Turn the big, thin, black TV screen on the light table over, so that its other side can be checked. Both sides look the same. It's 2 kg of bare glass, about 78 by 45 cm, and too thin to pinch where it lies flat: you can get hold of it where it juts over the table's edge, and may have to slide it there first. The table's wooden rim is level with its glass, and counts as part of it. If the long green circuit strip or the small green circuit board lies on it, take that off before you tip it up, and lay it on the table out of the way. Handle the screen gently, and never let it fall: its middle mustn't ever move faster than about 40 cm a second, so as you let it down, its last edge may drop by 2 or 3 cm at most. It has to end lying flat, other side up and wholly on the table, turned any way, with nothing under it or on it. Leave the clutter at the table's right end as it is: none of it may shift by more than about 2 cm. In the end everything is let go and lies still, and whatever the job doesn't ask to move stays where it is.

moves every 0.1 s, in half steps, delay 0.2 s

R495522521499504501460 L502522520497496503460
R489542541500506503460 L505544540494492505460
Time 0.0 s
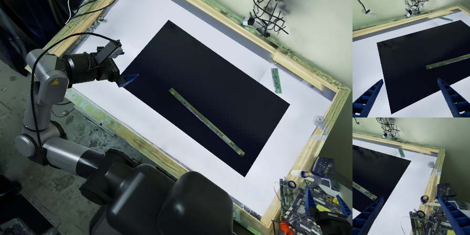C577 R638680226521556580597499476101e594683132 L468684342569559542553499415101e396684272

R485548542498504504473 L506548541491492505473e494466500
R485548542498504504492e495486491 L506550541491490505492e494460503
R484550548497506503500e499480493 L502558545491490508500
R483552541496504504500 L502552540491492508500
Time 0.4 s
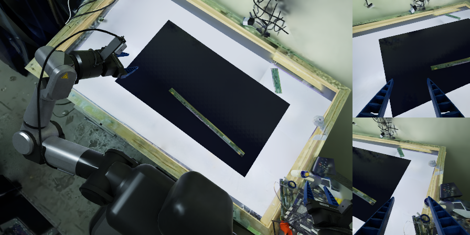C577 R637688234523555580596501471062e594683132 L469692351565563544558497419061e396680274

R483550543497504503500 L505548540491490505500
R486552546498506504500 L507550545491490505500
R482548542 L506548541493492507500
R482548542497504503500 L504548543494492505500
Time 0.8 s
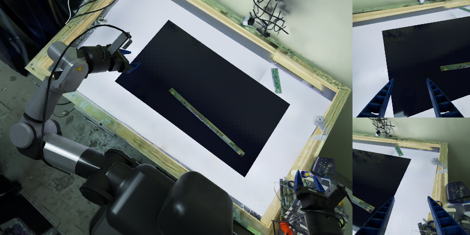C577 R635698243526557578594503466061e595680133 L470703360559568544564495423061e397675278

R482552548498506504500 L506552547493490507500
R480548543497502503500 L503548541493490507500
R483548543497504503500 L506544541494492505500
R483548549497506503500 L506550544491490505500
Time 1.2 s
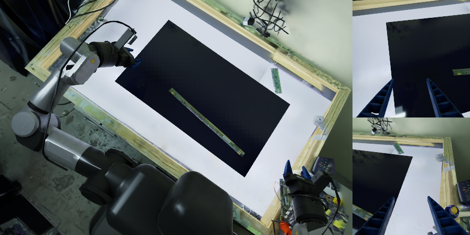C577 R633707251528559576592505462061e599676136 L471713368553572545569494428061e401668284

R480546543 L503546541493492507500
R480546543499502501500 L502542540494492505500
R489528527 L502526528496494504500
R485532531497500503500 L506528533496494504500
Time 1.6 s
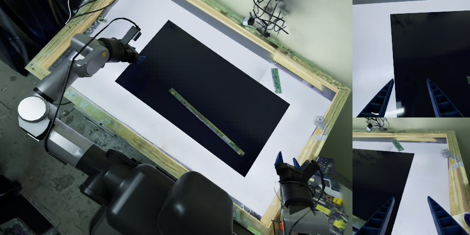C577 R631716261531559574590507457061e604669143 L472723377547577543573493432061e407663291

R489534535500504503500 L509532536496494504500
R489542541497504500500e524578546 L513544540493492504500
R487540548499504501500e516634546 L513540546494490503500
R479532556504504507500 L513540540494492503500
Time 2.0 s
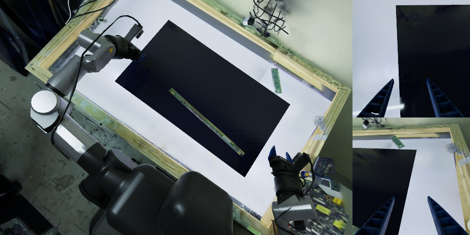C577 R629726267533562571589506454061e609672152 L472731385541581543578494437061e414671298

R489516535 L509522524
R492516524e492566527 L507506510
R495520521501504501500e488574528
R491520522501504504500
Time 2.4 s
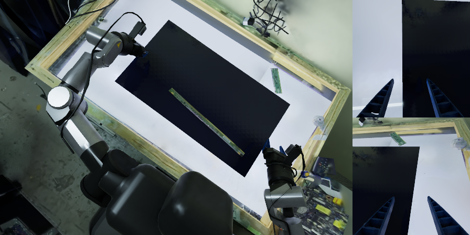C577 R627729273533562572588507453061e610687159 L474735389539582542579493440061e419677302

R494516520
R498512516500502500500e488544522
R497512511e484548518
R495508510501502504500
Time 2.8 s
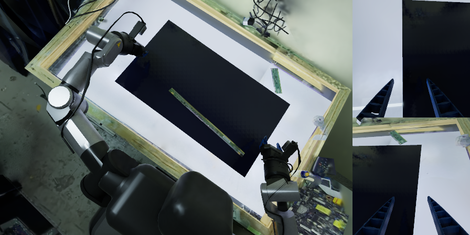C577 R626733277534562571587508451061e608696163 L474735389539582542579493440061e419677302

R498508507
R498508507
R498510507e487530515
R498508507500502500500e484534515
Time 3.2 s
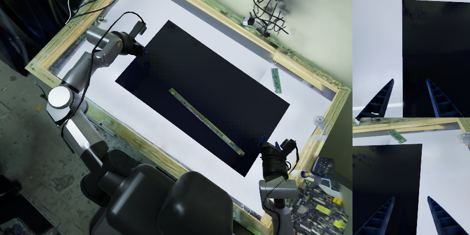C577 R625735278533562571586510451061e606702165 L474735389539582542579493440061e419677302

R498504504
hold
hold
hold
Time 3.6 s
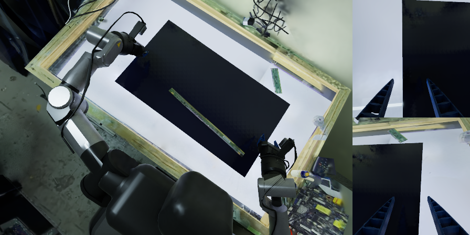C577 R625736279534562571586510450061e604706167 L474735389539582542579493440061e419677302

R500514503 L499514499
R498526504 L499526499
R496532501 L499530499
R497526500 L499524501
R499518499 L497516500
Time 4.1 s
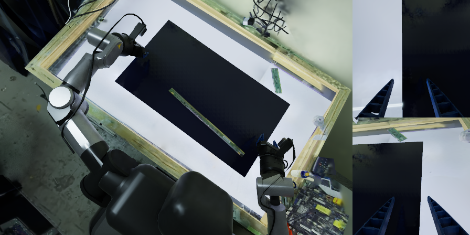C577 R625739280534562571586510450061e603708167 L474739389539582542579493439061e420678302

R499516499e487518501 L497514500
R500514500e489518503 L499512499
R500514500 L500512500
R501510499 L499512499
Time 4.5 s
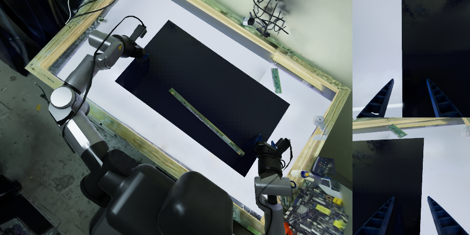C577 R625742280534562571586510450061e602710167 L474742389539582542579493439061e420680302

R499510499 L499510499
R500510500 L497508500
R500510500 L500508500
R500510500 L500508500
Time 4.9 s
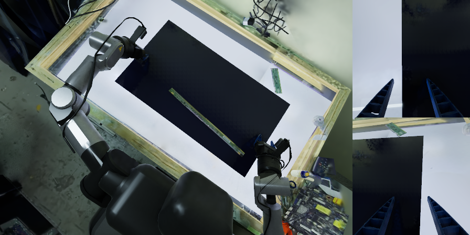C577 R625743280534562571586510450061e601711167 L474743389539582542579493439061e420681302

R499506499 L500506500
R499504499
hold
hold
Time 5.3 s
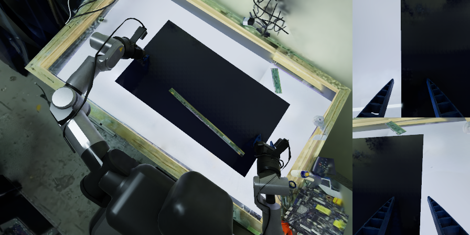C577 R625744280534562571586510450061e601711167 L474744389539582542579493439061e420681302

hold
R500502500 L497502500
R500504500 L497504500
R500504500
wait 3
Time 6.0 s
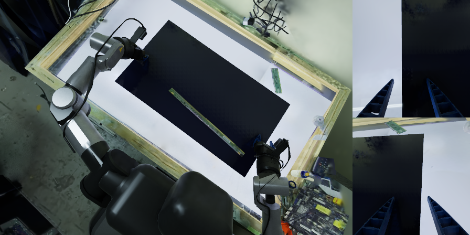C577 R625745280534562571586510450061e600712167 L474745389539582542579493439061e420681302

R500504500 L500502500
R500506500 L500504500
R499506499 L501504499
R499504499 L500504497
R499504499 L500504497
R499504499 L500504497
R499504499 L500504497
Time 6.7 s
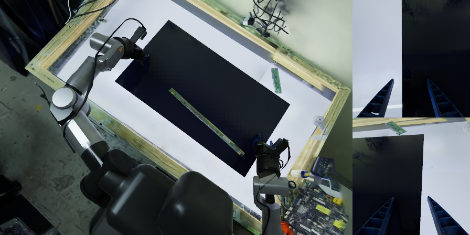C577 R625745280534561571586510450061e600712167 L474745389539581543579493440060e420681302

R499504499 L500504497
R499504499
R499504499
R499504499
R499504499
R499504499
R499504499
R499504499
R499504499 L499504499
R499506499 L499506499
R499506499 L499506499
R499506499 L500504497
R500506497 L500504497
R500506497 L499504499
R500506497 L499506499
R500506497 L500504497
R500506497 L500504497
R500506497 L500504497
R500506497 L500504497
R500506497 L500504497
R500506497 L500504497
R500506497 L499504499
R500506497 L500504497
R497502497 L500502497
R497500497 L500500497
R493500501 L506500492
R490500504 L510500490
R491500505 L507500493
R490500507 L506500495
R490500507 L506500495
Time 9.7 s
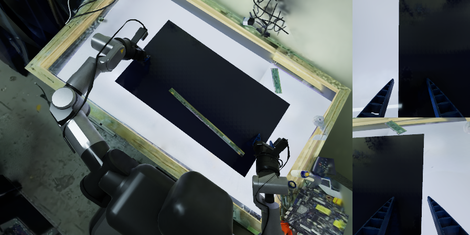C577 R624745281534562571586509450061e600712168 L476745388539582542579493440060e420681301

R490500504 L503500494
R491500503 L503500494
R490500504 L504500496
R491500505 L504500496
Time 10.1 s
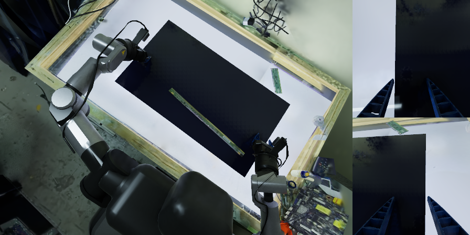C577 R623745281534562571586509450061e600713169 L477745387539582542579493440060e419681301

R490500504 L506500495
R491500505 L504500496
R493500504 L504500496
R491500503 L504500496
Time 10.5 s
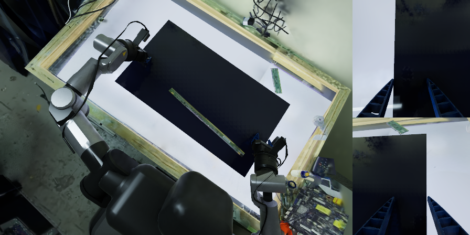C577 R623745282535562570586509449061e600713169 L477745387539582543580494440061e419681301

R491500503 L504500496
R491500503 L504500496
R491500503 L504500496
R491500503 L504500496
R491500503 L504500496
R491500503 L504500496
R491500503 L504500496
R491500503 L504500496
R491500503 L504500496
R491500503 L504500496
R487500504 L500500494
R483500502 L496500496
R476500501 L489500494
R470500501 L483500494
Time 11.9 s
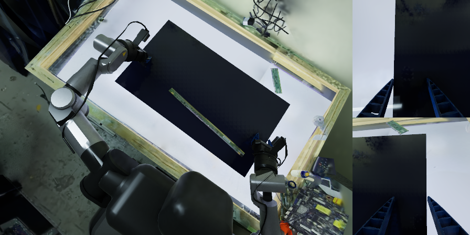C577 R622745281536562570585508449061e600714169 L476745386539582543579493440061e418681301

R465500503 L476500495
R462500503 L473500495
R460500505e483522505 L470500495
R460500505e481522507 L472500494500498500500
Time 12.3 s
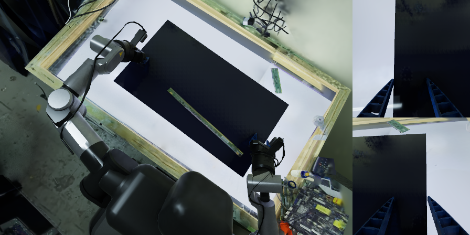C577 R619745281536562570585508449062e598715170 L473745386539582542579493439061e417680299

R462500506501496504500 L472500494
R463500505501496504500 L472500494
R463500505501496504500 L472500494499498501500
R463500507503496503500 L472500494
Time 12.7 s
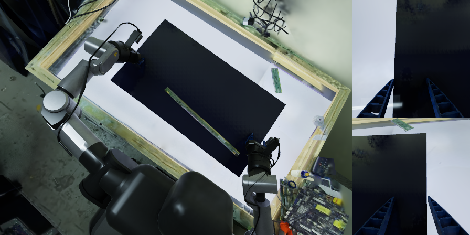C577 R615745281536562570586508449062e596718170 L468745384539581543580493440061e414678297

R466500508503494503500 L473500492500496500500
R466500508501494504500 L473500492
R473500506e490512507 L483500494
R474500508e488512508 L486500494
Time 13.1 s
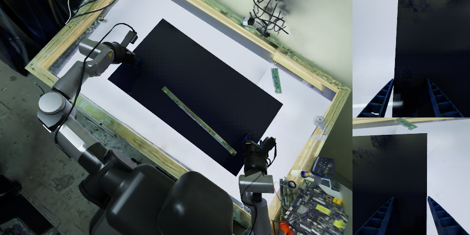C577 R611745281535562570586509450062e595719171 L463745383539581543581493442060e411676295

R476500506 L486500494
R476500506 L486500494
R476500506 L487500495499498501500
R477500508 L490500495
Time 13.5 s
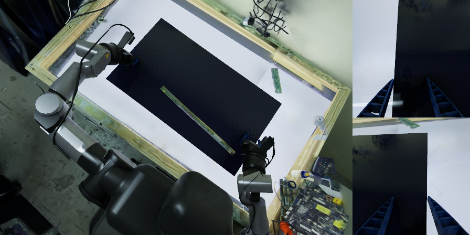C577 R610745282535562570586509450062e594720172 L460745382538581544581493442060e410675294

R477500508 L490500495
R477500508503494503500 L489500494
R479500506503494503500 L490500495
R481500507 L494500497
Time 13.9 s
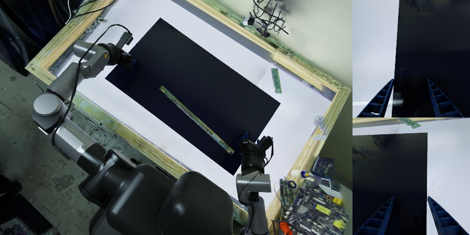C577 R608745282534562570586509450062e594721173 L458745382538582544582493443061e409674293

R483500505
R484500504
R484500504
R484500504
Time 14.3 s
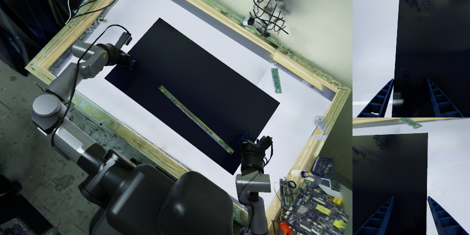C577 R608745282534562571587509451062e594721173 L457745381537582543582493443061e408674292

R484500504
R484500504
R484500504
R484500504
R484500504
R484500504
R484500504
R484500504
R483500505 L502500496
R480500505 L503500494
R474500508 L499500493499498499500
R469500508503496506500 L496500490
R463500510503496506500 L488500490
R460500510503494506500 L485500492
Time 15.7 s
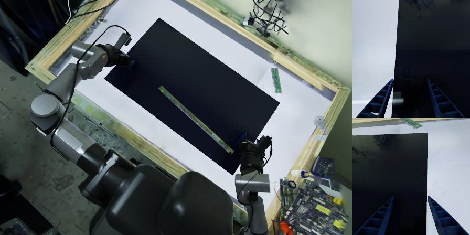C577 R608745283534562571586509450062e593721173 L456745380537582543582493443061e407673292

R459500514503494506500 L480500491
R459500514503494506500 L479500489499496499500
R460500516501492504500 L478500488
R463500516501492504500 L479500487
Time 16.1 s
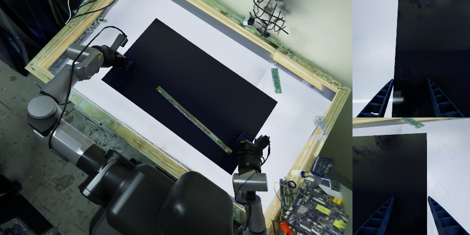C577 R605745284534562571586509450063e593722175 L452745379536582544583493444061e405671290

R464500517501492504500 L479500484499496499500
R466500519501492507500 L481500482
R470500520500492506500 L482500481499496499500
R470500520501490504500 L484500483
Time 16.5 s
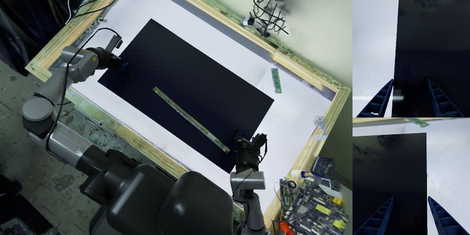C577 R602745286532563571587509452063e592722177 L446745376535583544584493447062e403668286

R470500520501490504500 L484500480497496500500
R473500520503492506500 L484500480
R474500522503492506500 L485500478500496500500
R474500522500492506500 L486500480499496499500
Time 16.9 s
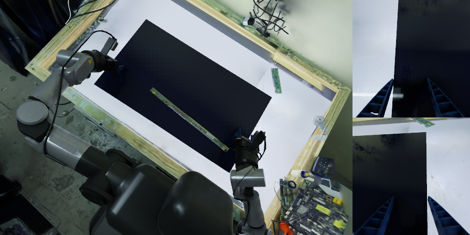C577 R601745288531563572588509454063e593722180 L442745373534583544586493449062e401666283

R475500521500490506500 L488500478499496499500
R475500521501490504500 L488500476499496499500
R477500522501492504500 L489500474497496500500
R478500523501492504500 L489500474497496500500
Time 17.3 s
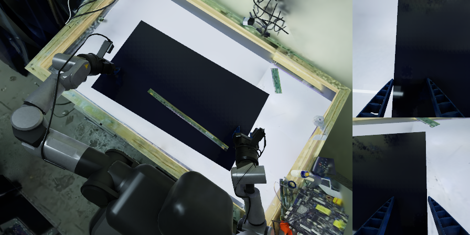C577 R600745291528564572590509457063e594721183 L437745369531583545588493452062e398666278

R478500523500492506500e514486515 L489500474499496499500
R478500523500490506500e515484513 L492500474499496499500
R500500500500500500500 L500500500500500500500
R500500500500500500500 L500500500
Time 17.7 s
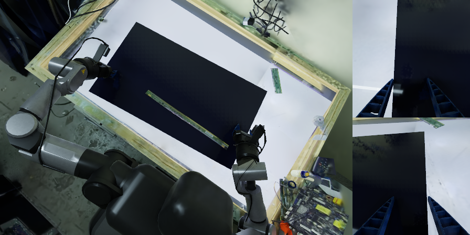C577 R600745294526564572591509459062e595720184 L434745365530584546589493455062e396667275

R496500487
R499500490
R500500494
Re493506498
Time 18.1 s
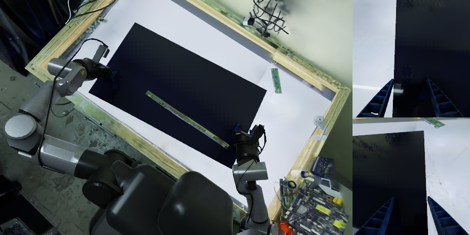C577 R599745293526564572591509459061e596720184 L434745365530584546589494454061e395667274

Re493506498
hold
hold
hold
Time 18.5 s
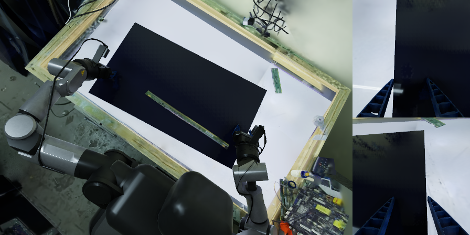C577 R599745293526564572591509459061e595720183 L434745365530584546589493454061e395667274

R494500503 L506500497499498499500
R486502508501500501500 L510500493
R487500510 L507500490
R488500511501496504500 L505500487499498499500
R490500515501494504500e511488509 L500500483
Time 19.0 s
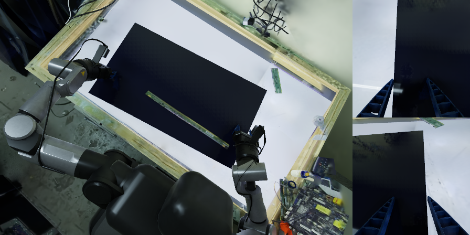C577 R600745293527564572590509458061e595720184 L434745364529584546589493455062e395667273

R490500518500492503500e514486509 L498500480499496499500
R488502519500492503500 L496500476497496500500
R488500522500492503500 L494500473497496500500
R488500522498490504500 L494500473497494500500
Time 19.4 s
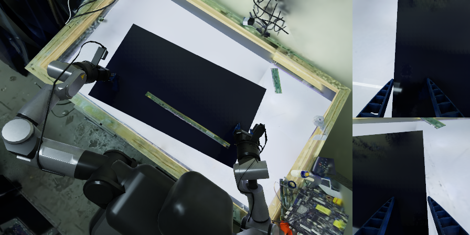C577 R600745295525565572591509460062e597718185 L433745361528584546591493459062e394667270

R487500524498490504500 L494500473497494500500
R487500524501492504500 L497500473497496500500
R487500524501492504500e512484513 L497500473497496500500
R485502522500490503500e514482515 L497500473497494500500
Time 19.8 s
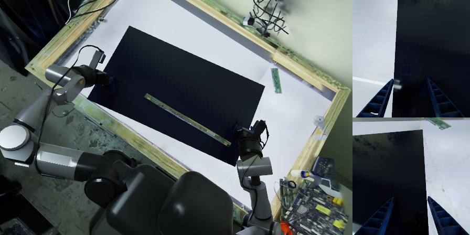C577 R601745298522566572593509463062e598717188 L430745356525585546593493463062e392667265

R485502522500490503500 L497500473497494500500
R485500522500490503500 L498500472499496499500
R484500524498490504500 L498500472499494499500
R485502525498490504500 L498500472497494500500
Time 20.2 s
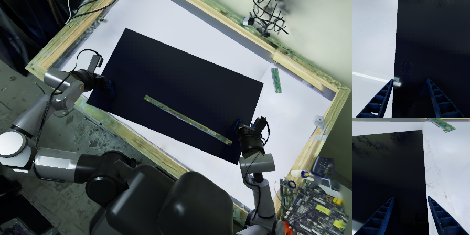C577 R602745302519567572594509468062e600714190 L428745350522586546594493468062e391667260

R484500526500492503500 L498500472497496500500
R482500525500492503500 L499500473497494500500
R479500525501490504500 L498500474497494500500
R481500526500490506500 L499500473499496499500
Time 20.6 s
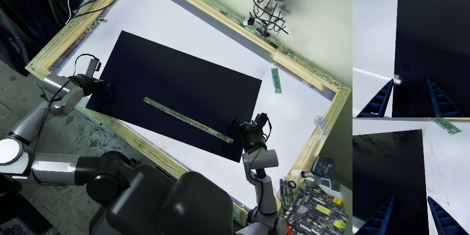C577 R603745305517567572595508470062e601712193 L426745345519587546596493472062e390667255

R481502526498490504500 L499500473499494499500
R481502526500490503500 L501500472497494497500
R481500526501490504500 L501500472496494498500
R478500526500490506500 L501500472497494500500
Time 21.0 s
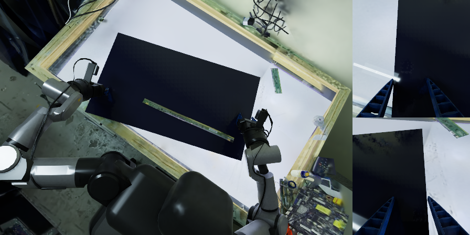C577 R603745309513568572596509475062e601711197 L425745339517588545597493477062e389667250

R478502526498490504500 L501500472497496500500
R479502528500490503500 L502500473499494499500
R479502528500490503500 L504500472499494499500
R478502526498490504500 L504500472497494497500
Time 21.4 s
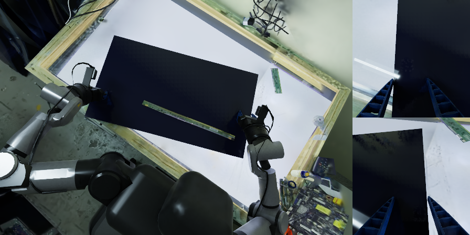C577 R603745314509569572597509479062e601709201 L423745334514588545598493482062e389666245

R478500526498490504500 L504500472497494497500
R477502528501490504500 L505500473499494499500
R477502528501488504500 L506502472497494500500
R477502528498488504500 L506500472496494498500
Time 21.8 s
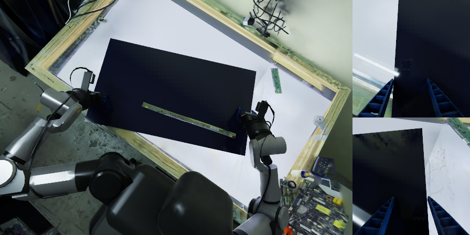C577 R603745317506570572598509483062e601707204 L422745329512589544599493487062e389666241

R477502528498488504500 L506500472497494497500
R475502529500488503500 L508500473497494497500
R475502526500490503500 L509500475497494497500
R475502521500492503500 L510502482
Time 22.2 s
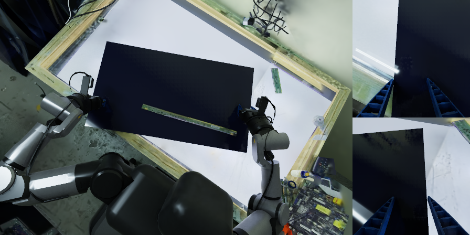C577 R603745322502570571599509489062e601705208 L422745324509590543599493492062e389666237

R475502518498492504500 L512500486499498499500
R476502515498492504500 L512500486
R476502515500494503500 L510500488500498497500
R474502513500494503500 L510500490
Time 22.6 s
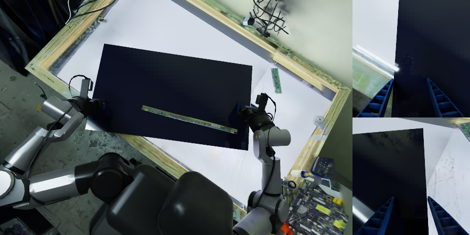C577 R603745324500571570599509492062e600704211 L421745321508590542600494495062e390666234

R476502515500492503500 L513500490499498496500
R476502515501492504500 L513500490
R476502515501494504500 L513500490
R476502509500494503500 L513500493
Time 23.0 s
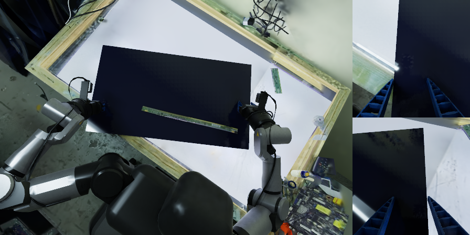C577 R603745326498571570599509494062e600703213 L421745319507590542600494497062e390666232

R476502506 L513502499
R476502506 L513502499
R476502506 L513500499
R477502505 L513500499
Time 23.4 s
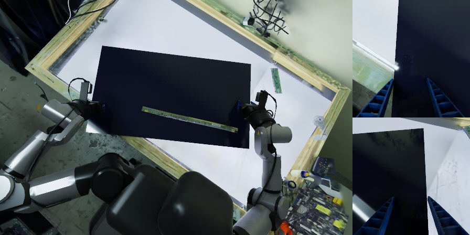C577 R603745326498571570599509494062e599703214 L421745318507590542600493497062e390666232

R477502505 L513500499
R477502505 L513500499
R477502505 L513502499
R477502505 L513502499
R477502505 L513500499
R477502505 L513500499
R477502505 L513500499
R477502505 L513502499
R477502513 L514502495500500497500
R477502522 L514502489
R477502519 L516502491
R475502518501494504500 L516502491499500496500
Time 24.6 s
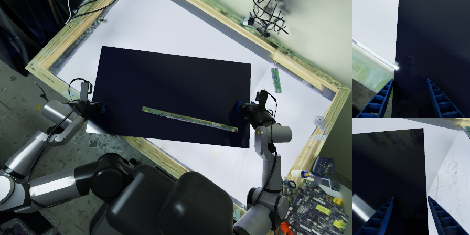C577 R603745328497571570599509494062e599702214 L422745317507590543600494498062e390666231

R500500500500500500500 L500500500500500500500
R500500500500500500500 L500500500
hold
R498500504
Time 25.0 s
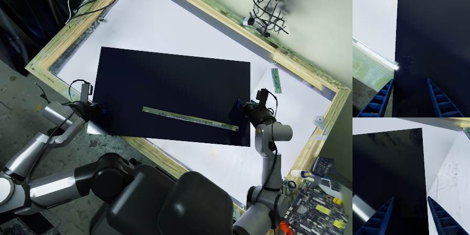C577 R603745328497572570599509495061e599702215 L422745317507590542600494498061e390666230

hold
hold
R491502503 L506500500
R486502502 L508500500
R487502507 L508500500
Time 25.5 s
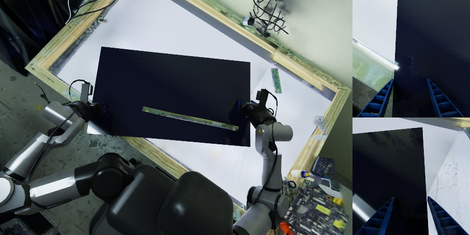C577 R603745328497571570599509495061e599702215 L422745317506590542600494498061e390666230

R487502512 L510500499
R488500517 L510500499
R488500517 L510500496
R488502517 L510500496
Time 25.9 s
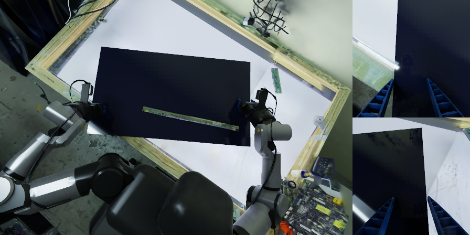C577 R604745329498572570599508494061e598702217 L422745316506590542600495498061e390666231

R487502518 L510500496
R485500517 L510500496
R487500515 L510500496
R485500514 L510500496
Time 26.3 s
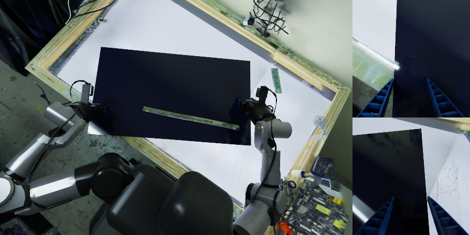C577 R604745332498572570599508494061e597701219 L422745316506590542600495498061e390666230

R486500511 L509500497
R486502508 L510500499
R484500507 L510500499
R490500504 L504500499
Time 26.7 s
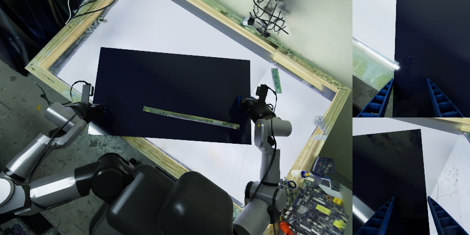C577 R604745333498572570599508494062e596700220 L423745316506590543600495498061e390666230

R496500504 L500500500
R500500503 L497500500
hold
R504500502 L496498501
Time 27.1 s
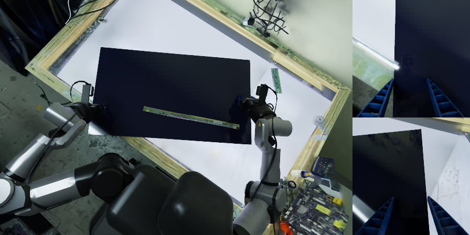C577 R604745333497571570599509495061e596700221 L423745315507590542600494497061e391666230

R507498502 L493498501
R510496502 L490496501
R511496500 L489496503
R508496500 L491496505
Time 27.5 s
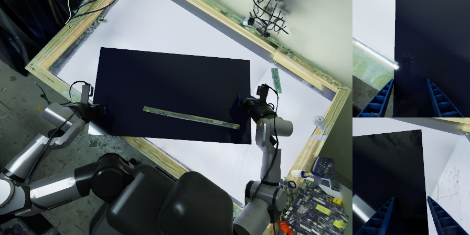C577 R605745333496572570599510495061e596699221 L422745315507591542600493497061e391666229

R506496500 L493496507
R506496500 L494496505
R506496500 L494496505
R504496502 L496496507
R501496501 L497496506
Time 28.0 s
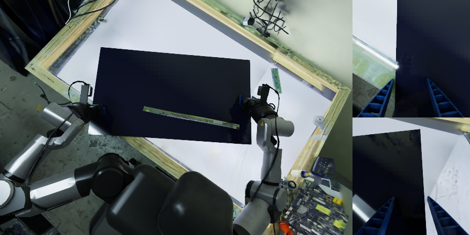C577 R605745333497572570599509495061e596699221 L422745315507591542600493498061e391665229

L498498504
hold
R499498501
R499498501
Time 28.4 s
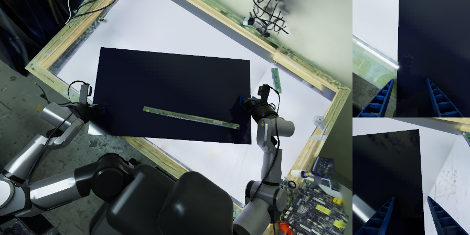C577 R606745333497572570599509495061e597698221 L421744315507590542600494498061e391665228

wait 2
R499472501 L500472500
R499448501 L500444500
R480432497501488499494 L511418509504508499500
R462434489500478497494 L526406516509516497500
R457460486499474496500 L533418524511518497500
R457484486499474496500 L537436525513520496500
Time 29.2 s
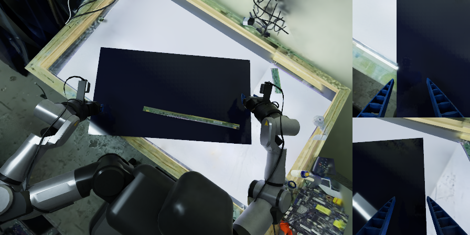C577 R602734332492572569600509503056e598696221 L424730317511589544599492491061e391663228

R457500483500476497500 L542444527511524495500
R455502482500476497500 L542444527511524495500
R457504480497476497500 L543444525511522495500
R457502483497476497500 L543446525511522495500
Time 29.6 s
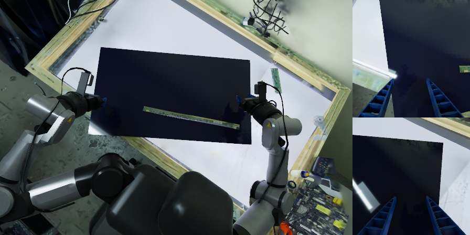C577 R593732329482572567598506521056e599695220 L432717322521585549596490475061e391663230

R455500482497476497500 L543446525513524493500
R452500482500474497500 L543446525513524493500
R454500483500474497500 L542448524511522495500
R450502482497474497500 L547450527511524495500
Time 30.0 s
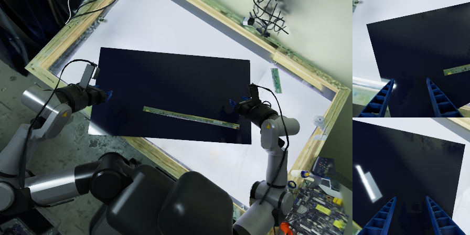C577 R584731325472573562593504538056e599695220 L441706327533579551590489458061e390665236

R444502481497470497500 L550454530514528495500
R454500486500476497500 L540466522511522495500
R455500485497476497500e504482504 L543468522510522493500
R444502479497470497500e504478507 L552466528513528493500
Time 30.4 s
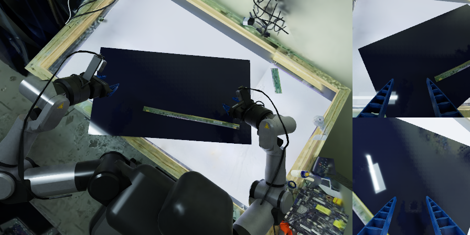C577 R575732322463575556584502554056e599694221 L450697332545573552581491443061e389666244

R464500485499478496500 L540474522511522495500
R462502483499478496500 L540474522510520493500
R448500480499470496500 L550468527513526493500
R454500486500476497500 L542474521510522496500
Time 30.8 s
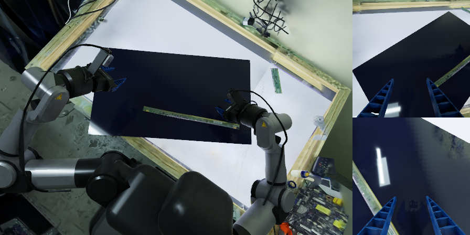C577 R566732318456576547574501568056e599692222 L458692337556567549570493429061e389667252

R457500486497478497500e498478513 L542474521509522495500
R448502477497470497500e498472516 L550468527513526493500
R464500485499478496500 L540474522510520493500
R462502483499478496500 L518490508503508497500
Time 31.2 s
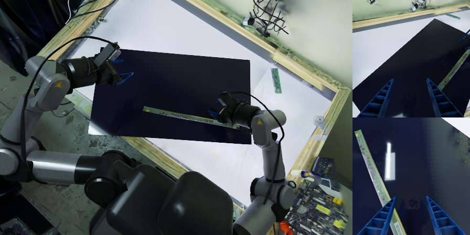C577 R555732314448577537558500581056e597690225 L468685342567560544556498417061e391667259

R443502477499468496500
R457500486497478497500e491476520
R465500489497480497500e494470517
R469502485500478494500
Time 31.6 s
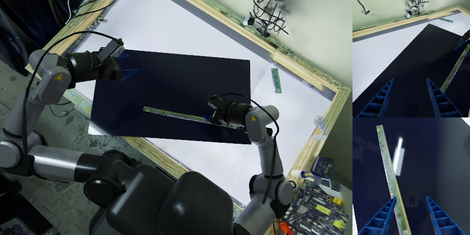C577 R546732310444578527544500590056e595687229 L470684344569559542553498415061e392666263

R461500485499478496500
R475500491499486499500
R479500492499490499500
R480502491499488499500e497474508
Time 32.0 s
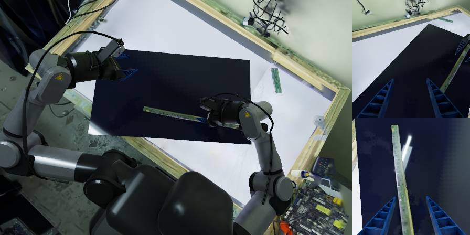C577 R540732308443580519531499595056e593683232 L470684343569559542553498415061e392666263

R476500492499488499500e497468511
R492502497499492496500
R492502497500492497500
R489502494500494500500
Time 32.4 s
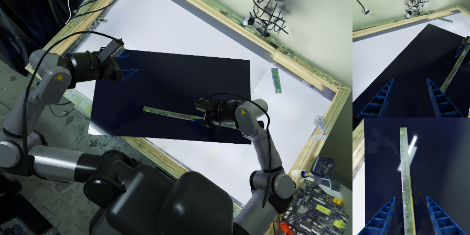C577 R536732306443581515524499597056e592680234 L470684343569559542553498415061e392666263

R489500494500494500500
R489500494499494499500e497478506
R487500495499494499500e496472507
R497502500
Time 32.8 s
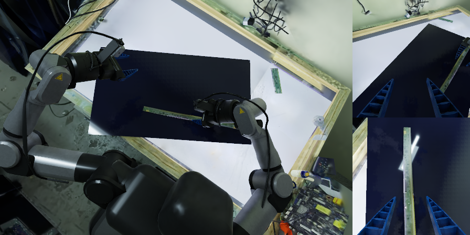C577 R533732305442581512519500598056e591679234 L470684343569559542553498415061e392666263

hold
hold
hold
hold
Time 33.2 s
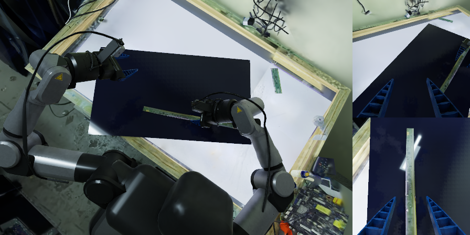C577 R533732305443581511519499598056e591677235 L470684343569559542553498415061e392666263

R501522499
R501540499
R502546496
R499526496
R501522499
R500522500
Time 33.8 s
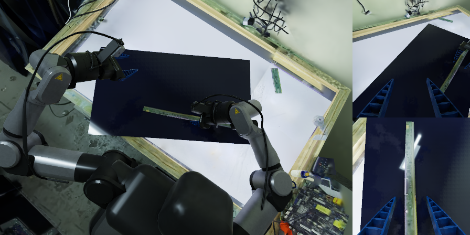C577 R534739305443581512519499598056e591680234 L470684343569559542553498415061e392666263

R499524499e499498501
R499520499e499496501
R506516500
R504510502
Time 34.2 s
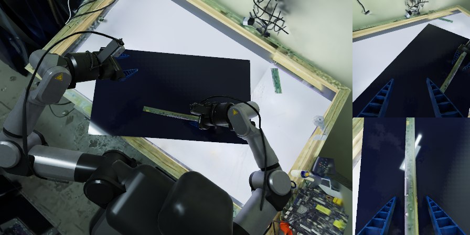C577 R533742305443581511519499598056e591681234 L470684343569559542553498415061e392666263

R503510500
R500512500
R499512499
R499510499
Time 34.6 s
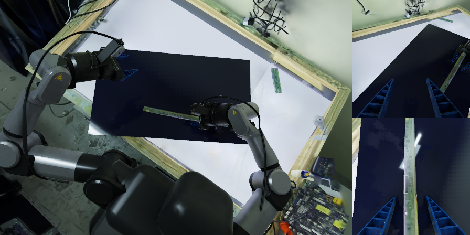C577 R534744305443581512519499598056e591681234 L470684343569559542553498415061e392666263

R499508499
R499506499
R499504499
R499504499
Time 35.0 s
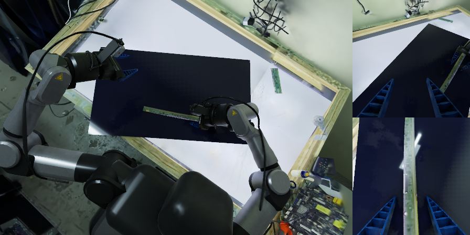C577 R534745305443581512519499598056e591681234 L470684343569559542553498415061e392666263

R499504499
R499504499
R499504499
R500504500
R501504499
R501504499
R501504499
R501504499
R501504499
R501504499
R501504499500498500460
R501504499500498500460
R504504499499500499468
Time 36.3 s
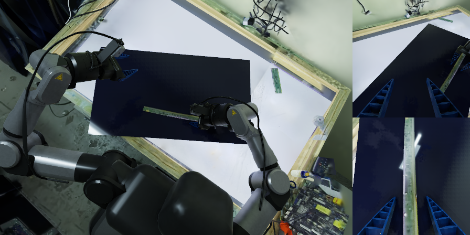C577 R533745305442581511518499598043e591681234 L470684343569559542553498415061e392666263

R504504499499500499487
R504504499499500499488
R504504499499500499488
R504504499499500499488
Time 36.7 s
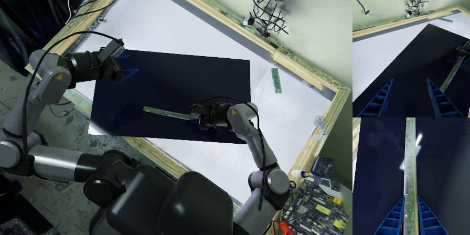C577 R533745305442581511518499598023e590682235 L470684343569559542553498415061e392666263

R504504499
R504504499
R504504499
R504504499
R504504499
R504504499
R504504499
R504504499
R504504499500500497514
R504504499500500497510
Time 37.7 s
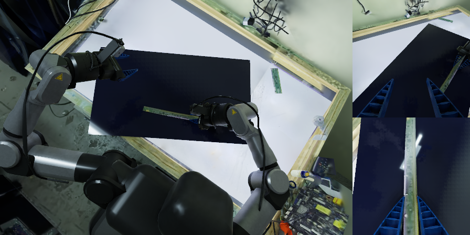C577 R533745305442581511518499598024e590682235 L470684343569559542553498415061e392666263

R504504499499502499507
R506504497
R504504499
R504504499
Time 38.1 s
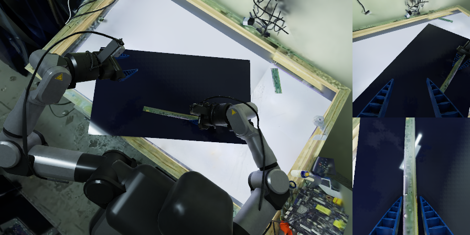C577 R533745305442581511518499598032e590682235 L470684343569559542553498415061e392666263

R504504499
R503504497
R503504497
R504504499
R504504499
R503504497
R503504497
R504504499
R504504499
R503504497
R503504497
R504504499
R504504499
R506504495
R509506492
R509506495
R506506497
R504506496499500499478
R504506496499500499478
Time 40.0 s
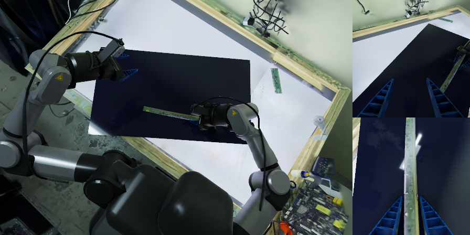C577 R534745305442581511518499598032e591682234 L470684343569559542553498415061e392666263

R504506496499500499487
R504506496499500499488
R504506496499500499488
R504506496
R504506496
R504506496
R504506496
R504506496
R504506496
R504506496
R504506496
R504506496
R504506496
R504506496
R504506496
R504506496
R504506496
R512476492
R519446488
R537422478501504499490
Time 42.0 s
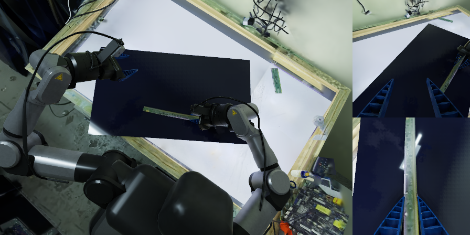C577 R535745303443582510518500598023e593680233 L470684343569559542553498415061e392666263

R556416466503508500490
R562446464503522500490
R553474469504534502490
R546494467501534501490
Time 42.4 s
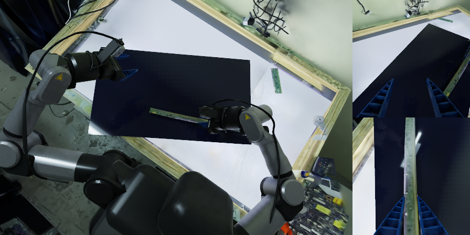C577 R546732297446582517530500595023e602674223 L470684343569559542553498415061e392666263

R548496469501536501490
R546494470501536501490
R546494467501536501490
R545494469503536500490
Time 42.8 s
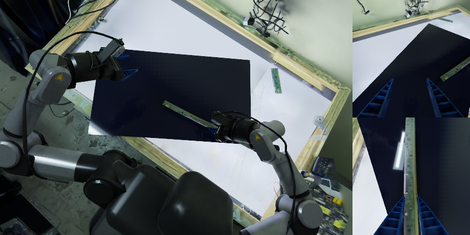C577 R555732291451582529551500586023e610671210 L470684343569559542553498415061e392666263

R546496467501536499490
R546496467500536500490
R545494469501536501490
R545494469503538500490
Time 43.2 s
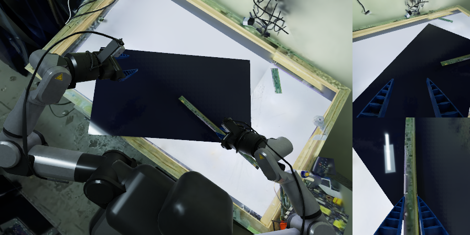C577 R566732285461582542573500569023e614667195 L470684343569559542553498415061e392666263

R545496469503536500490
R543496467500536500490
R546496467500536500490
R546494467503536500490e497490445
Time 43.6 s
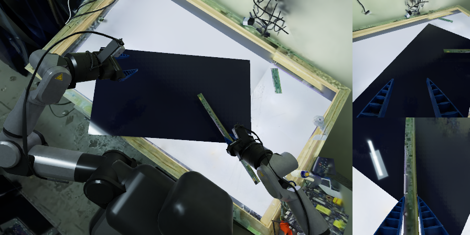C577 R576732279474582551589500546023e616663183 L470684343569559542553498415061e392666263

R549494467501536501490e496492446
R546496467501536501490
R549496467501536499490
R546494467500536500490
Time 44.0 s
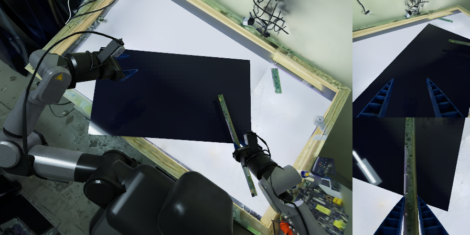C577 R588732271491582557599500517023e615660172 L470684343569559542553498415061e392666263

R546496467500536500490
R546496467501536499490
R546496465500536500490
R548496466501536501490
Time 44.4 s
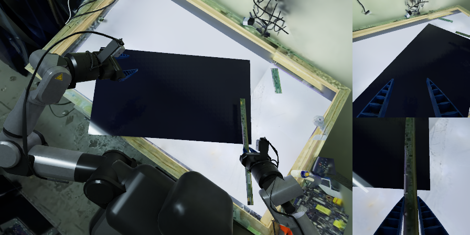C577 R598732264507582557599499489023e613657165 L470684343569559542553498415061e392666263

R548496469503536500490
R549510465500532500490
R549520465500528500490
R532516478500518500490
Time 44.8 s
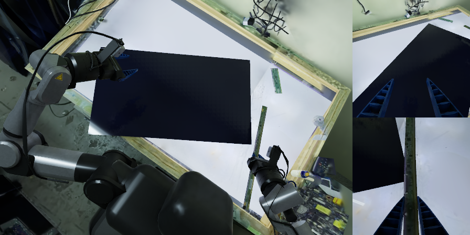C577 R608732258519581555595500468023e611655161 L470684343569559542553498415061e392666263

R517522486500506500490
R516530491
R516534488
R514526492
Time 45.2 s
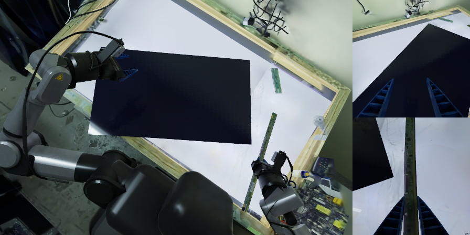C577 R613738254524582553592499461023e610655159 L470684343569559542553498415061e392666263

R511520495
R507512496
R503508500
R501508501
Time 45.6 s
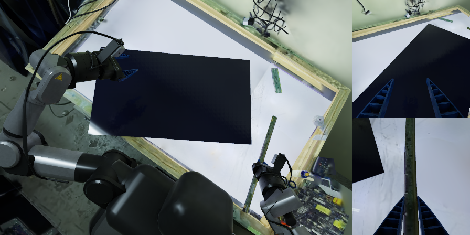C577 R616743252524582552592499460023e610656158 L470684343569559542553498415061e392666263

R500508503e503516497
R498508504e503516497
R501510501
R501508501
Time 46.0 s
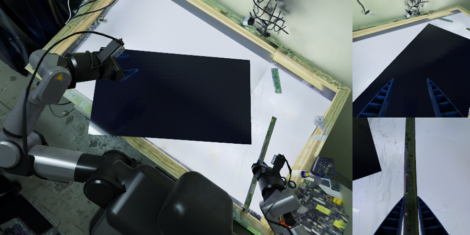C577 R616745252524582553592499460023e611657158 L470684343569559542553498415061e392666263

R500506503
R497502503
R496502501
R497502500
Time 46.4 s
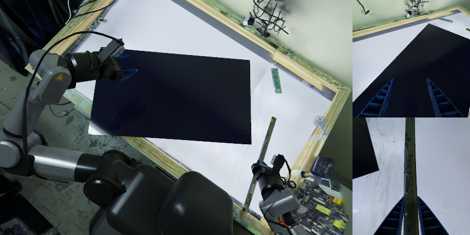C577 R617746252524581553592499461023e611659158 L470684343569559542553498415061e392666263

R497502500
R496502501
R496502501
R497502500
R497502500
R497502500
R497502500
R497502500
R497502500
R497502500
R497502500500500503519
R497502500500500503519
R494502500500502503514
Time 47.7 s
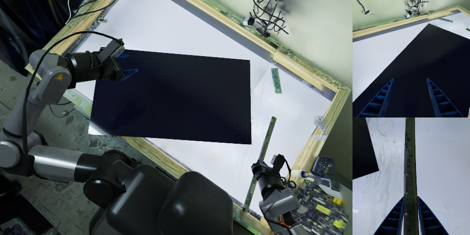C577 R617746252524581553592499461026e611659158 L470684343569559542553498415061e392666263

R492502500
R492502500
R492502500
R492502500
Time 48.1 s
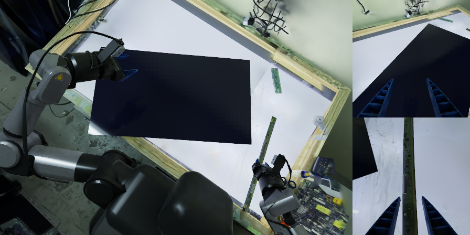C577 R618746252524581553592499460040e611658158 L470684343569559542553498415061e391667262

R493502501
R492502500
R492502500
R492502500
R492502500
R492502500
R492502500
R492502500
R492502500
R492502500
R492502500
R492502500
R492502500
R492478500 L481514482511510506500
R492454500 L461530465522520512500
R498456507 L471522475514512506500
R505448506 L478518477513512505500
R507434499 L471522469518516508500
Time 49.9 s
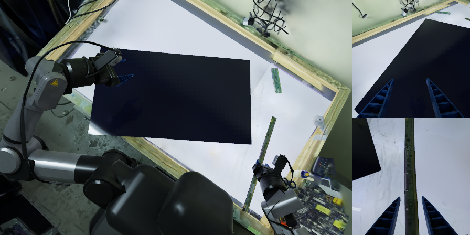C577 R617740251523582552591500460040e609654156 L465688338570558541544511411061e390673257

R516428502 L470524471517514506500
R523432498 L472520474517514506500
R529430492 L471522472517516506500
R533426491 L470524471515514508500
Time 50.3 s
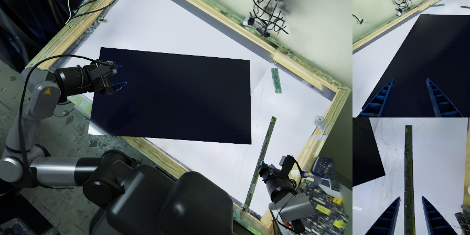C577 R619730250522583552592500460040e606649153 L459692333571557541534523409061e389679251

R533426491 L471524469515514508500e501520458
R534424490 L470522468518516508500e503514453
R534426490 L467524471518514508500
R536428488e474470487 L468526469517514509500
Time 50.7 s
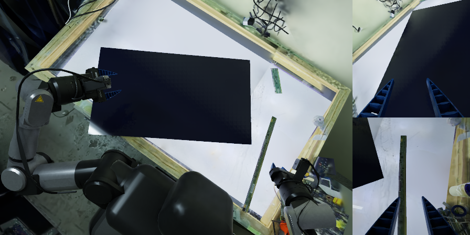C577 R625717246522583552592500460040e601643148 L453697327572557540521537409061e390684243

R537428487e475472488 L468524469518516508500e505508456
R539432483 L470522471517516506500e504498455
R543440481 L465528472515512508500
R549442479 L466528469515514508500
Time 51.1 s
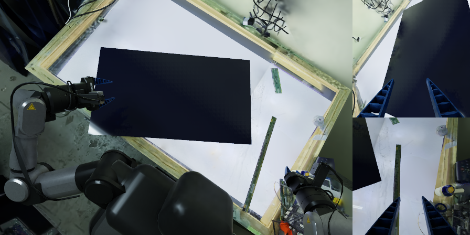C577 R633703242523582552592500460040e596639145 L446703320573556538506551414061e391688234

R550446477 L467524471515514508500e508500462
R550448477 L468522472517514506500e507490461
R552448476 L466528469515514508500
R550450477 L468528469515514508500
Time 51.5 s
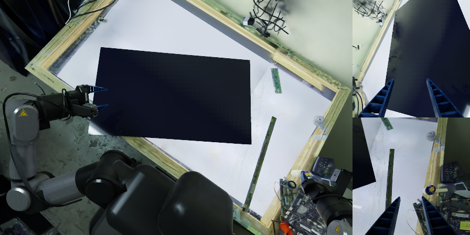C577 R641695237523582552592499460040e595638144 L441707315574556537494561421061e393689228

R529468490 L463530466520516509500e511500465
R508484503 L457532461524520511500e512494461
R497494506 L468524472513510507500
R497494506 L471524472514512506500
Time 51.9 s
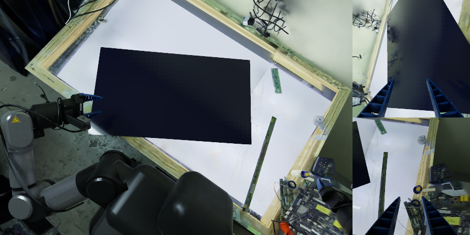C577 R648690233523582552591500459040e596639144 L433713307575556535478571433061e395690222

R497492506 L461532462522520509500e509496475
R497492506 L471522475515512505500e503478477
R498494504 L468524472513510507500
R500498503 L460532463521518511500
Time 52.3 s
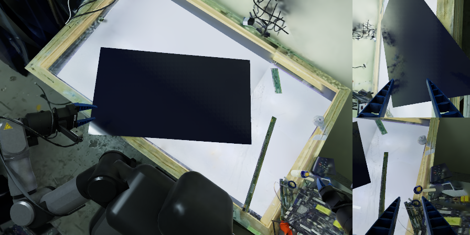C577 R648689234523582552592500460040e596639144 L427718302576556534469577444061e397689217

R500498503 L471522475514512506500e500468483
L474520475510510505500e499466487
L471524472514514509500
L470526471513512507500
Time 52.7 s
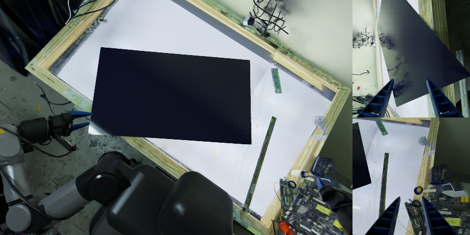C577 R648689234523582553592500460040e596639144 L421723296576556533458581459061e397684214

L484514483507506504500e499470493
L485512484506504503500e499470496
L485514484507506504500
L483514485506506503500
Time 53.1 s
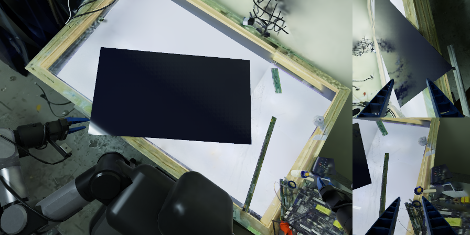C577 R648689234523582553592500460040e596639144 L417726292576557532452582469061e397680213

L486510488506506503500
L490508493504504502500e497470503
L493506493504504502500e496462504
L490508490
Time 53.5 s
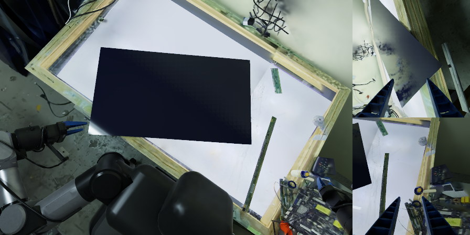C577 R648689234523582553592500460040e596639144 L415728289576557531449582476061e397677213

L492508491501502501500
L493506493504502502500
L493506496504502502500e496468507
L496504498e496466507
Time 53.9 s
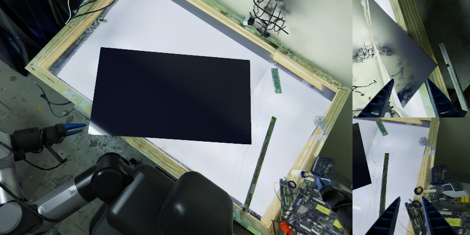C577 R648689234523582553592500460040e596639144 L413729288576557531447582479061e396673213

L495504494
hold
hold
hold
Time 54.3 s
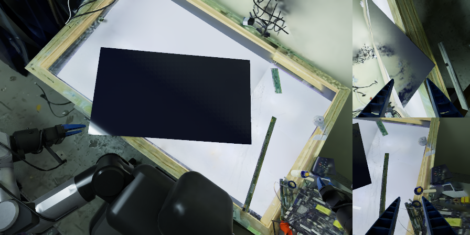C577 R648689234523582553592500460040e596639144 L412731287576557531447582479061e395674215

hold
L494528497503500492500
L489556491508500485500
L503562497506500480500
L517552506506498480500e494538525
L532536514506500483500e495520521
L538528514503500486500
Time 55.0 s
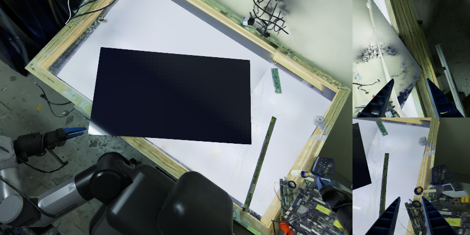C577 R648689234523582553592500460040e596639144 L413740287582546534457589484061e395680217

L538520517505500487500
L534516515506500489500
L528512512505500490500e495506513
L518506508503500494500e493490513
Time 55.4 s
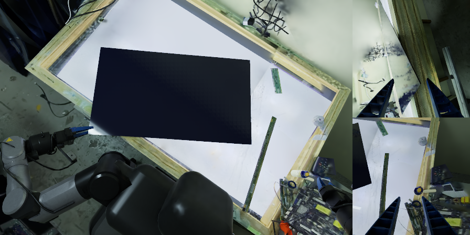C577 R648689234523582553592500460040e596639144 L419745290586538535464592486060e394684220

L513508502500500497500
L514508503502500496500
L515508508
L513506507502500496500e495496513
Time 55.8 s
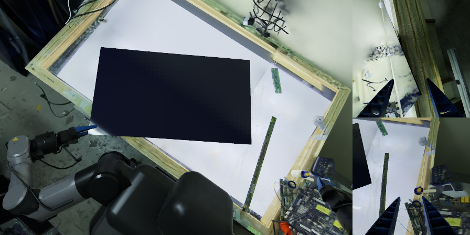C577 R648689234523582553592500460040e596639144 L422746291587535535468594487060e394685222

L510504505e494492514
L508506500500500497500
L508506503
L510504505502500496500
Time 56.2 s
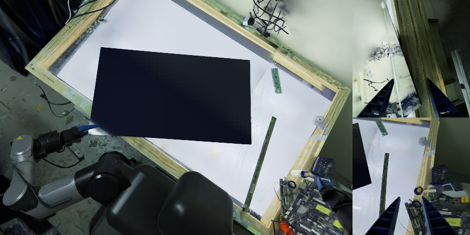C577 R648689234523582553592500460040e596639144 L425747292588532536470595488060e393685223

L506502503
Le496494507
Le496490507
hold
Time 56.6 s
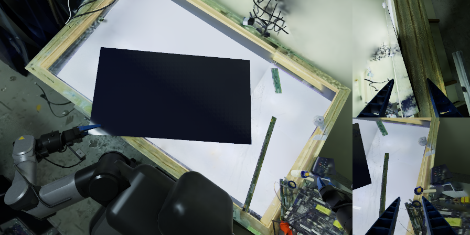C577 R648689234523582553592500460040e596639144 L426748292588530536472595489060e393686224

hold
hold
hold
hold
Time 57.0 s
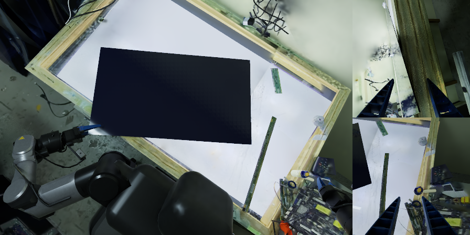C577 R648689234523582553592500460040e596639144 L425748292588531536471595489060e393685224

L501502501500500500460
L500502500499500501460
L500500500500500500460
L500498500500500500473
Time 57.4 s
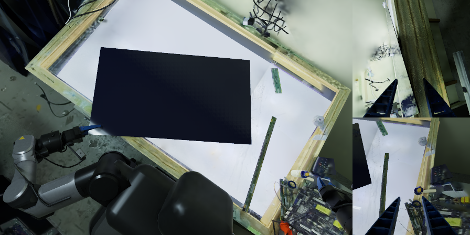C577 R648689234523582553592500460040e596639144 L425748292588531536471595489027e393685224

L500498500500500500481
L500500500500500500481
L500500500500500500481
hold
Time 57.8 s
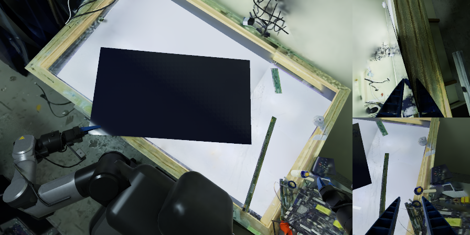C577 R648689234523582553592500460040e596639144 L425748292588531536471595489021e393683224

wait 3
L500480503496500501490
L498462507494502503490
L497448511493502504490
L497444511493502504490
L504436518489502500490
L512430527487502495490
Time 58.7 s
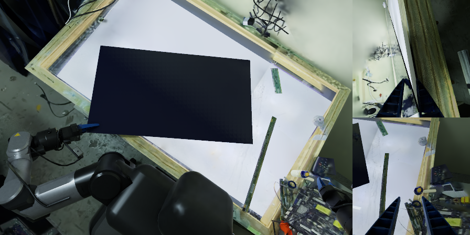C577 R648689234523582553592500460040e596639144 L425739294588535533469594483021e392676225

L517428533489502491490
L519430534490502490482
L520430536490500490483
L523430536490500490485
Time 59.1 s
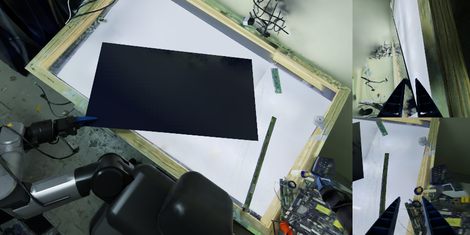C577 R648689234523582553592500460040e596639144 L427726300589533530474593475017e391667228

L523430536488500490486
L523430536488500490488
L523432536490498490489
L524432535490498490490
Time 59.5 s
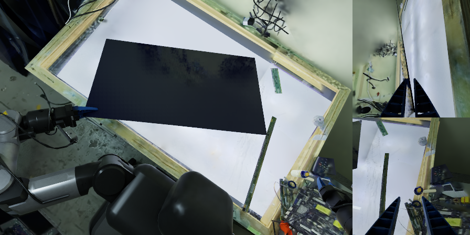C577 R648689234523582553592500460040e596639144 L431712307591530528481592465011e391661233

L526432536488498490492
L526432539488496490493
L526432539489496491495e502484514
L527430540487496493500e502486514
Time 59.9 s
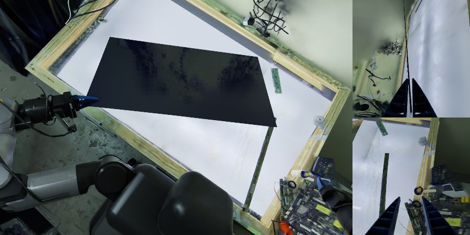C577 R648689234523582553592500460040e596639144 L437698315592525528489589455005e391654237

L533426543485498495500
L537422548480500499500
L538420549480500502500
L538422549480500502500
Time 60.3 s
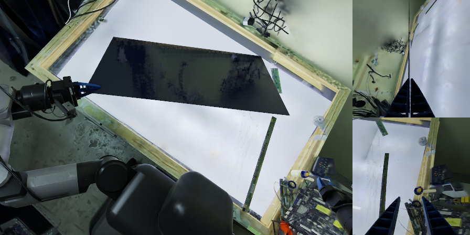C577 R648689234523582553592500460040e596639144 L443683324592527527493582443002e393648243

L538424549477498502499
L540424551477498502499e514480553
L541424549477498502499e514486556
L543424545477496502499
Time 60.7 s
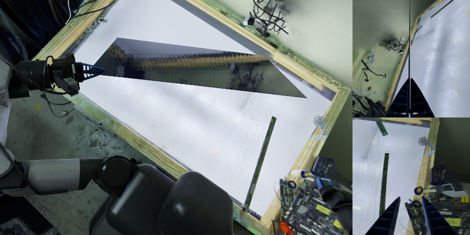C577 R648689234523582553592500460040e596639144 L449670333591533524493571430002e396642252

L547428524477492502499
L551432504477490499499
L548438496477488499499
L544440491477486499499
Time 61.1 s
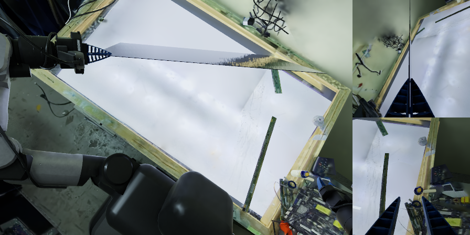C577 R648689234523582553592500460040e596639144 L458657339589539523497556417002e399637258

L537444490479486498499e504492496
L531448490479486498499e501498499
L529452490480486497499
L529454490479486495499
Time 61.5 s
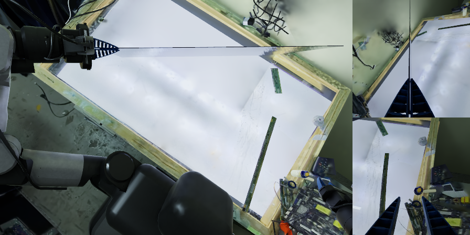C577 R648689234523582553592500460040e596639144 L465648337586544525507539408002e401636259

L529456487482486492499
L529452484485488490500
L525456482483486488500
L522460485483484488499
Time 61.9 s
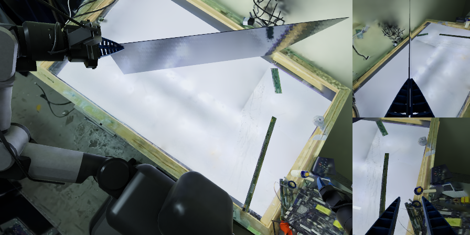C577 R648689234523582553592500460040e596639144 L470642334583548528521519404002e398643264

L516468485485484490500
L513472488488486490499
L509476492492490491499
L506480495490490490499
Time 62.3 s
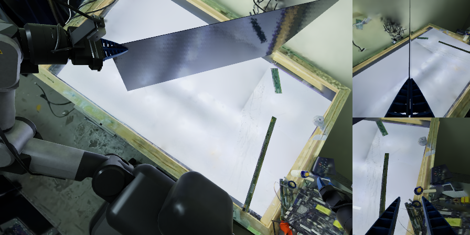C577 R648689234523582553592500460040e596639144 L472640331582548530531505405002e397646266

L506484495486488488499
L504484496490488490500e496518507
L502486496492490488499e494522508
L500488497492490488499
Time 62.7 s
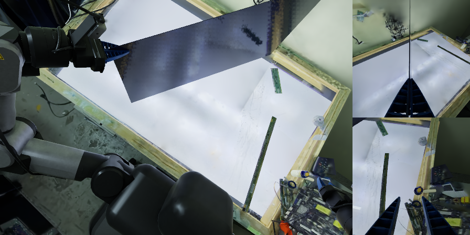C577 R648689234523582553592500460040e596639144 L473639330582548531539493408002e397648266

L497490497489488488499
L500488500496492493499
L498486504502496496499e498508504
L500486506504498496499e498508507
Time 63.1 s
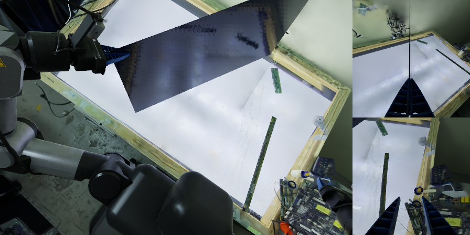C577 R648689234523582553592500460040e596639144 L473640328582548532544485411002e396650266

L500486506504500496499
L500486506503498494499
L498486504
L498488504
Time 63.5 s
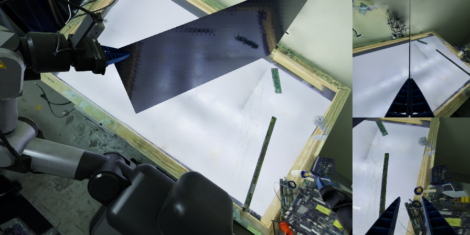C577 R648689234523582553592500460040e596639144 L473640329582547532543485411002e396651267

L498492504
L500494503
L499496501
hold
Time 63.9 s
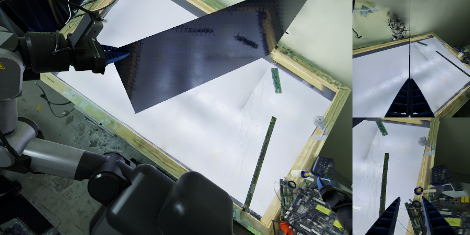C577 R648689234523582553592500460040e596639144 L473638329583546533544485411002e396651266

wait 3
L497506497493494496499
L496510493485490492499
L495520489480488491499
L495524489480488491499
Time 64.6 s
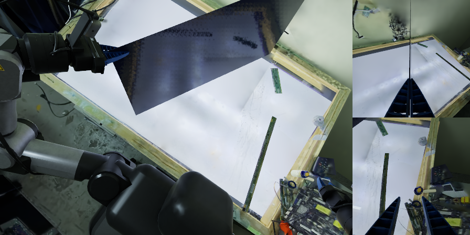C577 R648689234523582553592500460040e596639144 L473638329583544534547479414002e395652264

L493530487480488491499e488528484
L493532487480488491499e488532484
L493536484483490491499
L492538483482490490499
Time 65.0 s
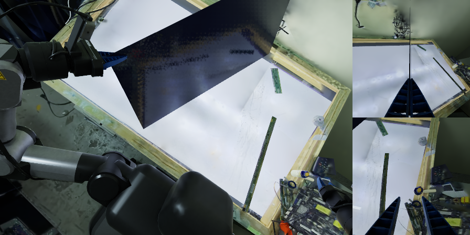C577 R648689234523582553592500460040e596639144 L470644326583542537553462424002e392657258

L489542483481490488499
L488546481481490488499
L486548480481492488499
L488550478481492488499
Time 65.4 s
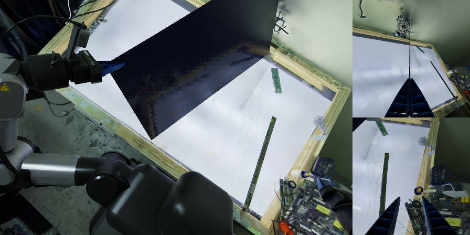C577 R648689234523582553592500460040e596639144 L468650324583539539555450433002e390663252

L488556478481492485499
L487560477481492485499
L485562478481492485499
L485564478481494485499
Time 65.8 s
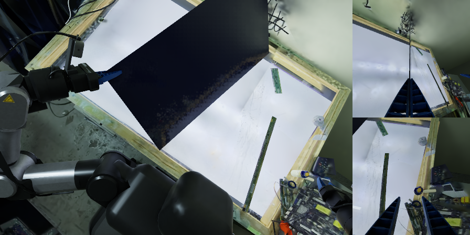C577 R648689234523582553592500460040e596639144 L464660322584535541554436445002e389670242

L486568480482494484500
L486572480482494484499
L486572480482496484499
L486572480482496484499e517556465
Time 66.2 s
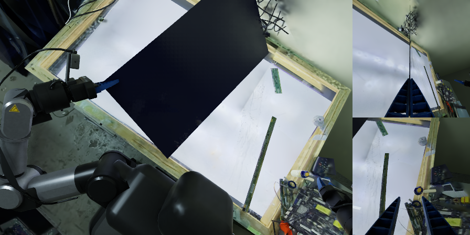C577 R648689234523582553592500460040e596639144 L459673319585530544549424457002e390679233

L496546482489500491499e512538481
L498546483490500490499
L495560480489500488499
L499548482489502491499
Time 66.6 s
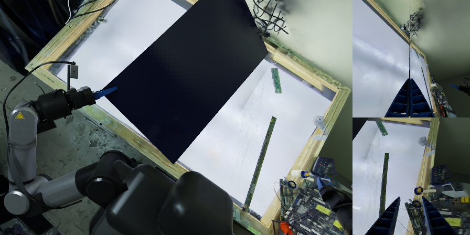C577 R648689234523582553592500460040e596639144 L456683317586525545543417465002e393688227

L500546483490502490499
L498562480489502488499
L500546483490502490499
L500542483492502491499
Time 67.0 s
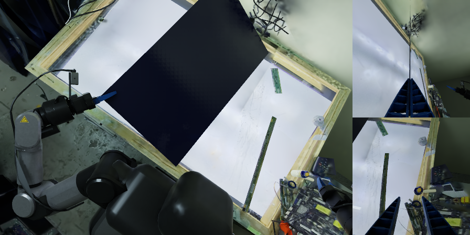C577 R648689234523582553592500460040e596639144 L453694316586521546536411472002e396694223

L499554482492502488499
L499564482488502487499
L500560483488502487499
L502560482490504487499
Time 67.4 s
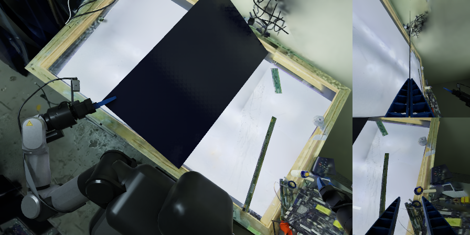C577 R648689234523582553592500460040e596639144 L451705315587517547530407478002e400701220

L502560482490504487499
L508532485495504491499e503502497
L508526485496504493499e499496499
L508530485495506491499
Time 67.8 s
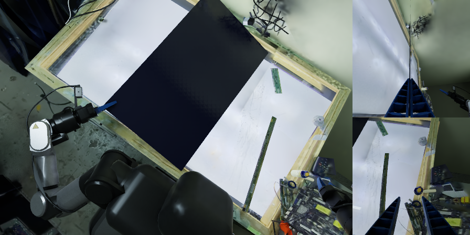C577 R648689234523582553592500460040e596639144 L449717314587512548522404484002e403706219

L508534485493506493499
L510516485496506496499
L510512485499506496499
L510514485499506496499
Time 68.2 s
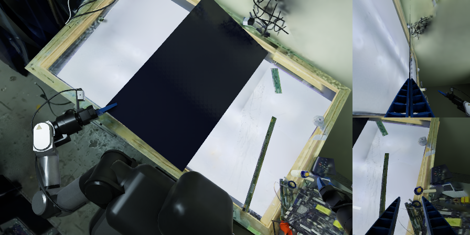C577 R648689234523582553592500460040e596639144 L449722313587511548519403488002e404707219

L510512488499506496499e493490504
L510508488499506496499e489486505
L509506486497506497499
L509504486497506497499
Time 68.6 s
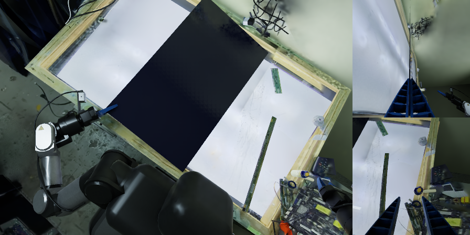C577 R648689234523582553592500460040e596639144 L449725313587509548516402488002e404707220

L510504488500506497499
L510504488500508497499
L510504488500508497499e491490505
L510498488500506497499e491488503
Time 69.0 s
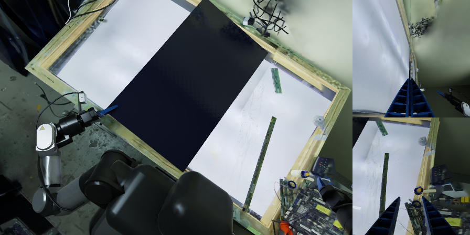C577 R648689234523582553592500460040e596639144 L448728313587508548515402490003e403706220

L512494486499506499499
L512492486499506499499
L512492486501506499499
L512492486501508499499
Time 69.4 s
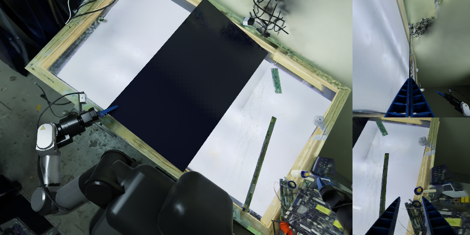C577 R648689234523582553592500460040e596639144 L448729313587508548514402490003e403706221

L510492488501508499499
L509494489500506500499
L507496493
L506498495
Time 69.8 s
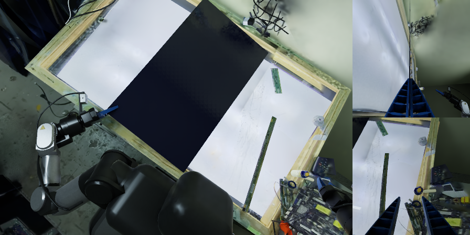C577 R648689234523582553592500460040e596639144 L449728312588508547514402490002e402706221

hold
hold
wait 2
L507500496497500500540
L513502493494500500540
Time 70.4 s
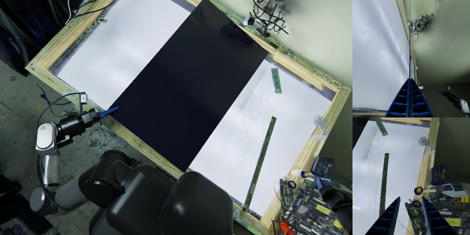C577 R648689234523582553592500460040e596639144 L449728312588508546514402490002e402705220

L507502499490498498540
L501502504490496498540
L498502507489496500540
L498504507486498500525e486478505
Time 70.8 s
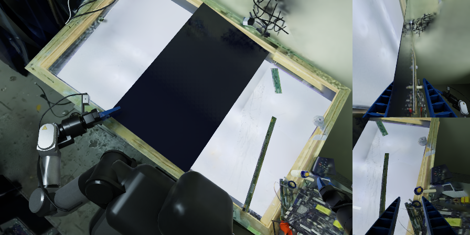C577 R648689234523582553592500460040e596639144 L451728311588511546514401495064e402704220

L497504508486498500508e484476509
L497502508484496498500
L500506508483496505500
L503510509483498511500
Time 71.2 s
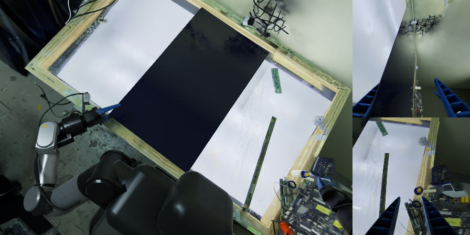C577 R648689234523582553592500460040e596639144 L451730312588515545514401506090e399699221

L503512509484498512500
L503512509484496512500
L500512506485496514500
L500514503487498515500
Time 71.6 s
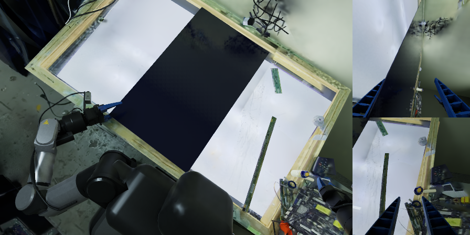C577 R648689234523582553592500460040e596639144 L452732314585527544522404518090e396693222

L492512500490498515500
L486512497491498514500
L479508495493498513500
L475506494494498511500
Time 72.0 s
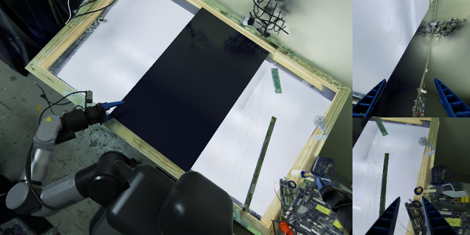C577 R648689234523582553592500460040e596639144 L452734313582540541532409526090e394686223

L471504492495496510500
L471502492497498508500
L471500492497498508500
L468500495495496510500
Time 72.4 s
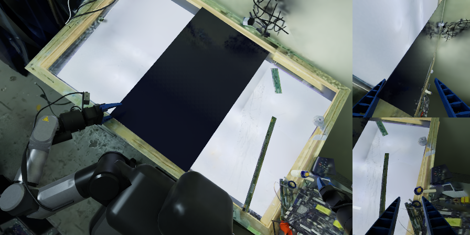C577 R648689234523582553592500460040e596639144 L447735310579547539538412529091e393681223

L469500493497496508500
L475498494498498507500
L477500497498498507500
L482506498497498506500
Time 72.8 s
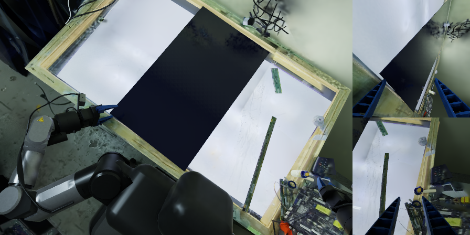C577 R648689234523582553592500460040e596639144 L444734309577551539541414530089e393678222

L483506497
L482506498498496504500
L479506498497496506500
L480506497497496506500
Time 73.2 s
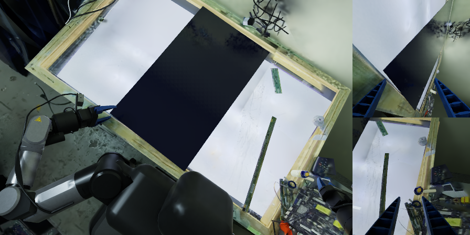C577 R648689234523582553592500460040e596639144 L442734308576553538543416531089e393676221

L482506498498498504500
L484506498
L487506501
L490504501
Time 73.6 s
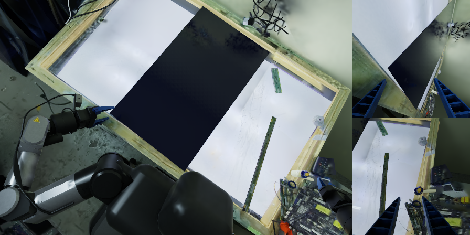C577 R648689234523582553592500460040e596639144 L440735307575555537545417532089e393675221

L489504503
L489504503
L493504501
L497502500
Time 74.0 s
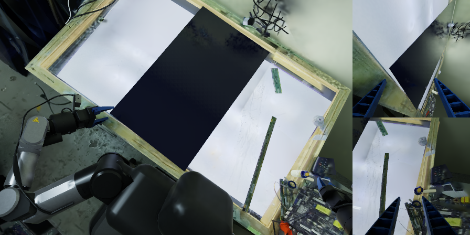C577 R648689234523582553592500460040e596639144 L439735307575555538545417532089e393675221

hold
hold
hold
L490474498
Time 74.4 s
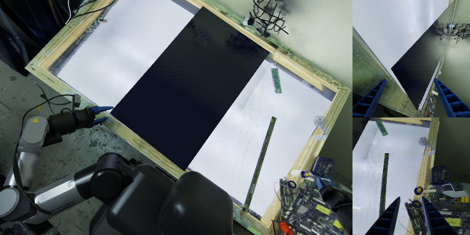C577 R648689234523582553592500460040e596639144 L439735307574555538545417533089e393674220

L482448495
L470426503
L464416512
L464408517
L464408517
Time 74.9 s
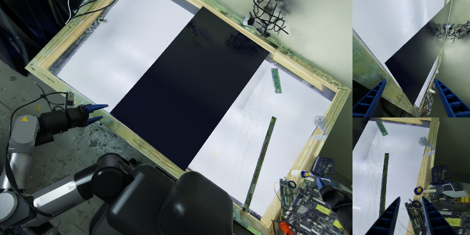C577 R648689234523582553592500460040e596639144 L434722307574555538545417533089e393669220

L478446512
L493484504
hold
hold
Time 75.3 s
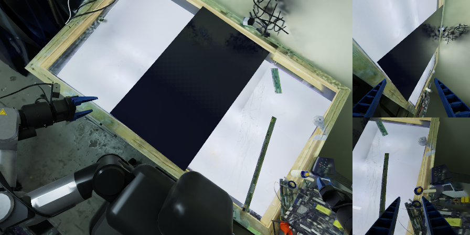C577 R648689234523582553592500460040e596639144 L429710310574555538545417532089e393664222

hold
hold
hold
hold
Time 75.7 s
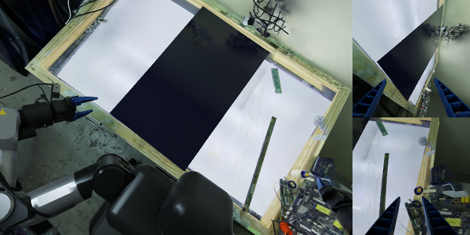C577 R648689234523582553592500460040e596639144 L429710310574555538545417533089e393664222

hold
hold
hold
hold
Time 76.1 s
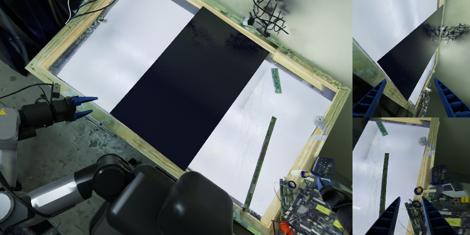C577 R648689234523582553592500460040e596639144 L429710309574555538545417533089e393664222

hold
hold
hold
hold
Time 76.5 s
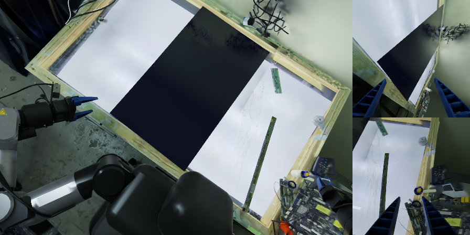C577 R648689234523582553592500460040e596639144 L429710309574555538545417533089e393664222

done
